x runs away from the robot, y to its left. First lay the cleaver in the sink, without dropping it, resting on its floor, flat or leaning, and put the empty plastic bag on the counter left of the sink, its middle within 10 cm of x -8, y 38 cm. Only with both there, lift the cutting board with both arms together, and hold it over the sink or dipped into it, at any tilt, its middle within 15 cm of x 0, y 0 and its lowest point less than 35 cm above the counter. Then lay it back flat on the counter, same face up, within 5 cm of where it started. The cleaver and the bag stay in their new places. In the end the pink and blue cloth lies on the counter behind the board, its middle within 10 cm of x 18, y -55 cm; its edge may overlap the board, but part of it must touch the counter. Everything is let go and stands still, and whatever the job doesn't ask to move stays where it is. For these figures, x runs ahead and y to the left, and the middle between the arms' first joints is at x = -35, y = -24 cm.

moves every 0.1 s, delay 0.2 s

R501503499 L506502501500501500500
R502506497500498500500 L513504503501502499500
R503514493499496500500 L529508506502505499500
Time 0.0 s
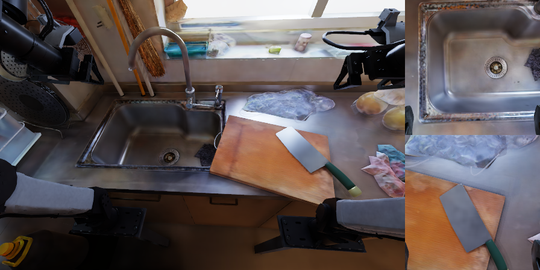C552 R592566336502589546600501495098 L416563349503587549600501493098

R504519489499494500500 L542510510503507498500
R504527484499490500490 L560512514506510497500
R505531482500487499490 L571514519508511495500
R507539480500484499488 L580516522509512494500
R507542480500482499493 L584516526510511493500
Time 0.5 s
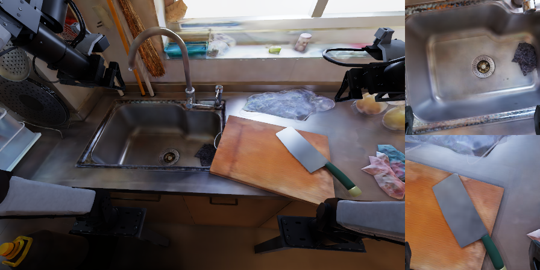C552 R596574332500591541600501497091 L433570351511588546598499479098

R508545481500480499490 L586517531510511493500
R507545481500479499493 L588520533509511493500
R507545481501478499490 L589520533509511493500
R507545481501478499493 L590518532510512492500
R506542483502478499491 L591517531510513491500
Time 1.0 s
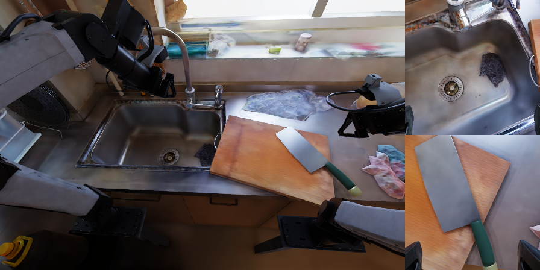C552 R601595321494594535599502512075 L468580357527584547590496457098

R505539485502479498494 L593514531511514491500
R504531488502481499494 L593510534511514490500
R503527490502484499500 L594508535511515489500
R500519494502487500500 L588511538511516489500
R497515496501490501500 L583516539510517490500
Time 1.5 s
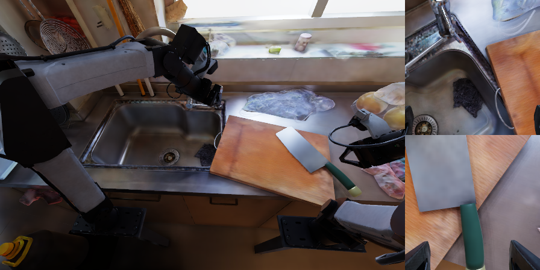C552 R606611312490595530595500530062 L503594367539581544580495440098

R495508498501493502500 L576522541509518490500
R494505499501495504500 L572525543509519491500
R493503499501497504500 L564526539508518492492
R491502499500498505500 L558526535507516492492
R490502498500498505500 L546524527506514494482
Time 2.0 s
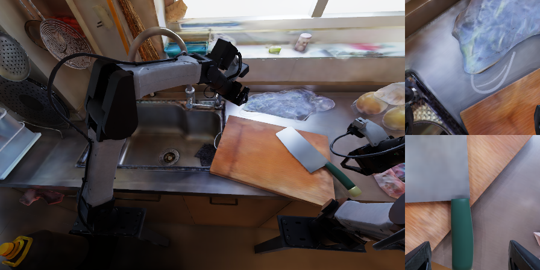C552 R608616311490595531592497539062 L531608383553574542567494426097

R490502498500499505500 L539523522505511495486
R490502498500499505500 L528519514503508496482
R490502498500499505500 L519517508502506498488
R490502498500499505500 L511513502500505499489
R490502498500499505500 L509509501500504499495
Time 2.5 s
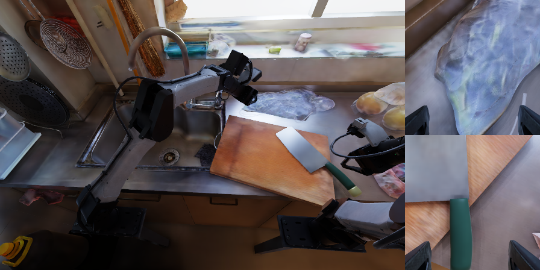C552 R608616311491595531592496539062 L546619394561568540558495419069

R490502498500499505500 L507505500500504499500
R490502498500499505500 L506504499500503499500
R491501498500499505500 L505504498500503499500
R492501498499499504500 L505504498500503499500
R495501498 L505504498500503499500
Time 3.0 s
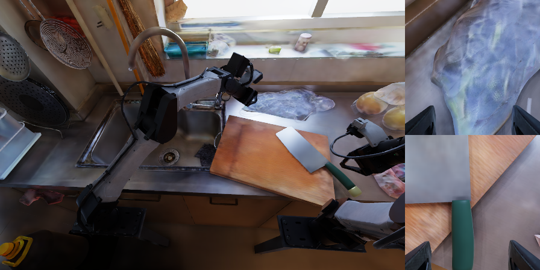C552 R607616312489594531592498539062 L548621395562568539557495418062

R496501498 L505504498500503499500
R497501498 L505504498500503499500
R497500498 L504504498500503499500
R497500498 L504504499
R497500498 L503503500
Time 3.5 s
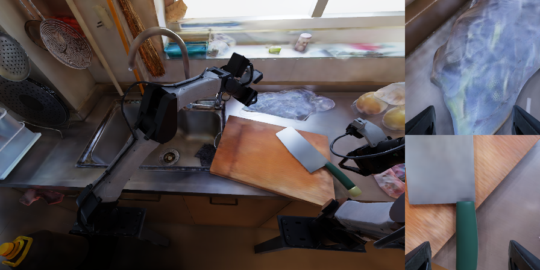C552 R607616311487594531592499540062 L548621395562568539556495418062

R497500498 L503502500
R498500498 L503501500
R498500498 L503500500
R498500499 L503500500
R497500499 L503500501
R498500499 L503500501
R498500498 L503500501
R498500498 L503500501
R498500499 L503500500
R497500499 L503499501
R497500499 L502499501
R497507500 L502504501
R497513500 L502509501500500499500
R496527502 L502520501500499499500
R496536506 L500531501
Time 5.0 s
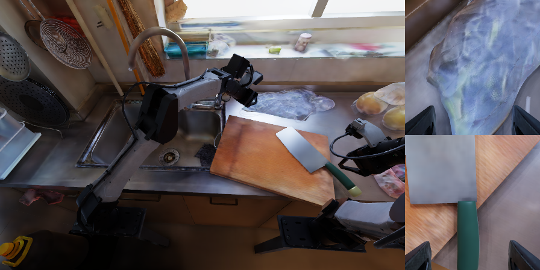C552 R606617311487594531592500540062 L549622395563568538555495417062

R498537508 L500537501
R502533509502501498500 L501534502
R507521510503502497500 L503525503502499498500
R508514509503502497500 L503520503502499498500
R507506508503501497460 L503512503
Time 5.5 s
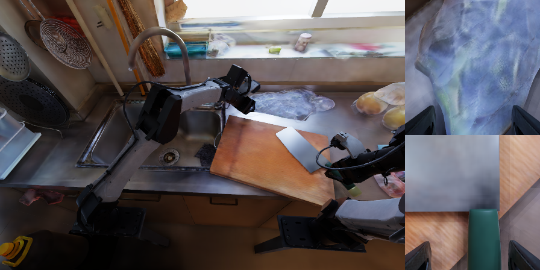C552 R603631310483595528591504541062 L548633394562569537556494417062

R504503505502501498460 L502507504
R502501503501501499460 L501505503
R500501501500501500473 L500505502
R500501501500501500473 L500506501
R500501501500501500473 L500506501
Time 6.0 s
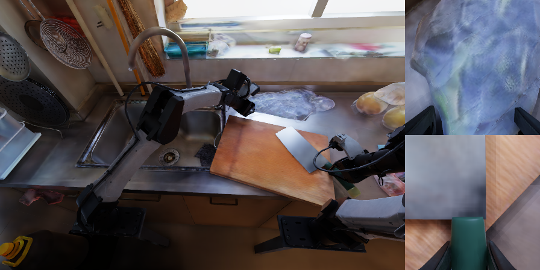C552 R605633312486594530591501541028 L549635395563568538555495417062

L499507501
L499507501
L499507501
L499507501
L499507501
L499507500
L499507500
L499506500
L499506501
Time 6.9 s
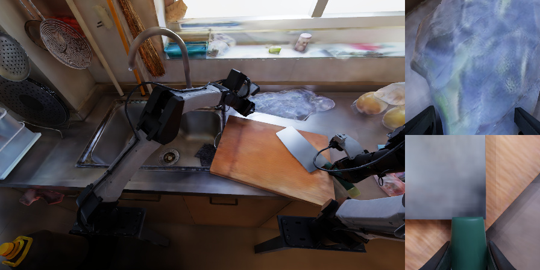C552 R605633312486594530592501539027 L549635395564567538555495417062

L499505501
L499505501
L499505500
L499505500
L499505500
L499505501
L499504501
L500504501
L500504501
L499504501
L499503501
L500502501
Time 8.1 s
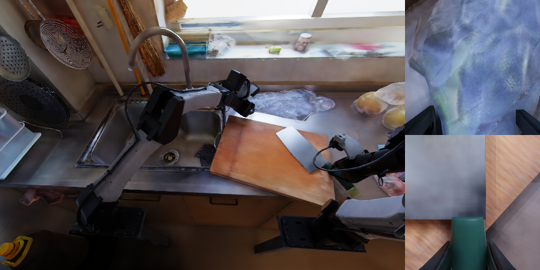C552 R605633312486594530592501539027 L549636395563567538555495417062

L500503501
L500502501
L500502501
L499502501
L499502501
L499502501
L500502501
L499503501
L500502501500499500495
L499502501500499500495
L499503501500499500492
L499503501499499500492
L500502500499499500492
L500502500500499500492
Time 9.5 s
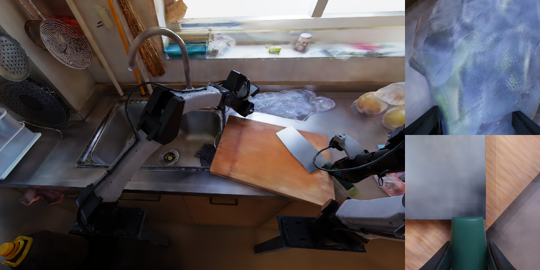C552 R605633312486594530592501539027 L549637395563567538555495417053

L500502500500499500492
L499502501500499500492
L499502501499499501492
L499502500499499501492
L498503499499499501492
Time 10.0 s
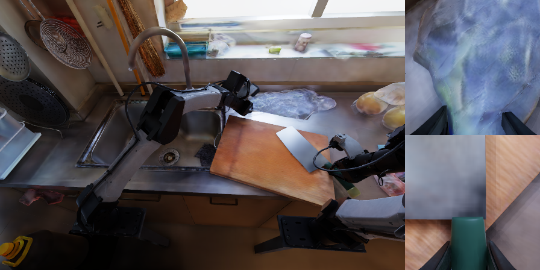C552 R605633312486594530592501539027 L549636395564567539556495417039

L498503500499499501492
L498503500499499501492
L498503500499499501492
L498503499499499501492
L498503500499499501492
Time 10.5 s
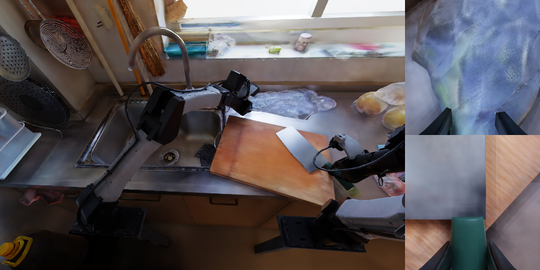C552 R605633312486594530592501539027 L549636395564566539556495417032

L499503499499499501506
L498503500
L496499498
L494495497
L490484492498499502500
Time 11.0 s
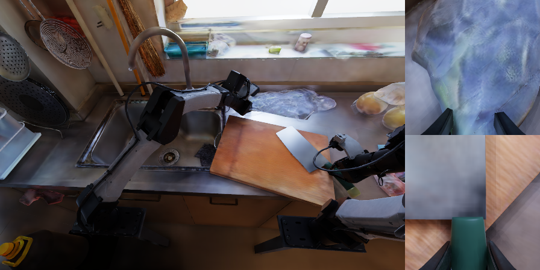C552 R605633312486594530592501539027 L549636395564566539556495417031

L484473488498498503500
L477456482497498504500
L473440479498498504500
L471423476500498503500
L471412475502498501500
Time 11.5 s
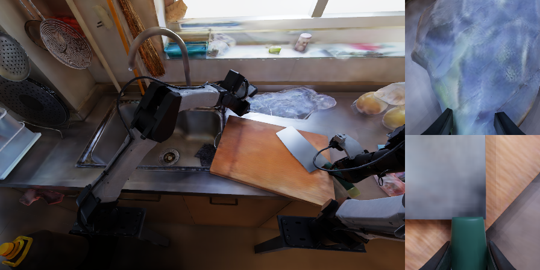C552 R605633312486594530592501539027 L545634391561570537556494417031

L470408470502498501500
L470410465501498502500
L466416460500498503500
L464422455499498504500
L459428450498499505500
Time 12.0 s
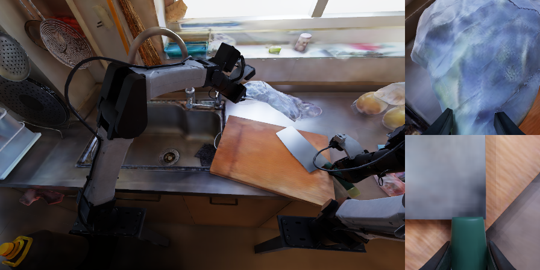C552 R605633312486594530592501539027 L534606382559571539558496419031

L455431450498498506500
L447436450497498506500
L441440450497498506500
L438444451497498506500
L436448452497498506500
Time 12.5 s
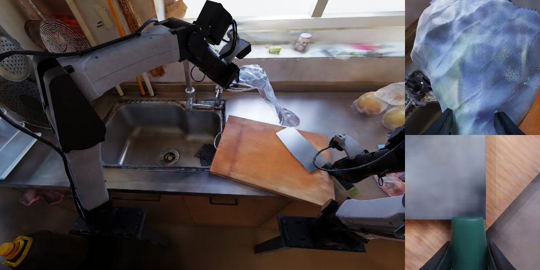C552 R605633312486594530592501539027 L521579366556573539559498419031

L442456457497498506500
L447461464498498505500
L459468473500499504500
L467474478500499503500
L477481485
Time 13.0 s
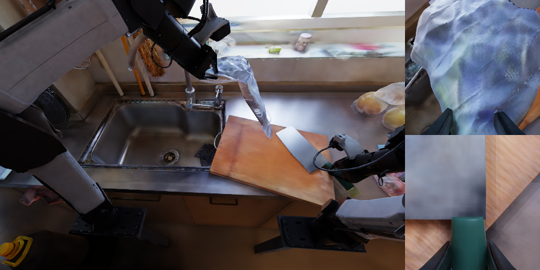C552 R605633312486594530592501539027 L504562351552577537560498420031

L483485490
L487486493
L489484494503500500500
L490484494504500499500
L490483495504500499500
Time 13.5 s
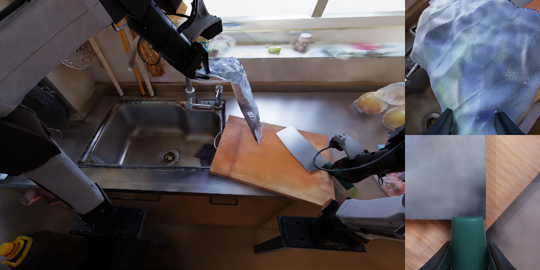C552 R605633312486594530592501539027 L499561348549580535561497421031

L491484495504500499500
L491484495504501499500
L491484495504501499500
L491484495504501498500
L491484495503500498500
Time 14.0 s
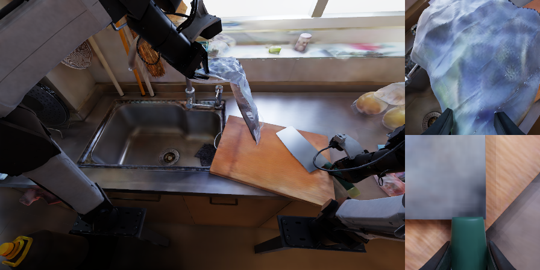C552 R605633312486594530592501539027 L499560348549580535561498421031

L491484495503500498500
L491484495504500498500
L491484495504500498500
L491484495504500498500
L491484495504500498500
R498497502 L484484496504499498500
R497494504 L479486497503498499500
R495484509 L464491499502497500500
R494474513 L454498500500496501500
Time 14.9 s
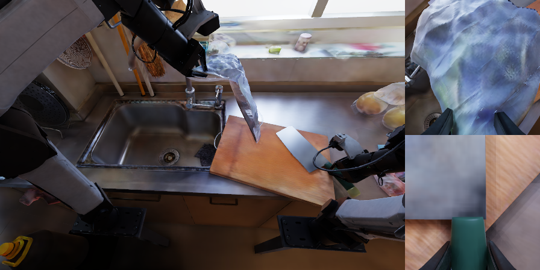C552 R604633312486594530592501539027 L497557347550578538561499421031

R486463519501499500490 L436502500499494501500
R481454525502498499490 L425499498499494500500
R467454529504496499490 L418496496499495499500
R455460528503494500490 L417496494499496499500
R441471525502492500490 L421500493498498499500
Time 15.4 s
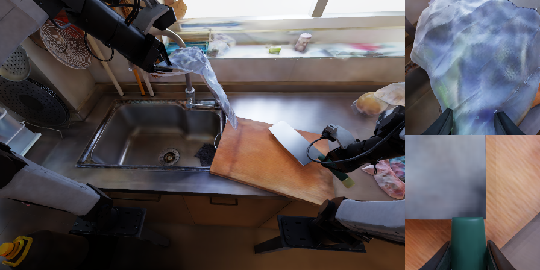C552 R597626318484595528589502545027 L471555350544577547572501430031

R434478524502491500490 L425504491497499499500
R430482527504491500490 L428506490498497498500
R429481532506491500490 L430505489499495497500
R426481540508491501490 L430503488502491496500
R423481546509491502490 L431503488504487495500
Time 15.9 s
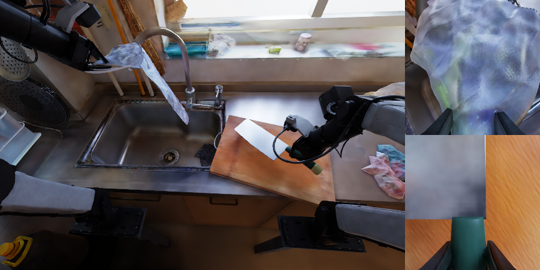C552 R569622323478596519576505565027 L432553351533577555585503447031

R420480549510492502490 L431504489506483495500
R418479550511492503490 L430504490508481495500
R415479550511494504490 L428502494510478495500
R413479549511495505490 L425500498511477496500
R412479548510497505490 L427503500511478496500
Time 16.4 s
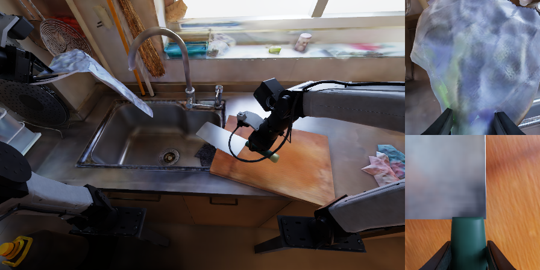C552 R536623332476596512560505580027 L396556345514574566597502478031

R411479547510498506490 L427508501511478496500
R411478546509498506490 L435520498509482495500
R413479543508498505490 L442528495508485495500
R420479539507499504490 L455538490507491496500
R427481534507499504490 L464546486506495497500
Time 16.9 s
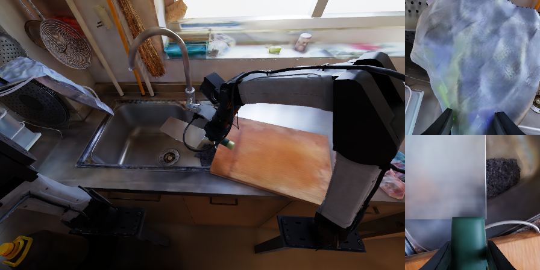C552 R501624344473596512552504585027 L367561339490568573599502512031

R437487530506499503490 L474552483505499498500
R443494528505499502490 L479553480505502500500
R452509526504499502490 L480553477503503502500
R459522524504500502490 L480551476503504504500
R473540519504500501490 L480550476503504504500
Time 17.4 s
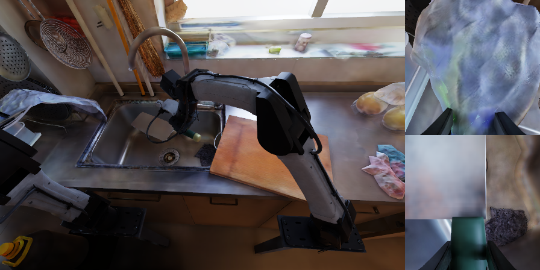C552 R471626354470595513547503588028 L355583329488567573597493523031

R479551518505501502490 L480551474503504505500
R483557519506501504490 L481550474503503505500
R480560523508501506490 L482548475503503505500
R477561526509501507490 L484546478503503505500
R475560527509501508490 L484545479503503505500
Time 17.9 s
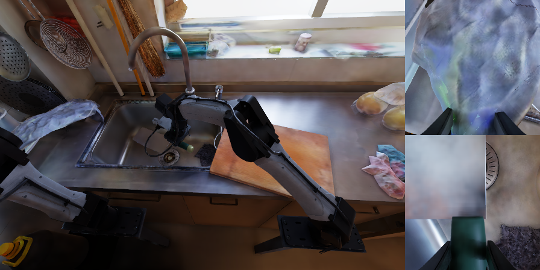C552 R465652355475596509547504588028 L351605316490568573597490523031

R475551526509501508490 L484543482503502505500
R473539528510501509490 L485542483503501505500
R472522528511501510490 L486539486503500504500
R472511529512500511490 L486536488503499503500
R479504524510500508490 L488529491502499502500
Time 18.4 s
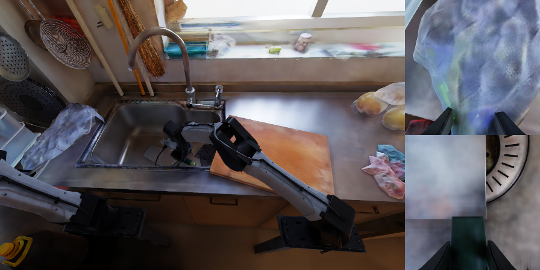C552 R464686356477597508547504588028 L348624308491568573598491520031

R485503520508501506490 L490524494502498502500
R490500516506501504490 L493516496502498501500
R493502513505501503490 L498513498
R495502512505500502528 L501510499503499497500
R496502511505500502528 L502507499503499497500
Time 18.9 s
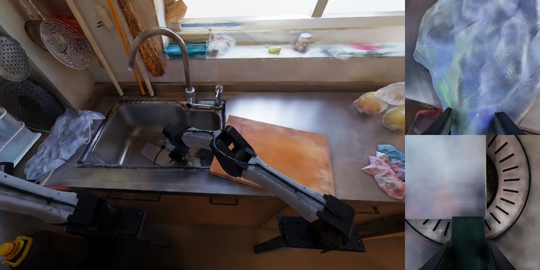C552 R459691359470595513547503588028 L345633305488568573598496520031

R497502510504500501525 L504506500503499496500
R499501509504500500500 L505505501503499496500
R501501508503500500500 L506505502503499495500
R503501506 L506505502503499495500
R503501506 L506505502503499495500
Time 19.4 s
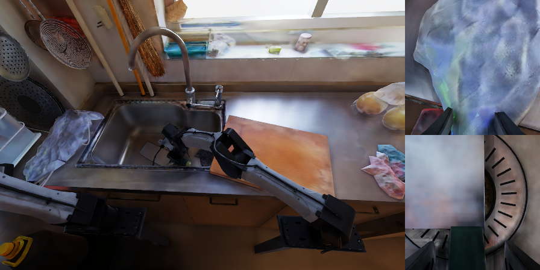C552 R457691361468594515547502588055 L344634304486568572598497521031

R503501505 L506505502503499495500
R503501505 L506505502503499495500
R503501505 L506504502503499495500
R503501505 L506504502503499495500
R503501505 L506504502503499495500
R503501505 L506504502503499495500
R504501505 L506503502503500495500
R503501505 L506503502503499495500
R504501505 L506503502503500495500
R504501505 L506503502503499495500
R504501505 L506502502503499495500
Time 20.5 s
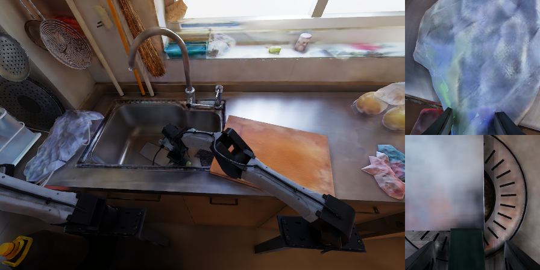C552 R456691361467593515547502588055 L344635304486568572598498521031

R504501505 L506502502503499495500
R504501505 L506502502503499495500
R504501505 L506502502503499495500
R504501505 L506502502503499495500
R504497505 L506502502503500495500
R504493505 L506502502503500496500
R505479504 L504501501502500497500
R506465503 L504500501502500497500
R507441503 L504500501502500497500
R503416507504500501500 L504500501502500497500
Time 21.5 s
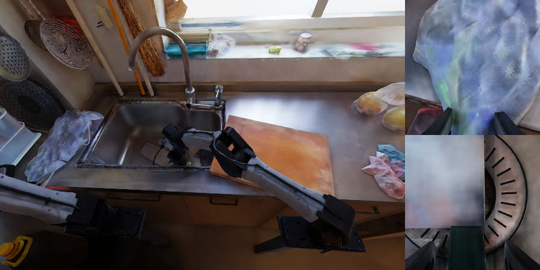C552 R458691360468594514547503588055 L344636304487567573598496521031

R499393511506500503500 L503500502
R499381512507500504500 L503500502
R503382509506500503500 L503499502
R512390503504500501500 L502499501
R525405498501503499500 L502499501
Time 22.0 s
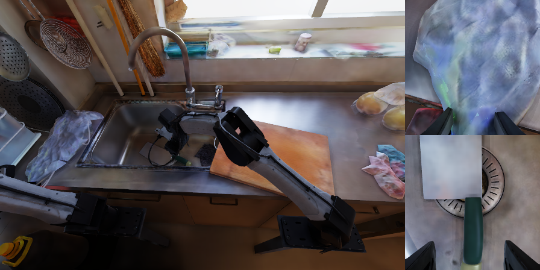C552 R459663359468594514547503588055 L344636304488567573598495521031

R535413495500504499500 L502499501
R548427493499508502500 L502499501501500499519
R556437492498511505500 L502499501501500499519
R564449495498516508500 L501499502501500499512
R563455501500518512500 L501499502
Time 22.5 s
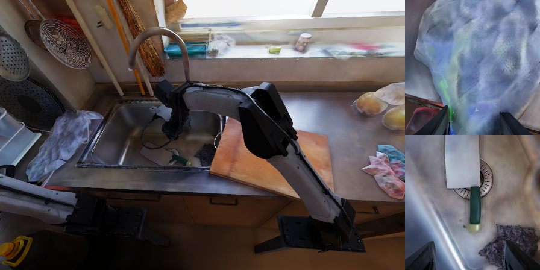C552 R468632354468594514549504587055 L344636304488567573598494521043

R567458500501521515500 L502496501
R570457499501522518500 L502494500
R574455497501523519500 L503486498500501500500
R576455497502524520500 L502478497499501500500
R577462493502524519500 L504463500496501501500
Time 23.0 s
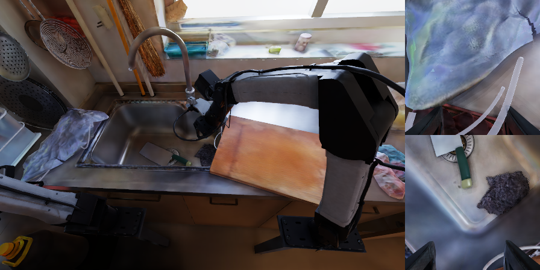C552 R500622347464592514569516571055 L345636304489567573597493522050

R579471488501523518500 L506450503492502503500
R580481482499522518500 L518446514486502502500
R580487479499522517500 L529448523481502500500
R577491477499520516500 L544459535477501496500
R573493475499517515500 L551468539475499495500
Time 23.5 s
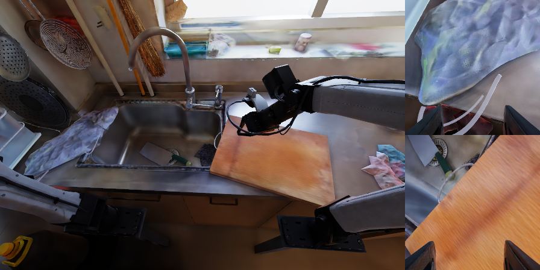C552 R536613340453584526584535541055 L347622306488571569598496521050

R567495473499514514500 L560479538475498493500
R562497470498511513500 L564485535476497491500
R554497465498509512500 L569491529480498488500
R549497462499507512500 L573494526484499486500
R543499457499506511500 L579497522488502483500
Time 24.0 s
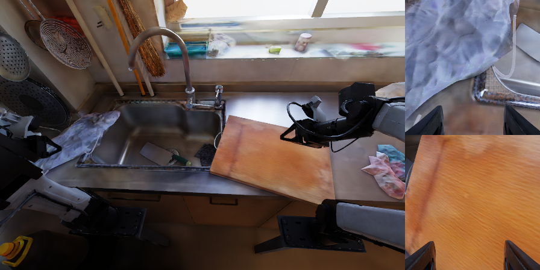C552 R569614331450577540585552508055 L372611326502587550599492510050

R540501455499506512500 L585497522492504481500
R538499453499506511500 L588499521494505479500
R538497452500506511500 L591501522496506477500
R536498456501506510495 L592502518496506475500
R534502458502505510495 L590503518497507475500
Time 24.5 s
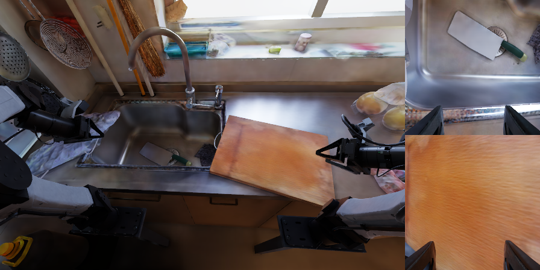C552 R592617316448571547575564486055 L406611338528589535595470500050

R521510468502502509500 L588506514496507474500
R512516477502499509500 L587508512495507473500
R501520487503497508500 L586508508495507473500
R499523493503498507500 L586507508495508473500
R495520496503498505500 L581505508496508474500
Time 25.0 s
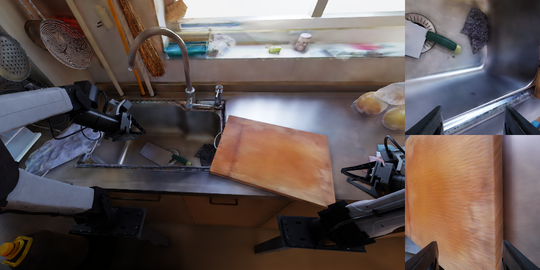C552 R605624304445563556562575477050 L442616342559578520580441491050

R493515499503499504500 L576503509498507474500
R491507501503499502500 L568502510499506477500
R490501503503500501500 L563502510500505479500
R487497505 L557502511502505482500
R485495508 L553504510503504483500
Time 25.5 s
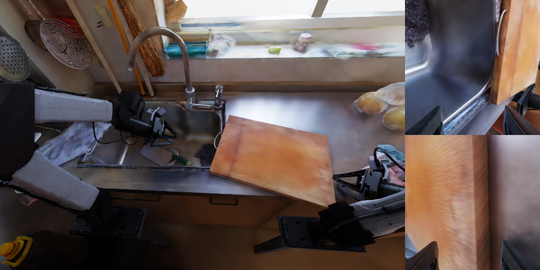C552 R602632303441558556557579478050 L472623341580559504560420492050

R482494511 L549506509504503486500
R481494513 L547507509504503487500
R477494515 L537505509505502490505
R474494515500501505500 L528502509506500492505
R478493512500502506500 L517495509507499494500
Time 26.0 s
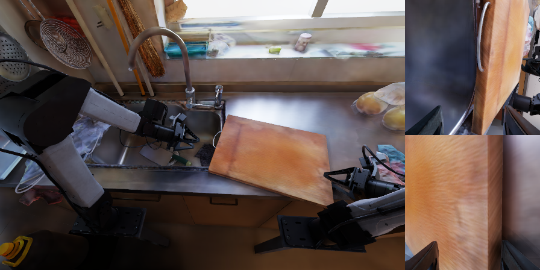C552 R597632306443560556561577480050 L490631341588547497547412494051

R483493509500502506500 L511492507507500495500
R489493505500503506500 L507493505506500497500
R491493502500502506500 L506496503505500498500
R492493501500501506500 L505497502505501499500
R492493500500500505500 L505497501504501499500
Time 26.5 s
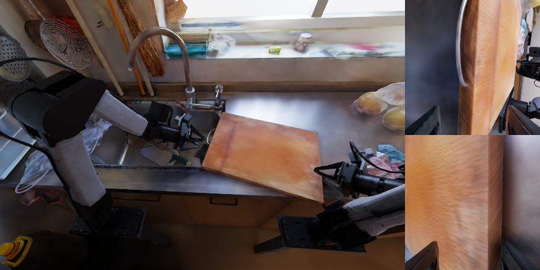C552 R592632310443560556560577480050 L494631343590543498543410492054

R492493500500500505500 L505498501504501499500
R492493500500500505500 L505498501504501499500
R492493500501500505500 L505498501504501499500
R492493500501500504500 L504498501504501499500
R492493500501500504500 L505498501504501499500
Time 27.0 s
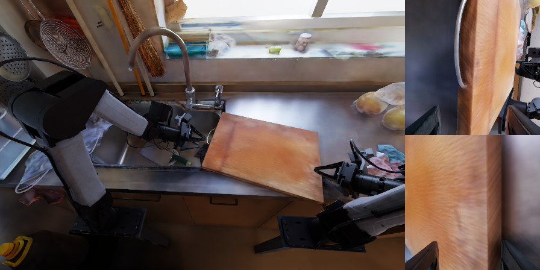C552 R592632310443559557560577479050 L495631343590543499542410492054

R492493500501500504500 L504498501504501499500
R492493500501500505500 L503498501504501499500
R492493500501500505500 L503498501503501500500
R492493500501500505500 L503498501503501500500
R492493500501500505500 L503498501503501500500
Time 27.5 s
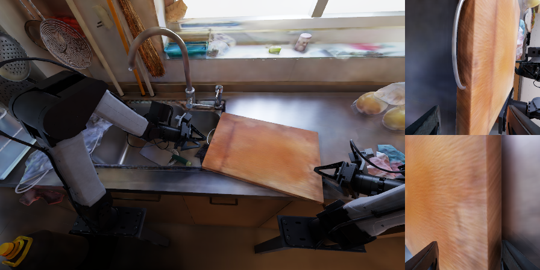C552 R592632310443559557560577479050 L495631343591542499542410491054

R492493500501500505500 L503498501503501500500
R492493500501500504500 L503498501503501500500
R493494500500500504500 L503499501503501500500
R494494500500500504500 L502498501503500500500
R495494499500500503500 L502498502503500500500
R496495499500500503500 L501498502503500500500
R496495499500500503500 L501499503503500500500
R496495499500500503500 L501498503503500500500
R496495499500500503500 L501498503503500500500
R496495499500500503500 L501499503
R496495499500500503500 L501499503
R497496499 L501499503
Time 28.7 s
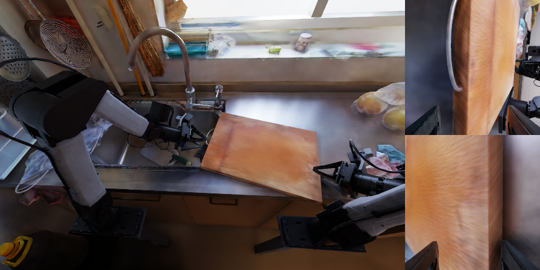C552 R591632310442558557559578480050 L495631343591542498542410491054

R498497500 L501498503503500500500
R499497500 L501498503503500500500
R500498500 L501498503
L501498503
L501498503
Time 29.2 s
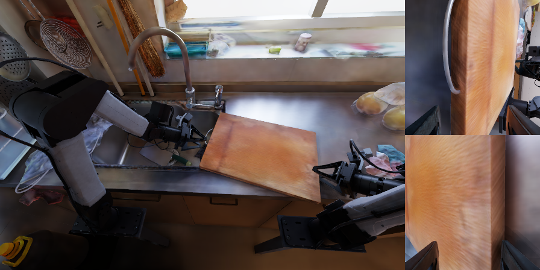C552 R590631310441557557558579480050 L495631343591542498542410490054

L501499503
R504497504498500502500 L504500503
R507496508497500504500 L506501503
R516493517494498508500 L513505504
R524492525492498511500 L519509505
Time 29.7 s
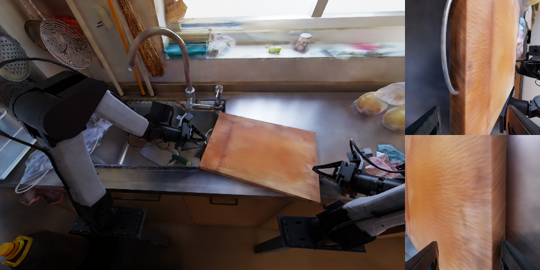C552 R590631310440557556557580480050 L496631343591542498542410489054

R531492531491498512500 L523511507
R535494532490498511500 L524511508500497499500
R534495530489498510500 L518507509501496499500
R533496529488497510500 L513504509501496499500
R526498521489498508500 L507500509501496499500
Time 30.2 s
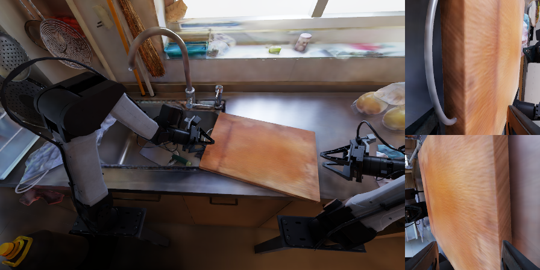C552 R598626321428549548543587476050 L503635342590543496542410488054

R520500514491498506500 L504498509500497499500
R511504504493499503500 L502499507500497499460
R508506500495499500500 L501500505499498500460
R507509499497499497500 L501499504500498499464
R508511500498498496500 L502496502500499499472
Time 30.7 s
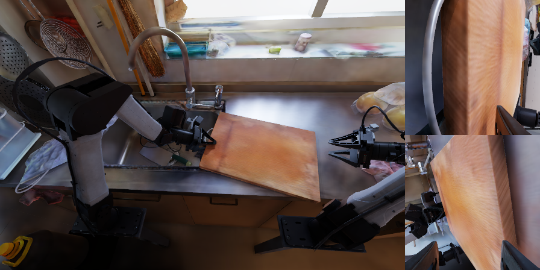C552 R604622329421544543532589468050 L506636344590543499542410488032

R509512500499498495500 L502496502500499499472
R510512500499498494500 L502496502500499499472
R510512500500498494500 L502495501498499500490
R510513500500498494500 L502493500497498500490
R511513501500498494500 L502487497493497502490
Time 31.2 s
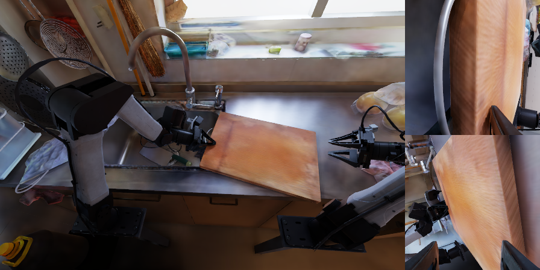C552 R604622329420543542530589466050 L506637344590543499542410488028

R511513501500498493500 L502482494489496504490
R511513501500498493500 L503475490484495506490
R511513501500498493500 L503470487479494508490
R511513501500498493500 L502470485475492509490
R511513500500498493500 L500471485472491511490
R511513500500498493500 L498476486471490511490
R511513501500498493500 L496480487471489512490
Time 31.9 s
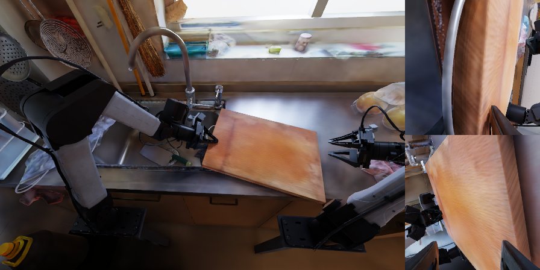C552 R604622329420542542530589466050 L507628340588546495546411495028

R511513501500498493500 L495487488474489511490
R511513500500498493500 L494491489477490510490
R511513500500498493500 L492497490480491509490
R511513501500498493500 L492500492482492508490
R511513501500498493500 L492502493484492508490
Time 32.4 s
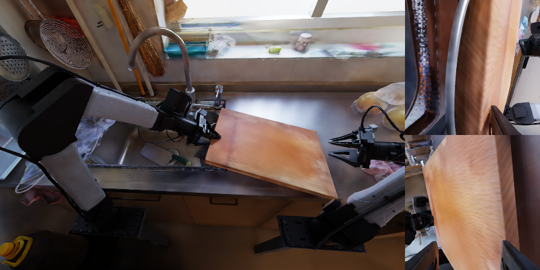C552 R604622329420542542530589466050 L509620338586550491551414509027

R511513500500498493500 L492502493484492507490
R511513501500498493500 L491503493484492507490
R511513500500498493500 L491503493484492507490
R511513500500498493500 L491503493484492507490
R511513500500498493500 L491503493484492507490
R511513501500498493500 L491503493484492507490
R511513501500498493500 L491504493485493507490
R510513500500498494500 L492505493486494507490
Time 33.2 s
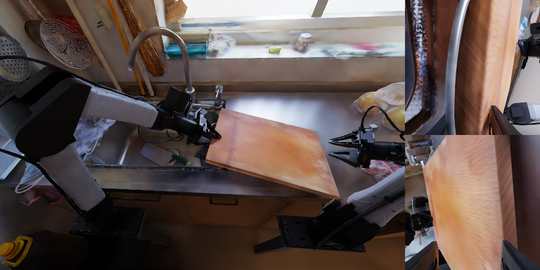C552 R604622329420542542530589466050 L509619338586550491551415511027

R509513499500498494500 L492508495488495506490
R509513499500498494500 L493509495489495506490
R509512499500498494500 L493509495489495506490
R509512499500498493500 L492509496489495506490
R509512499500498493500 L492510496489495506490
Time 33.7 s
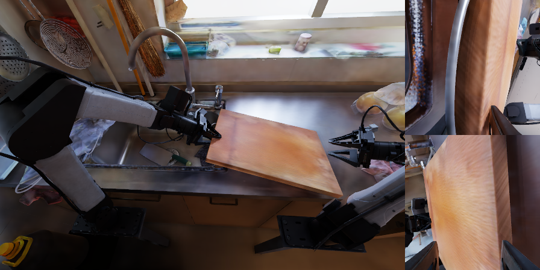C552 R604622329420542542530589466050 L509618337586550491551415514027

R509512499500498494500 L492510496489496506490
R509512499500498494500 L492510496489496506490
R509512499500498494500 L492510496489496506490
R509512499500498493500 L492510496489496506490
R509512499500498494500 L492510496489495506490
R508511499500499494500 L492511496490496506490
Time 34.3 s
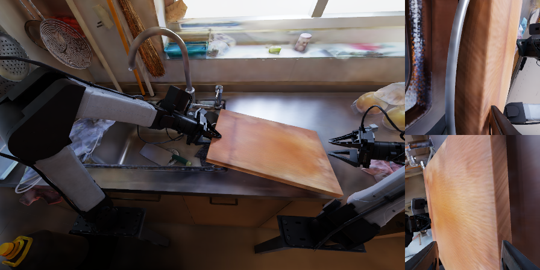C552 R604622329420543542530589466050 L509618337586550490551415515027

R507510499500499495500 L492511496490496506490
R507510499500499495500 L492511495491496506490
R507509499500499495500 L492511496491496506490
R507509498499499495500 L492511495491496506490
R506509498499499495500 L493511495491496506490
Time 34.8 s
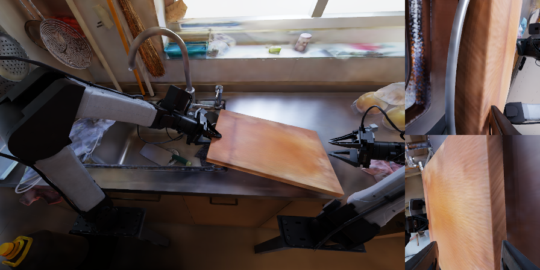C552 R605623329420543542531589467050 L509618337586550490551416516027

R506509498499499495500 L492511495491496506490
R506509498500498495500 L492511495491496506490
R506509498500498495500 L492511495491496506490
R506509498500498495500 L492511495491496506490
R506508498500498495500 L492510495491496506490
R506509498500498495500 L493511495491496505490
R506509498500498495500 L493511496492497505490
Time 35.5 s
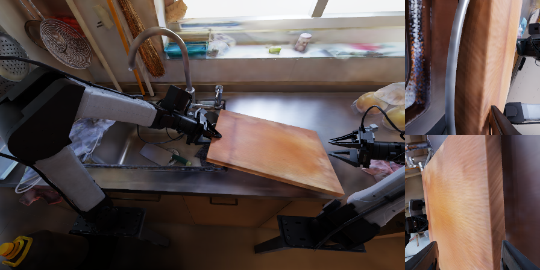C552 R605623329420544542531589466050 L509617337586550490551416516027

R506509498500498495500 L493512496493497505490
R506509498500498495500 L493512496493497505490
R506508498500498495500 L493512496494497505490
R506507499500499496500 L493512497494498505490
R504505499500499497500 L493512497494498505490
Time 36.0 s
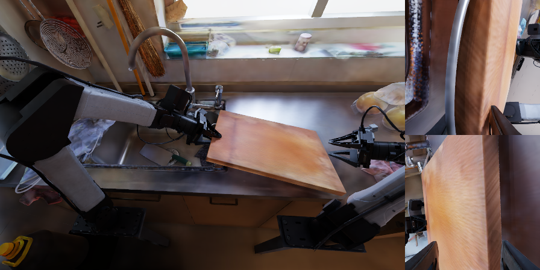C552 R605623329421544541532589467050 L509617337586550490551416519027

R503504500 L493512497494498505490
R503504500 L493513497494498505490
R503504500 L493512497494498505490
R503505500500500499500 L493512497494498505490
R502507500501500500500 L493512497494498505490
R500510501502500502500 L493512497494498505490
R498513502504500503500 L493512497494498505490
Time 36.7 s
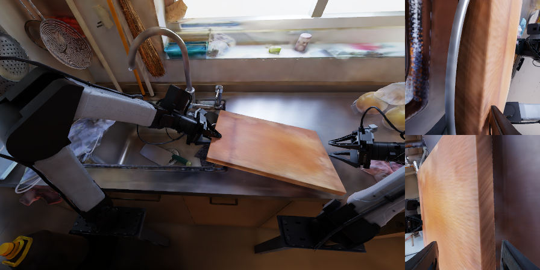C552 R605624329421546541534588467050 L509617337586550490551416519027

R493513505504500502500 L493512497494498505490
R488510508505501502500 L493512497494498505490
R483507510504501501500 L494512496495498505490
R481506512503501501500 L494512496495498505490
R485504511503502500500 L494512496495498505490
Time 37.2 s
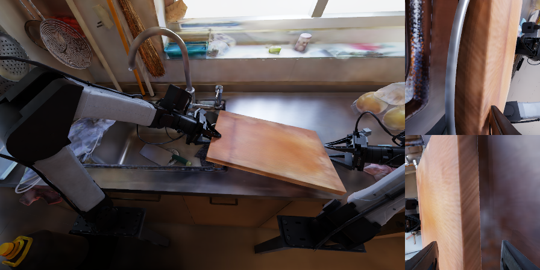C552 R603629329419543540531589468050 L509617337586550489551416520027

R490501510503503499500 L495512496495498505490
R496499508503503499460 L495512496495498505490
R499496507503503499460 L495512496495498505490
R501498505503502498468 L495512496495498505490
R502502503503500495472 L496512496496498505490
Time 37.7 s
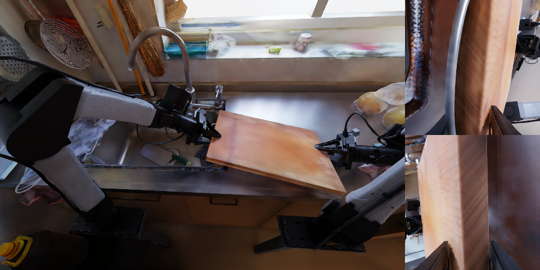C552 R597630332418539541527591468030 L509617337586550489551416520027

R502502503503500495472 L496511496497498505490
R502502503503500495472 L496511496497499505490
R503499504503499494490 L496511495496498504490
R503497505503498493490 L496511494496497503490
R501491509503497492490 L494509492499495502490
R498486512503495490490 L492506491502494500490
R491481517505493489490 L486502492506492499490
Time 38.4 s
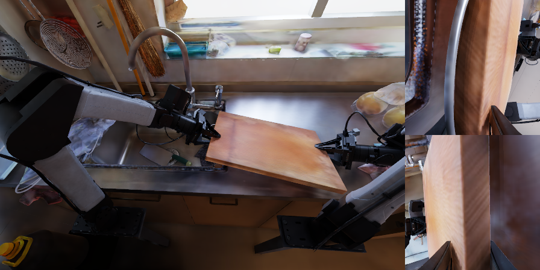C552 R597629332418539541526591467028 L508617336586550489551417522027

R487476522507492488490 L483498496510492498490
R479474527511492487490 L476494501515493496490
R473471531514492487490 L472490507519494495490
R464472532518494488490 L465487513523496495490
R459474532521495490490 L460484517527498496490
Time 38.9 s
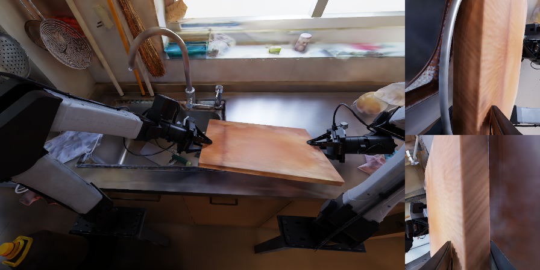C552 R589627335416545529533586461028 L500619331586550497549418531028

R456477531523497491490 L457484520526500496490
R455479532523497493490 L457483521525501496490
R457480533524497493490 L458483522525502496490
R458479534525497494490 L460482523526503496490
R459479533526497494490 L461481524527504496490
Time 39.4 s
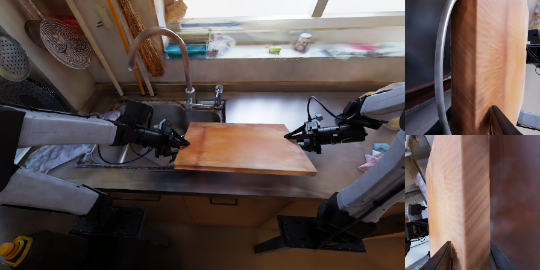C552 R569624340417550524539584461028 L480621331586550506546417533028

R459478533527497494490 L461479524528505496490
R460478533527498495490 L463477525528506497490
R461477534527498495490 L464478526528507497490
R462477534528498494490 L465479526529508497490
R462477534529498494490 L465480525529508496490
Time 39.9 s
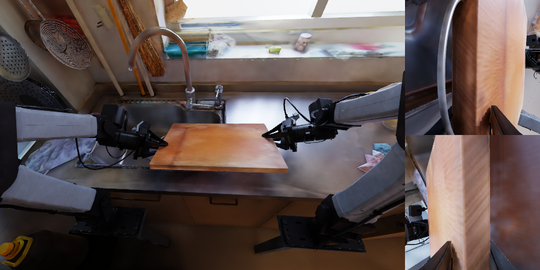C552 R551625341416550522539583460028 L461621332585551511545418535028

R460477534530498494490 L463481524530508496490
R458477534531498494490 L461481524531508497490
R453478535531498494490 L457482524531508497490
R450479534532498495490 L453484524532508497490
R450482534532498495490 L454485524532508498490
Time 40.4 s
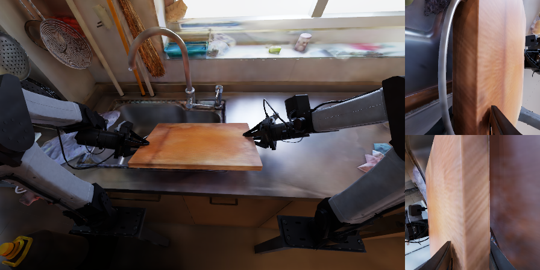C552 R533625343416551521540582460028 L444621333586550511544418536028

R452484533531497495490 L456487522531508499490
R460484531531498495490 L464487520531507500490
R466483531530498495490 L470487520529506500490
R476484528528499495490 L480488518528506501490
R483486525526499495490 L486488517526506501490
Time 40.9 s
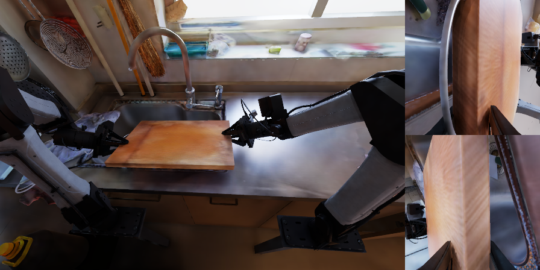C552 R515625346416550521541584465028 L425621335587547514541414531027

R491487523525500495490 L493489516524506502490
R495487522523500495490 L498489515523506502490
R497488521523500495490 L500490515523506502490
R498488521522500495490 L500490515522506502490
R498488521522500495490 L500490515522506502490
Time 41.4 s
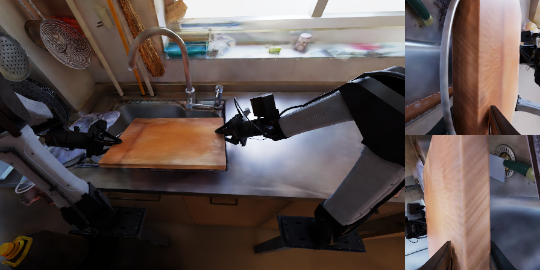C552 R510625348416549523541586469028 L420621335588545515540413528026

R498488520522500495490 L500490515522506502490
R498488520522500495490 L500490515522505502490
R498488520522500495490 L500490515522505502490
R498488520522500495490 L500491515522505502490
R498488520522500495490 L500491515522505502490
R499489520522500495490 L501491515522505502490
R499489520521500495490 L501491515522505502490
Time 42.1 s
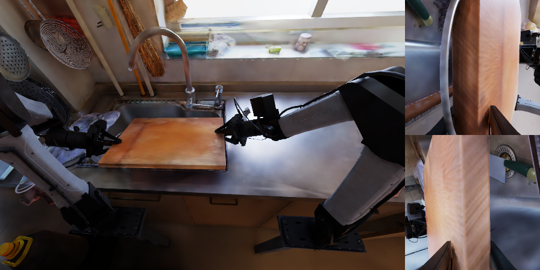C552 R509624348416549523541586470028 L420621336588545515540413528026

R500490519520500495490 L502491514521505502490
R500491518519500495490 L502491514520505502490
R500491517518500495490 L502492513519505502490
R501491517518500495490 L502492513519505502490
R501491517518500495490 L502492513519505502490
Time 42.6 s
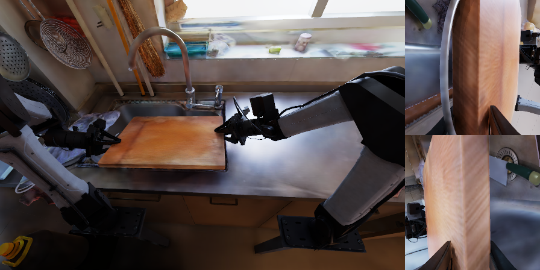C552 R509624349416548524542587472028 L420621336588545517540412525026

R501491517518500495490 L503492513519505502490
R501492517518500495490 L503492513519505502490
R501491517518500495490 L503492513519505502490
R501492516517500495490 L503492513518505502490
R501493515516500495490 L503492512518506503490
R501494514516500496490 L503493511517505503490
R501494513515500496490 L503493510516505503490
R501495512514500496490 L503493510516505503490
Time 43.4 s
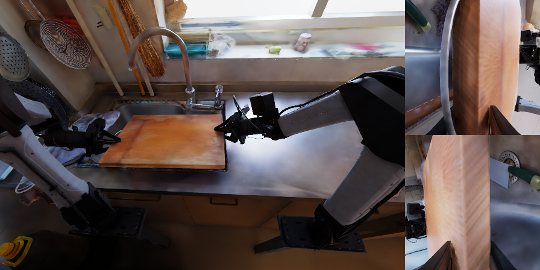C552 R509623350416548526542587475028 L419620337588544518540411523026

R501495512514500496490 L503493510516505503490
R501495512514500496490 L503493510516506503490
R501495512514500496490 L503493510516506503490
R501495512514500496490 L503493510516505503490
R501496511513500496490 L503494509515505503490
R502497510512500496490 L503494508514505503490
R502497508509500497490 L504494507513506502490
R502497507508500497490 L504495506512506502490
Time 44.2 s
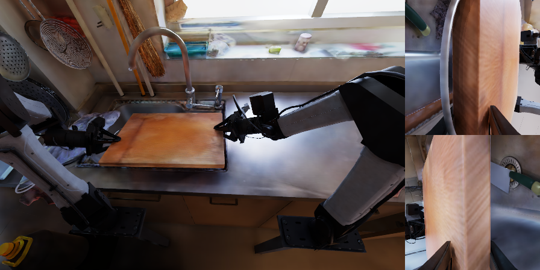C552 R509622351416547528543588479029 L419620338588544519540411521026

R502497506508500497490 L504495506512506503490
R502497506507500497490 L504495505512506503490
R502498506507500497490 L504495505512506503490
R502498506507500497490 L504495505512506502490
R502498506507500497490 L504495505512506503490
R502498506507500497490 L504495505512506502490
R502498506507500497490 L504495505512506502490
R502497505506500498490 L504495505512506503490
R502497504505500499490 L504495505511506503490
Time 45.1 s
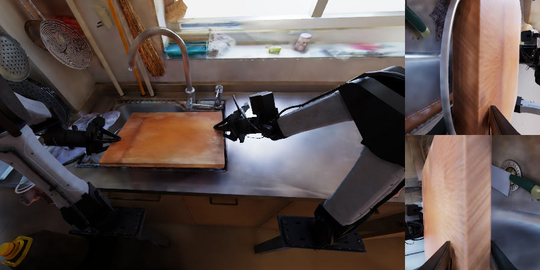C552 R509622352417547529544588481029 L419620338588544520540410520026

R502497503503500499490 L504495505511506503490
R501497503 L503495505511506503490
R501497502 L503495505511506503490
R501497502 L503495505511506503490
R501497502 L503495505511506503490
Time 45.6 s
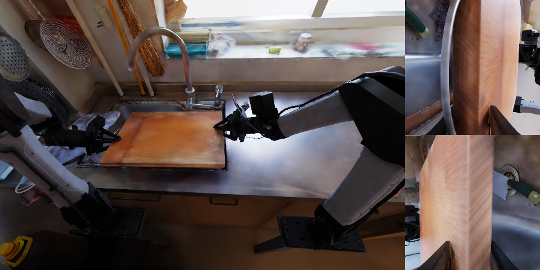C552 R509623352418548531545588484030 L419620338588543520540410519026

R501497502 L503495505511506503490
R506497501 L508495504511506503490
R510496500 L512495503510505502490
R521496498 L523495501509505502490
R531495495 L533494499508505502490
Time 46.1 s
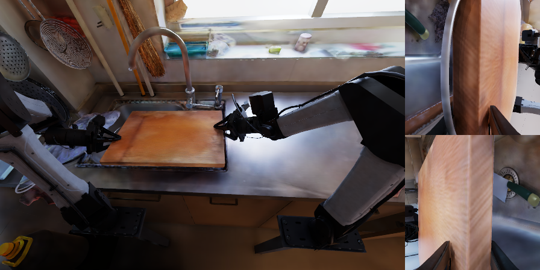C552 R509622353418548532546588486030 L420619339588543520540410518026

R544493490496500503490 L547492497507505503490
R551491486495500504490 L555492497507505503490
R553489484494500505490 L557494498507504503490
R551488484494499505490 L555496501508503502490
R548488486494500506490 L550499504509502502490
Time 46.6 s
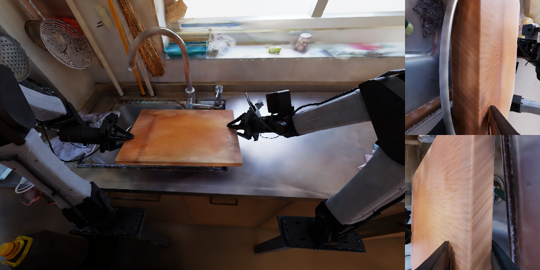C552 R524623353420550534549586488031 L435617338588544516541410517026

R545488488495501506490 L546500507510502502490
R541486490496501506490 L542500511512501502490
R539482493498501507490 L540498515514501502490
R539477497500501507490 L541496518516501501490
R540475500502501507490 L542495521517501501490
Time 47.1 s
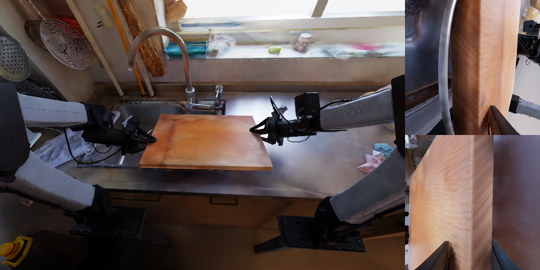C552 R544625348421553531549585481031 L455617333588546510542413524026

R541476500502500508490 L544495521517501501490
R543479499502500509490 L546496519517500501490
R544480497502501509490 L548495518517500501490
R545478495503502510490 L549493519518499500490
R548477494503503511490 L552490520519499499490
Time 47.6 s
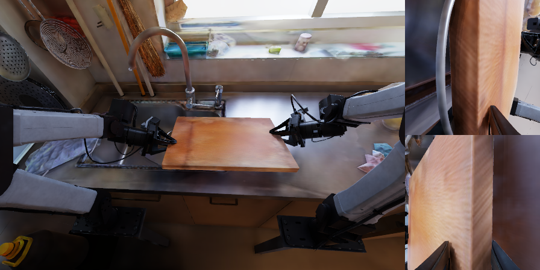C552 R563625346422555529551583477031 L473618331588547505544414527027

R550477493503504511490 L555491519518499498490
R553479488502506511490 L557492518515500498490
R555479484501509511490 L559492518512501497490
R549479481503512511490 L554494521512503497490
R543481480503514511490 L547497523512504496490
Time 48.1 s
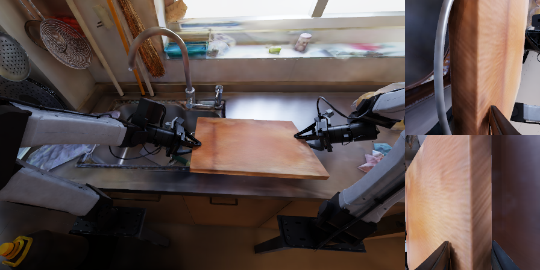C552 R585627340422556528550583475032 L495618329586550502549416522027

R529485481505516510490 L536504526513506495490
R521489484507517509490 L527510530514507493490
R508492491511517508490 L515516535517507492490
R499495495514516507490 L506519537519506491490
R493495501515514507490 L501518536521504491490
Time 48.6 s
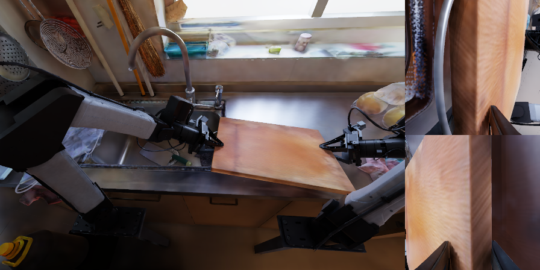C552 R602630330426556537548583471032 L512621331586550491551415514027

R492495504514513507490 L501517534519502490490
R494494505511512508490 L502513528516499491490
R494494505509511509490 L503510524514498492490
R494493505507510510490 L503505522513496493490
R494493505506510510490 L502504520513496494490
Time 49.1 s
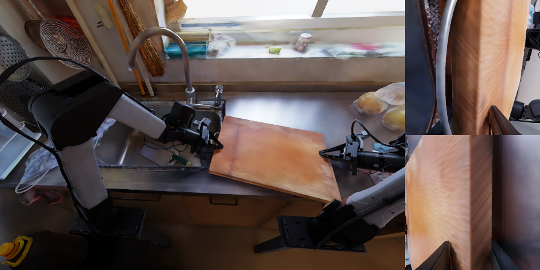C552 R603634328430552549549585480031 L512631335588547489547412499027

R493493505504509510490 L502502519512495495490
R493493505504509510490 L502500519512495495490
R494493506503509510504 L502499519511495495490
R493493506503509511500 L502499520511495496490
R494492505503509511514 L502499520511495496490
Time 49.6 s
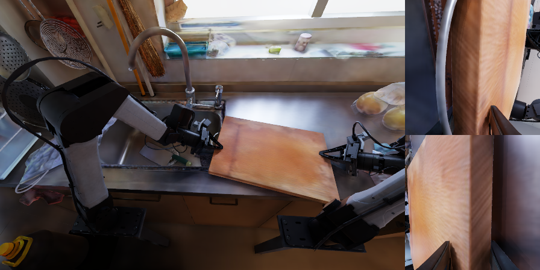C552 R603634328430551551550585483030 L512633336588545489545411497027

R495492504503509511508 L502499519511495496490
R499492502501510511507 L502498520511495496490
R504495499498512512500 L502498520513495495490
R510493495495514514500 L502497520513495495507
R515491490494515515500 L502496520513495495500
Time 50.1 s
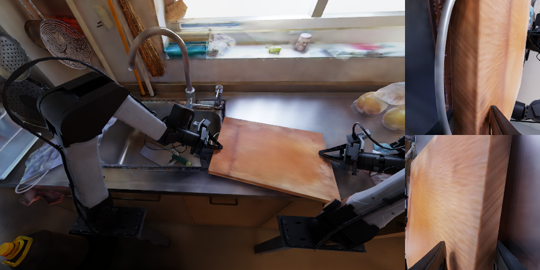C552 R602633328430550551554584491038 L511633336589545489545411499027

R517481488490517512500 L501495520513496495514
R511472487486519510500 L502490519512497494509
R501457489481521506500 L501482518513500490508
R499443493479525502500 L500477519517501487500
R505444497477533501506 L492474520518502487500
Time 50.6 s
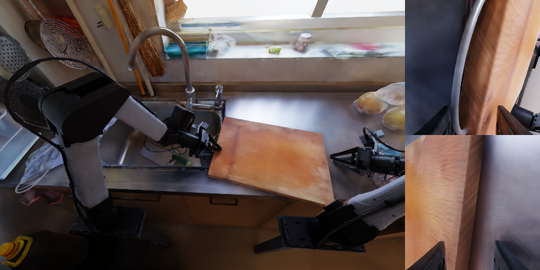C552 R612633323439562550569572495039 L509637336585552491553415505038

R510455499475538501506 L486472519519503486500
R519474499473543502511 L481464520520504486500
R524488497474547501508 L478458520520505485500
R526496496476548499510 L477451521520507485500
R526499495479548496506 L476448521520508486500
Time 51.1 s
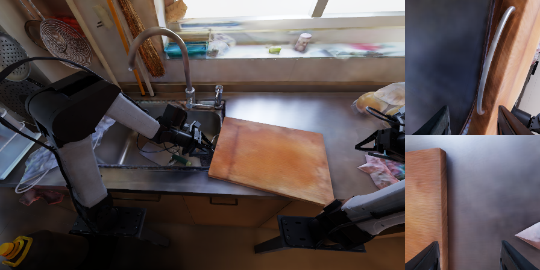C552 R627617323480590540591533473050 L502636339584553494554416510039

R526500495482546494510 L483454519520508487500
R526503495485545492507 L491459518521508487500
R518509494489542496507 L499469515521509487500
R509514492493538500500 L504475514520508487500
R495515492500533507500 L507476517521507487500
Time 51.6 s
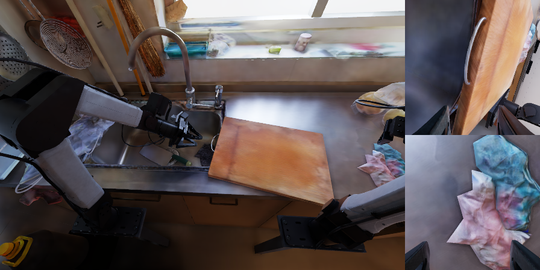C552 R646613323523596513582488445065 L491626341585552494552415510039

R486515494505528512500 L508476519522506487500
R479515497509525515500 L509475521523506487500
R476516499510523517500 L509475522524505486500
R474517500511522518500 L510475523524505486500
R473518501511521518500 L510475523524505486500
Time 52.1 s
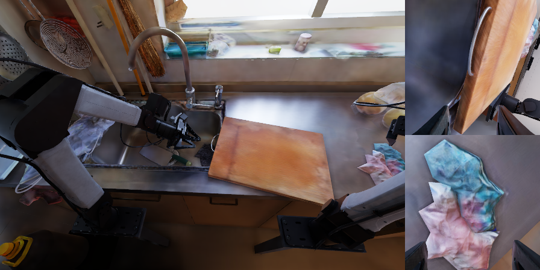C552 R653613321537593500572471437067 L490626339585552491553416512039

R472518501511521518500 L510475523524505486500
R472519501511521518500 L510475523524505486500
R472519501511520519500 L509475523524505486500
R472519501511520519500 L510475523524505486500
R472519501511520519500 L509476522523504487500
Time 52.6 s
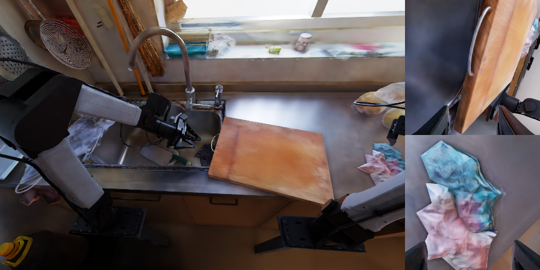C552 R654613321538593499571470436067 L490626340585552491553416511039

R472519501511520519500 L510477522522504488500
R472519501511520519500 L509477522522504488500
R472518501511520519500 L509478522522504488500
R472517501512520518500 L509478522522504488500
R474513503512518516500 L509478522522504488500
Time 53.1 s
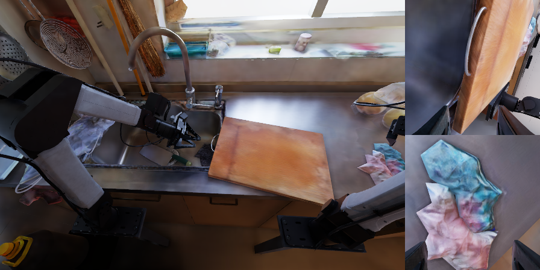C552 R653613321537593498571471436067 L490626340586551491552415510039

R476512504512517515500 L509478522521503488500
R477511503511517514500 L509478522521503488500
R477511503511517514500 L509478522521503488500
R477511503511517514500 L509478522521503488500
R477511503511517514500 L509478522521503488500
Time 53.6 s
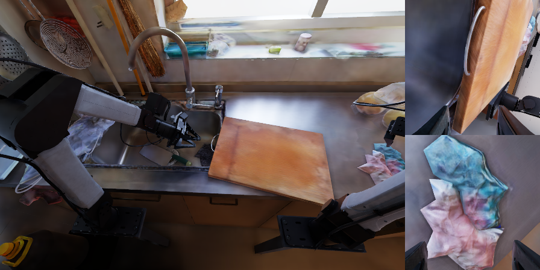C552 R652614321534594498571473435067 L490626340586551491551415509039

R477511503511517514500 L509478522521503489500
R477511503511517514500 L508480521520503490500
R477511503511517514500 L508482519519502491500
R477511503511516514500 L508483519518502491500
R479511504510515513500 L508484519517502492500
R482509504509514511500 L508484518517502492500
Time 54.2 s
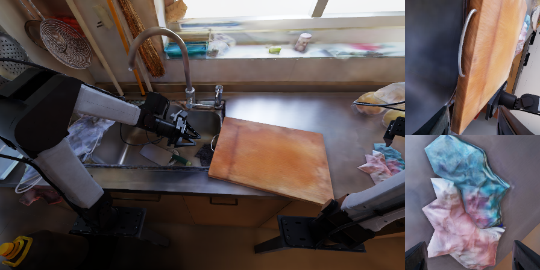C552 R651615321533595499570475433068 L491624341587548492549413505039

R484508504509514510500 L507485518516501493500
R485508504509514509500 L507485518516501493500
R486508505509514509500 L507485518516501493500
R487508505509513508500 L507485518516501493500
R487508505509513508500 L507485518516501493500
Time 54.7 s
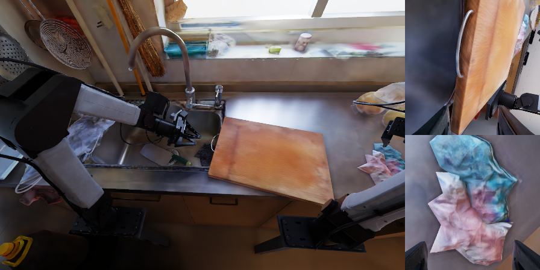C552 R650615321530596499570478432068 L491624341588548492548412504039

R487508504509513508500 L507485518516501493500
R487507505509513508500 L507486517515501493500
R487507505509513508500 L507487515514501494500
R487507505509513508500 L506489513512501495500
R487507505509513508500 L505490511510500496500
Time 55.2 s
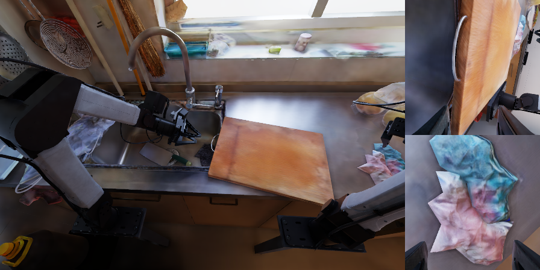C552 R649615320529596499570478432068 L491623342589546493546411500039

R487507505509513508500 L505491511509500496500
R487506505509513508500 L505491511509500496500
R487507505509513508500 L505491511509500496500
R489506504508512507500 L505491510509500496500
R490505504507512507500 L505491510509500496500
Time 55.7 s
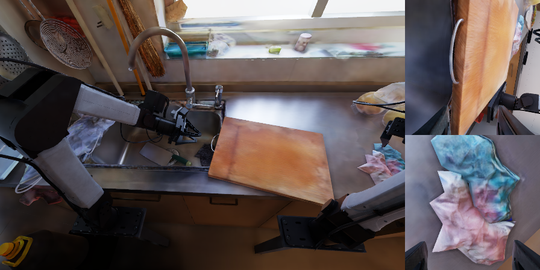C552 R649616321528596499569479431068 L491622343589546494546411498039

R490504504507512506500 L505491510508500496500
R490504504507511506500 L505492510508500496500
R491504505507511506500 L505492509508500496500
R491504505507511506500 L504492510508500497500
R489508505508512507500 L504492509508500497500
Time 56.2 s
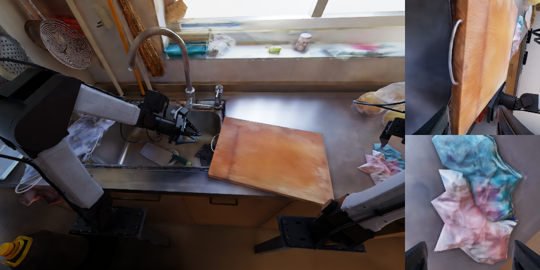C552 R648616321528596499569480430068 L491622343589545494545411498039

R488513506508512507500 L504492509508500497500
R484524508509514508500 L504492509508500497500
R483532510510515508500 L504492509508500497500
R484537512511516508500 L504492509508500497500
R486537514512515507500 L504493509507500497500
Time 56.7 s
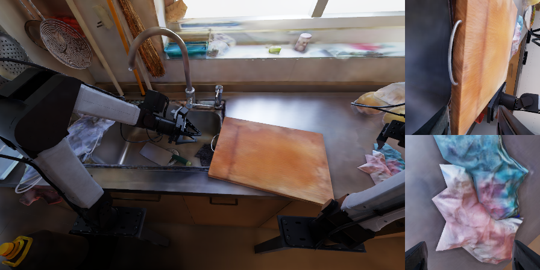C552 R647619320525597499568481429068 L491622343589545494545411497039

R490534516511514505500 L504494508506500497500
R492530516511512504500 L503496506505500498500
R495527515510512504500 L502497504504500498500
R495526513510511504500 L502498504
R495521512509511504500 L502498503
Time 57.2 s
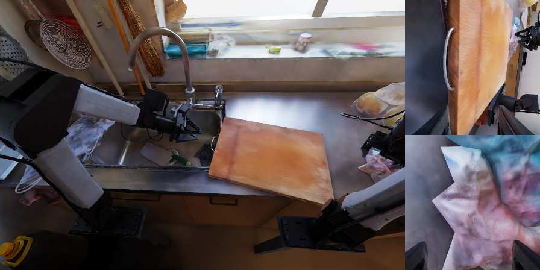C552 R644632320522598500565485425068 L492621345590544496543410493039

R494517511509511504500 L501499502
R493514510508511504500 L501499502
R491513509508510505500
R489513508507510506460 L501499502
R488512508507510507460
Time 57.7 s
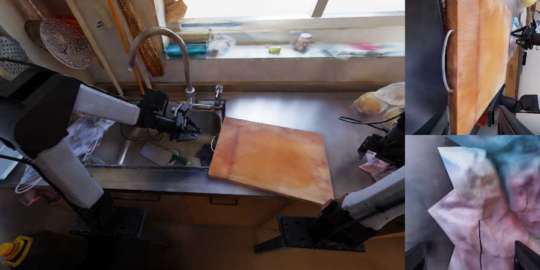C552 R645636321525597501564485425068 L492620345590543497543410492039

R486513508507510509460 L501499502
R485514503505511509470
R486512502505511509476
R486511502505511508477
R486511503506510509477
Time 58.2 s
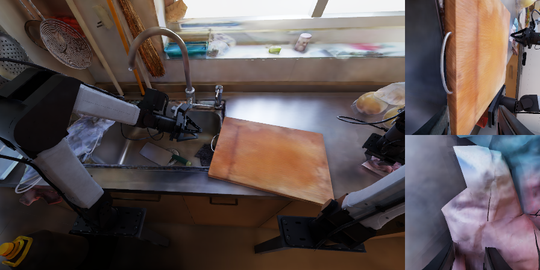C552 R646637322526597503564485425024 L492620345590543497542410491039

R486511502505511509490
R486511502505511508490 L500502499
R486511502505510508490 L500502499
R486511502505511508490 L500502499
R486511502505511509490 L499502499
R486511502505511509490 L500502499
R486511503505510508490 L500502499
R486511502505510508490 L499502498
R486511502505511508490 L499502499
R486511503505510509490 L499502499
R486511502505510509490 L500502499
R486511502505511508490 L500502499
R486511502505511508490 L499502499
R486511502505511508490 L499502499
R484507503506510508490 L499502499
R483502504507511508490 L499502499
R480491506509511508490 L499502499
R477480508512511508490 L499502499
R474462511515511507490 L500502499
R472447515518511506490 L499502499
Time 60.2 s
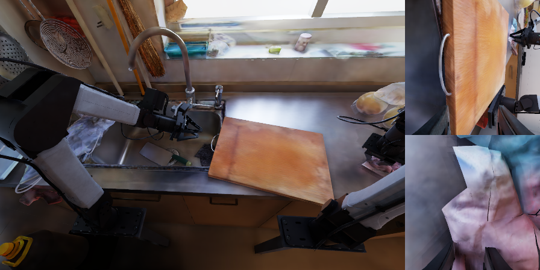C552 R645636322525597504564486424024 L493620346591542498542410490039

R472439519520511506490 L500502499
R473435522521511507490 L500502499
R475439531521512509490 L500502499
R475445538521512511490 L500502498
R476455552520513514490 L499502499
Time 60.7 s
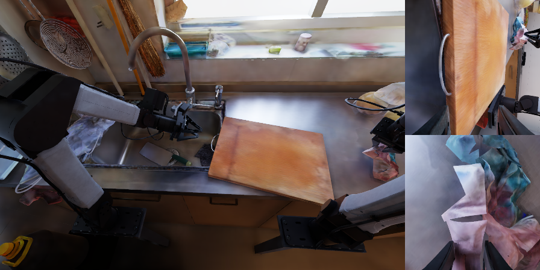C552 R640616326526595517563496422024 L493620346591542498542410490039

R478462562520513516490 L499502499
R480473573519515519490 L500502499
R479483579518515521490 L500502499
R473491581517516524490 L500502499
R469493582516516525490 L500502499
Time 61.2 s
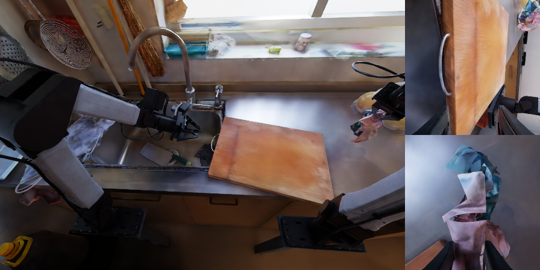C552 R636600347522592533561513422024 L493620346591542498542410490039

R461497580515516526490 L499502499
R456501579514516526490 L500502498
R450508572512515526490 L500502499
R449512568511514525490 L500502499
R450517559509514522490 L500502499
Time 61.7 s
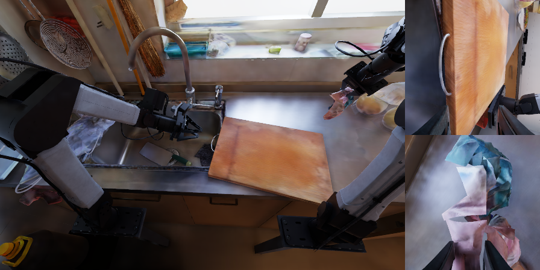C552 R625602377508590542551532420024 L493620346591542498542410490039

R451520552507513520490 L500502499
R451526542505513516490 L499502499
R451530536504512514490 L500502499
R451534529502511512490 L500502499
R453539523499511510490 L500502499
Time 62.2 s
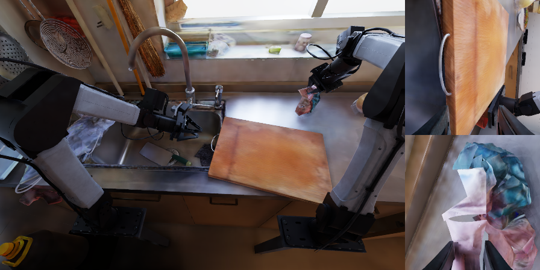C552 R607613395498590544544540420024 L493620346591542498542410490040

R456539520498511509490 L499502499
R458539516496512509490 L499502499
R461536514496512509490 L499502499
R464529514497512508490 L500502499
R468518515499512508490 L500502499
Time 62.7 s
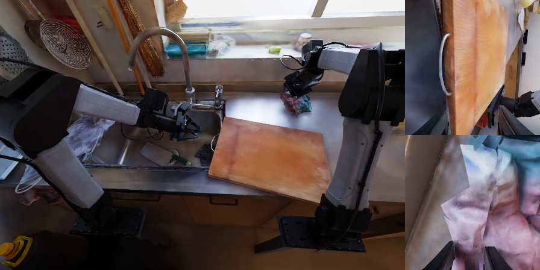C552 R590627402497591541544538419024 L493620346591542498542410490040

R471512515500511508490 L499502499
R475513510499511509490 L500502499
R479514506498510510490 L500502499
R483514503498510510540 L499502499
R485513501498509511540 L499502499
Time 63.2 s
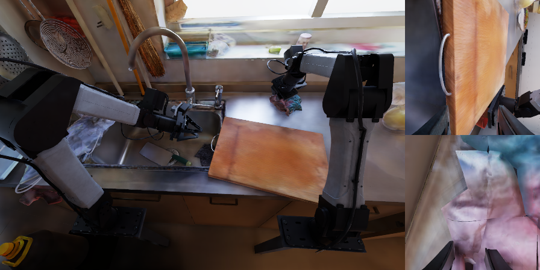C552 R582632407500591540543536417024 L493620346591542498542410490039

R485513500497508511534 L500502499
R488515496496508510505 L500502499
R488516495495508510500 L500502499
R489516495495508510500 L499502499
R489516495495508510500 L499502499
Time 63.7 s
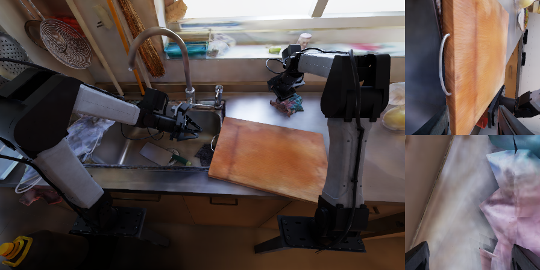C552 R581631409500590543542539418065 L493620346591542498542410490040

R489516495495508510500 L499502499
R489512493496508510500 L500502499
R489508492496508510500 L500502499
R490497488497508510500 L499502499
R490487484498508510500 L499502499
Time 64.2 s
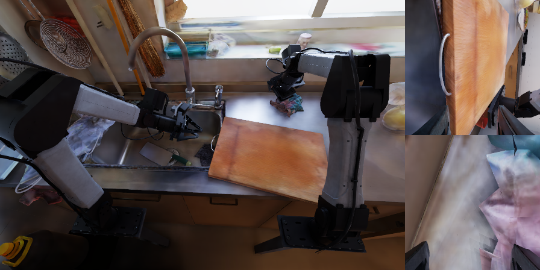C552 R581631409500591542541539417065 L493620346591542498542410490040

R491473478500507510500 L500502499
R492458475501507510500 L500502499
R493446471504507509500 L500502499
R494437470506507509500 L500502499
R493435460506507508500 L500502499
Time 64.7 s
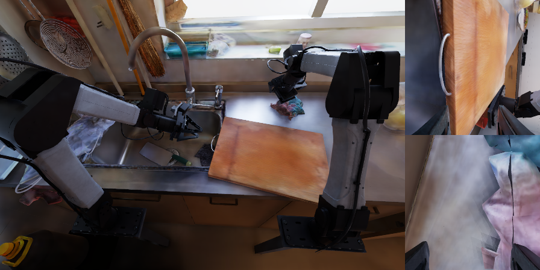C552 R580628403498592540540537416065 L493620346591542498542410490040

R493437455505507508500 L500502499
R493446453503507508500 L500502499
R494454455502507508500
R494466466502507508500
R494476473501507508500
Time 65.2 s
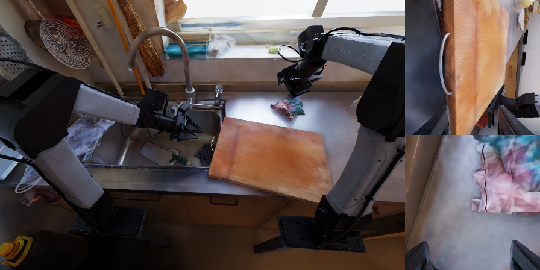C552 R579607388498590544540541418065 L493620346591542498542410491040

R494484484501507508500
R494489490501507508500
R495489494502507508500
R495489496502507508500
R495488496503507508500
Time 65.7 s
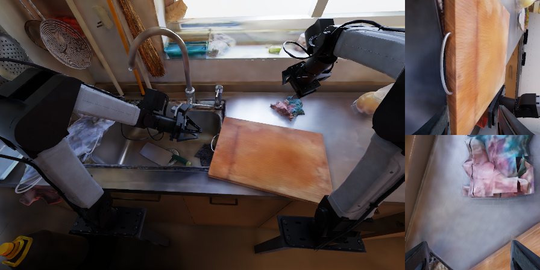C552 R579602380498590543540540418065 L493620345591542498542410491040

R495488497503507508500
R495488497503507508500
R495488497503507508500
R494487497503507508500
R494487497503507508500
R495487498503507508500
R495487498504507508500
R495487498504507508500
R495487498504507508500
R495487499504507508500
R495486499504507508500
R494486499504507508500
R494486499504507508500
R495486499504507508500
R495486499504507508500
R495486499504507508500
R494486499504507508500
R495486499504507508500
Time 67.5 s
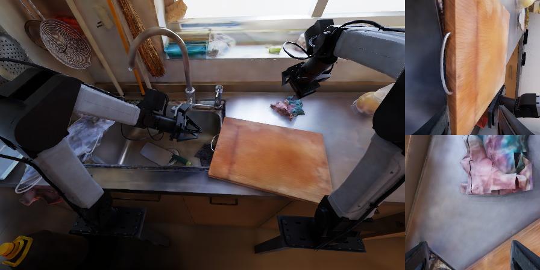C552 R578603380497591542540540417065 L493620345591542498542410491040

done
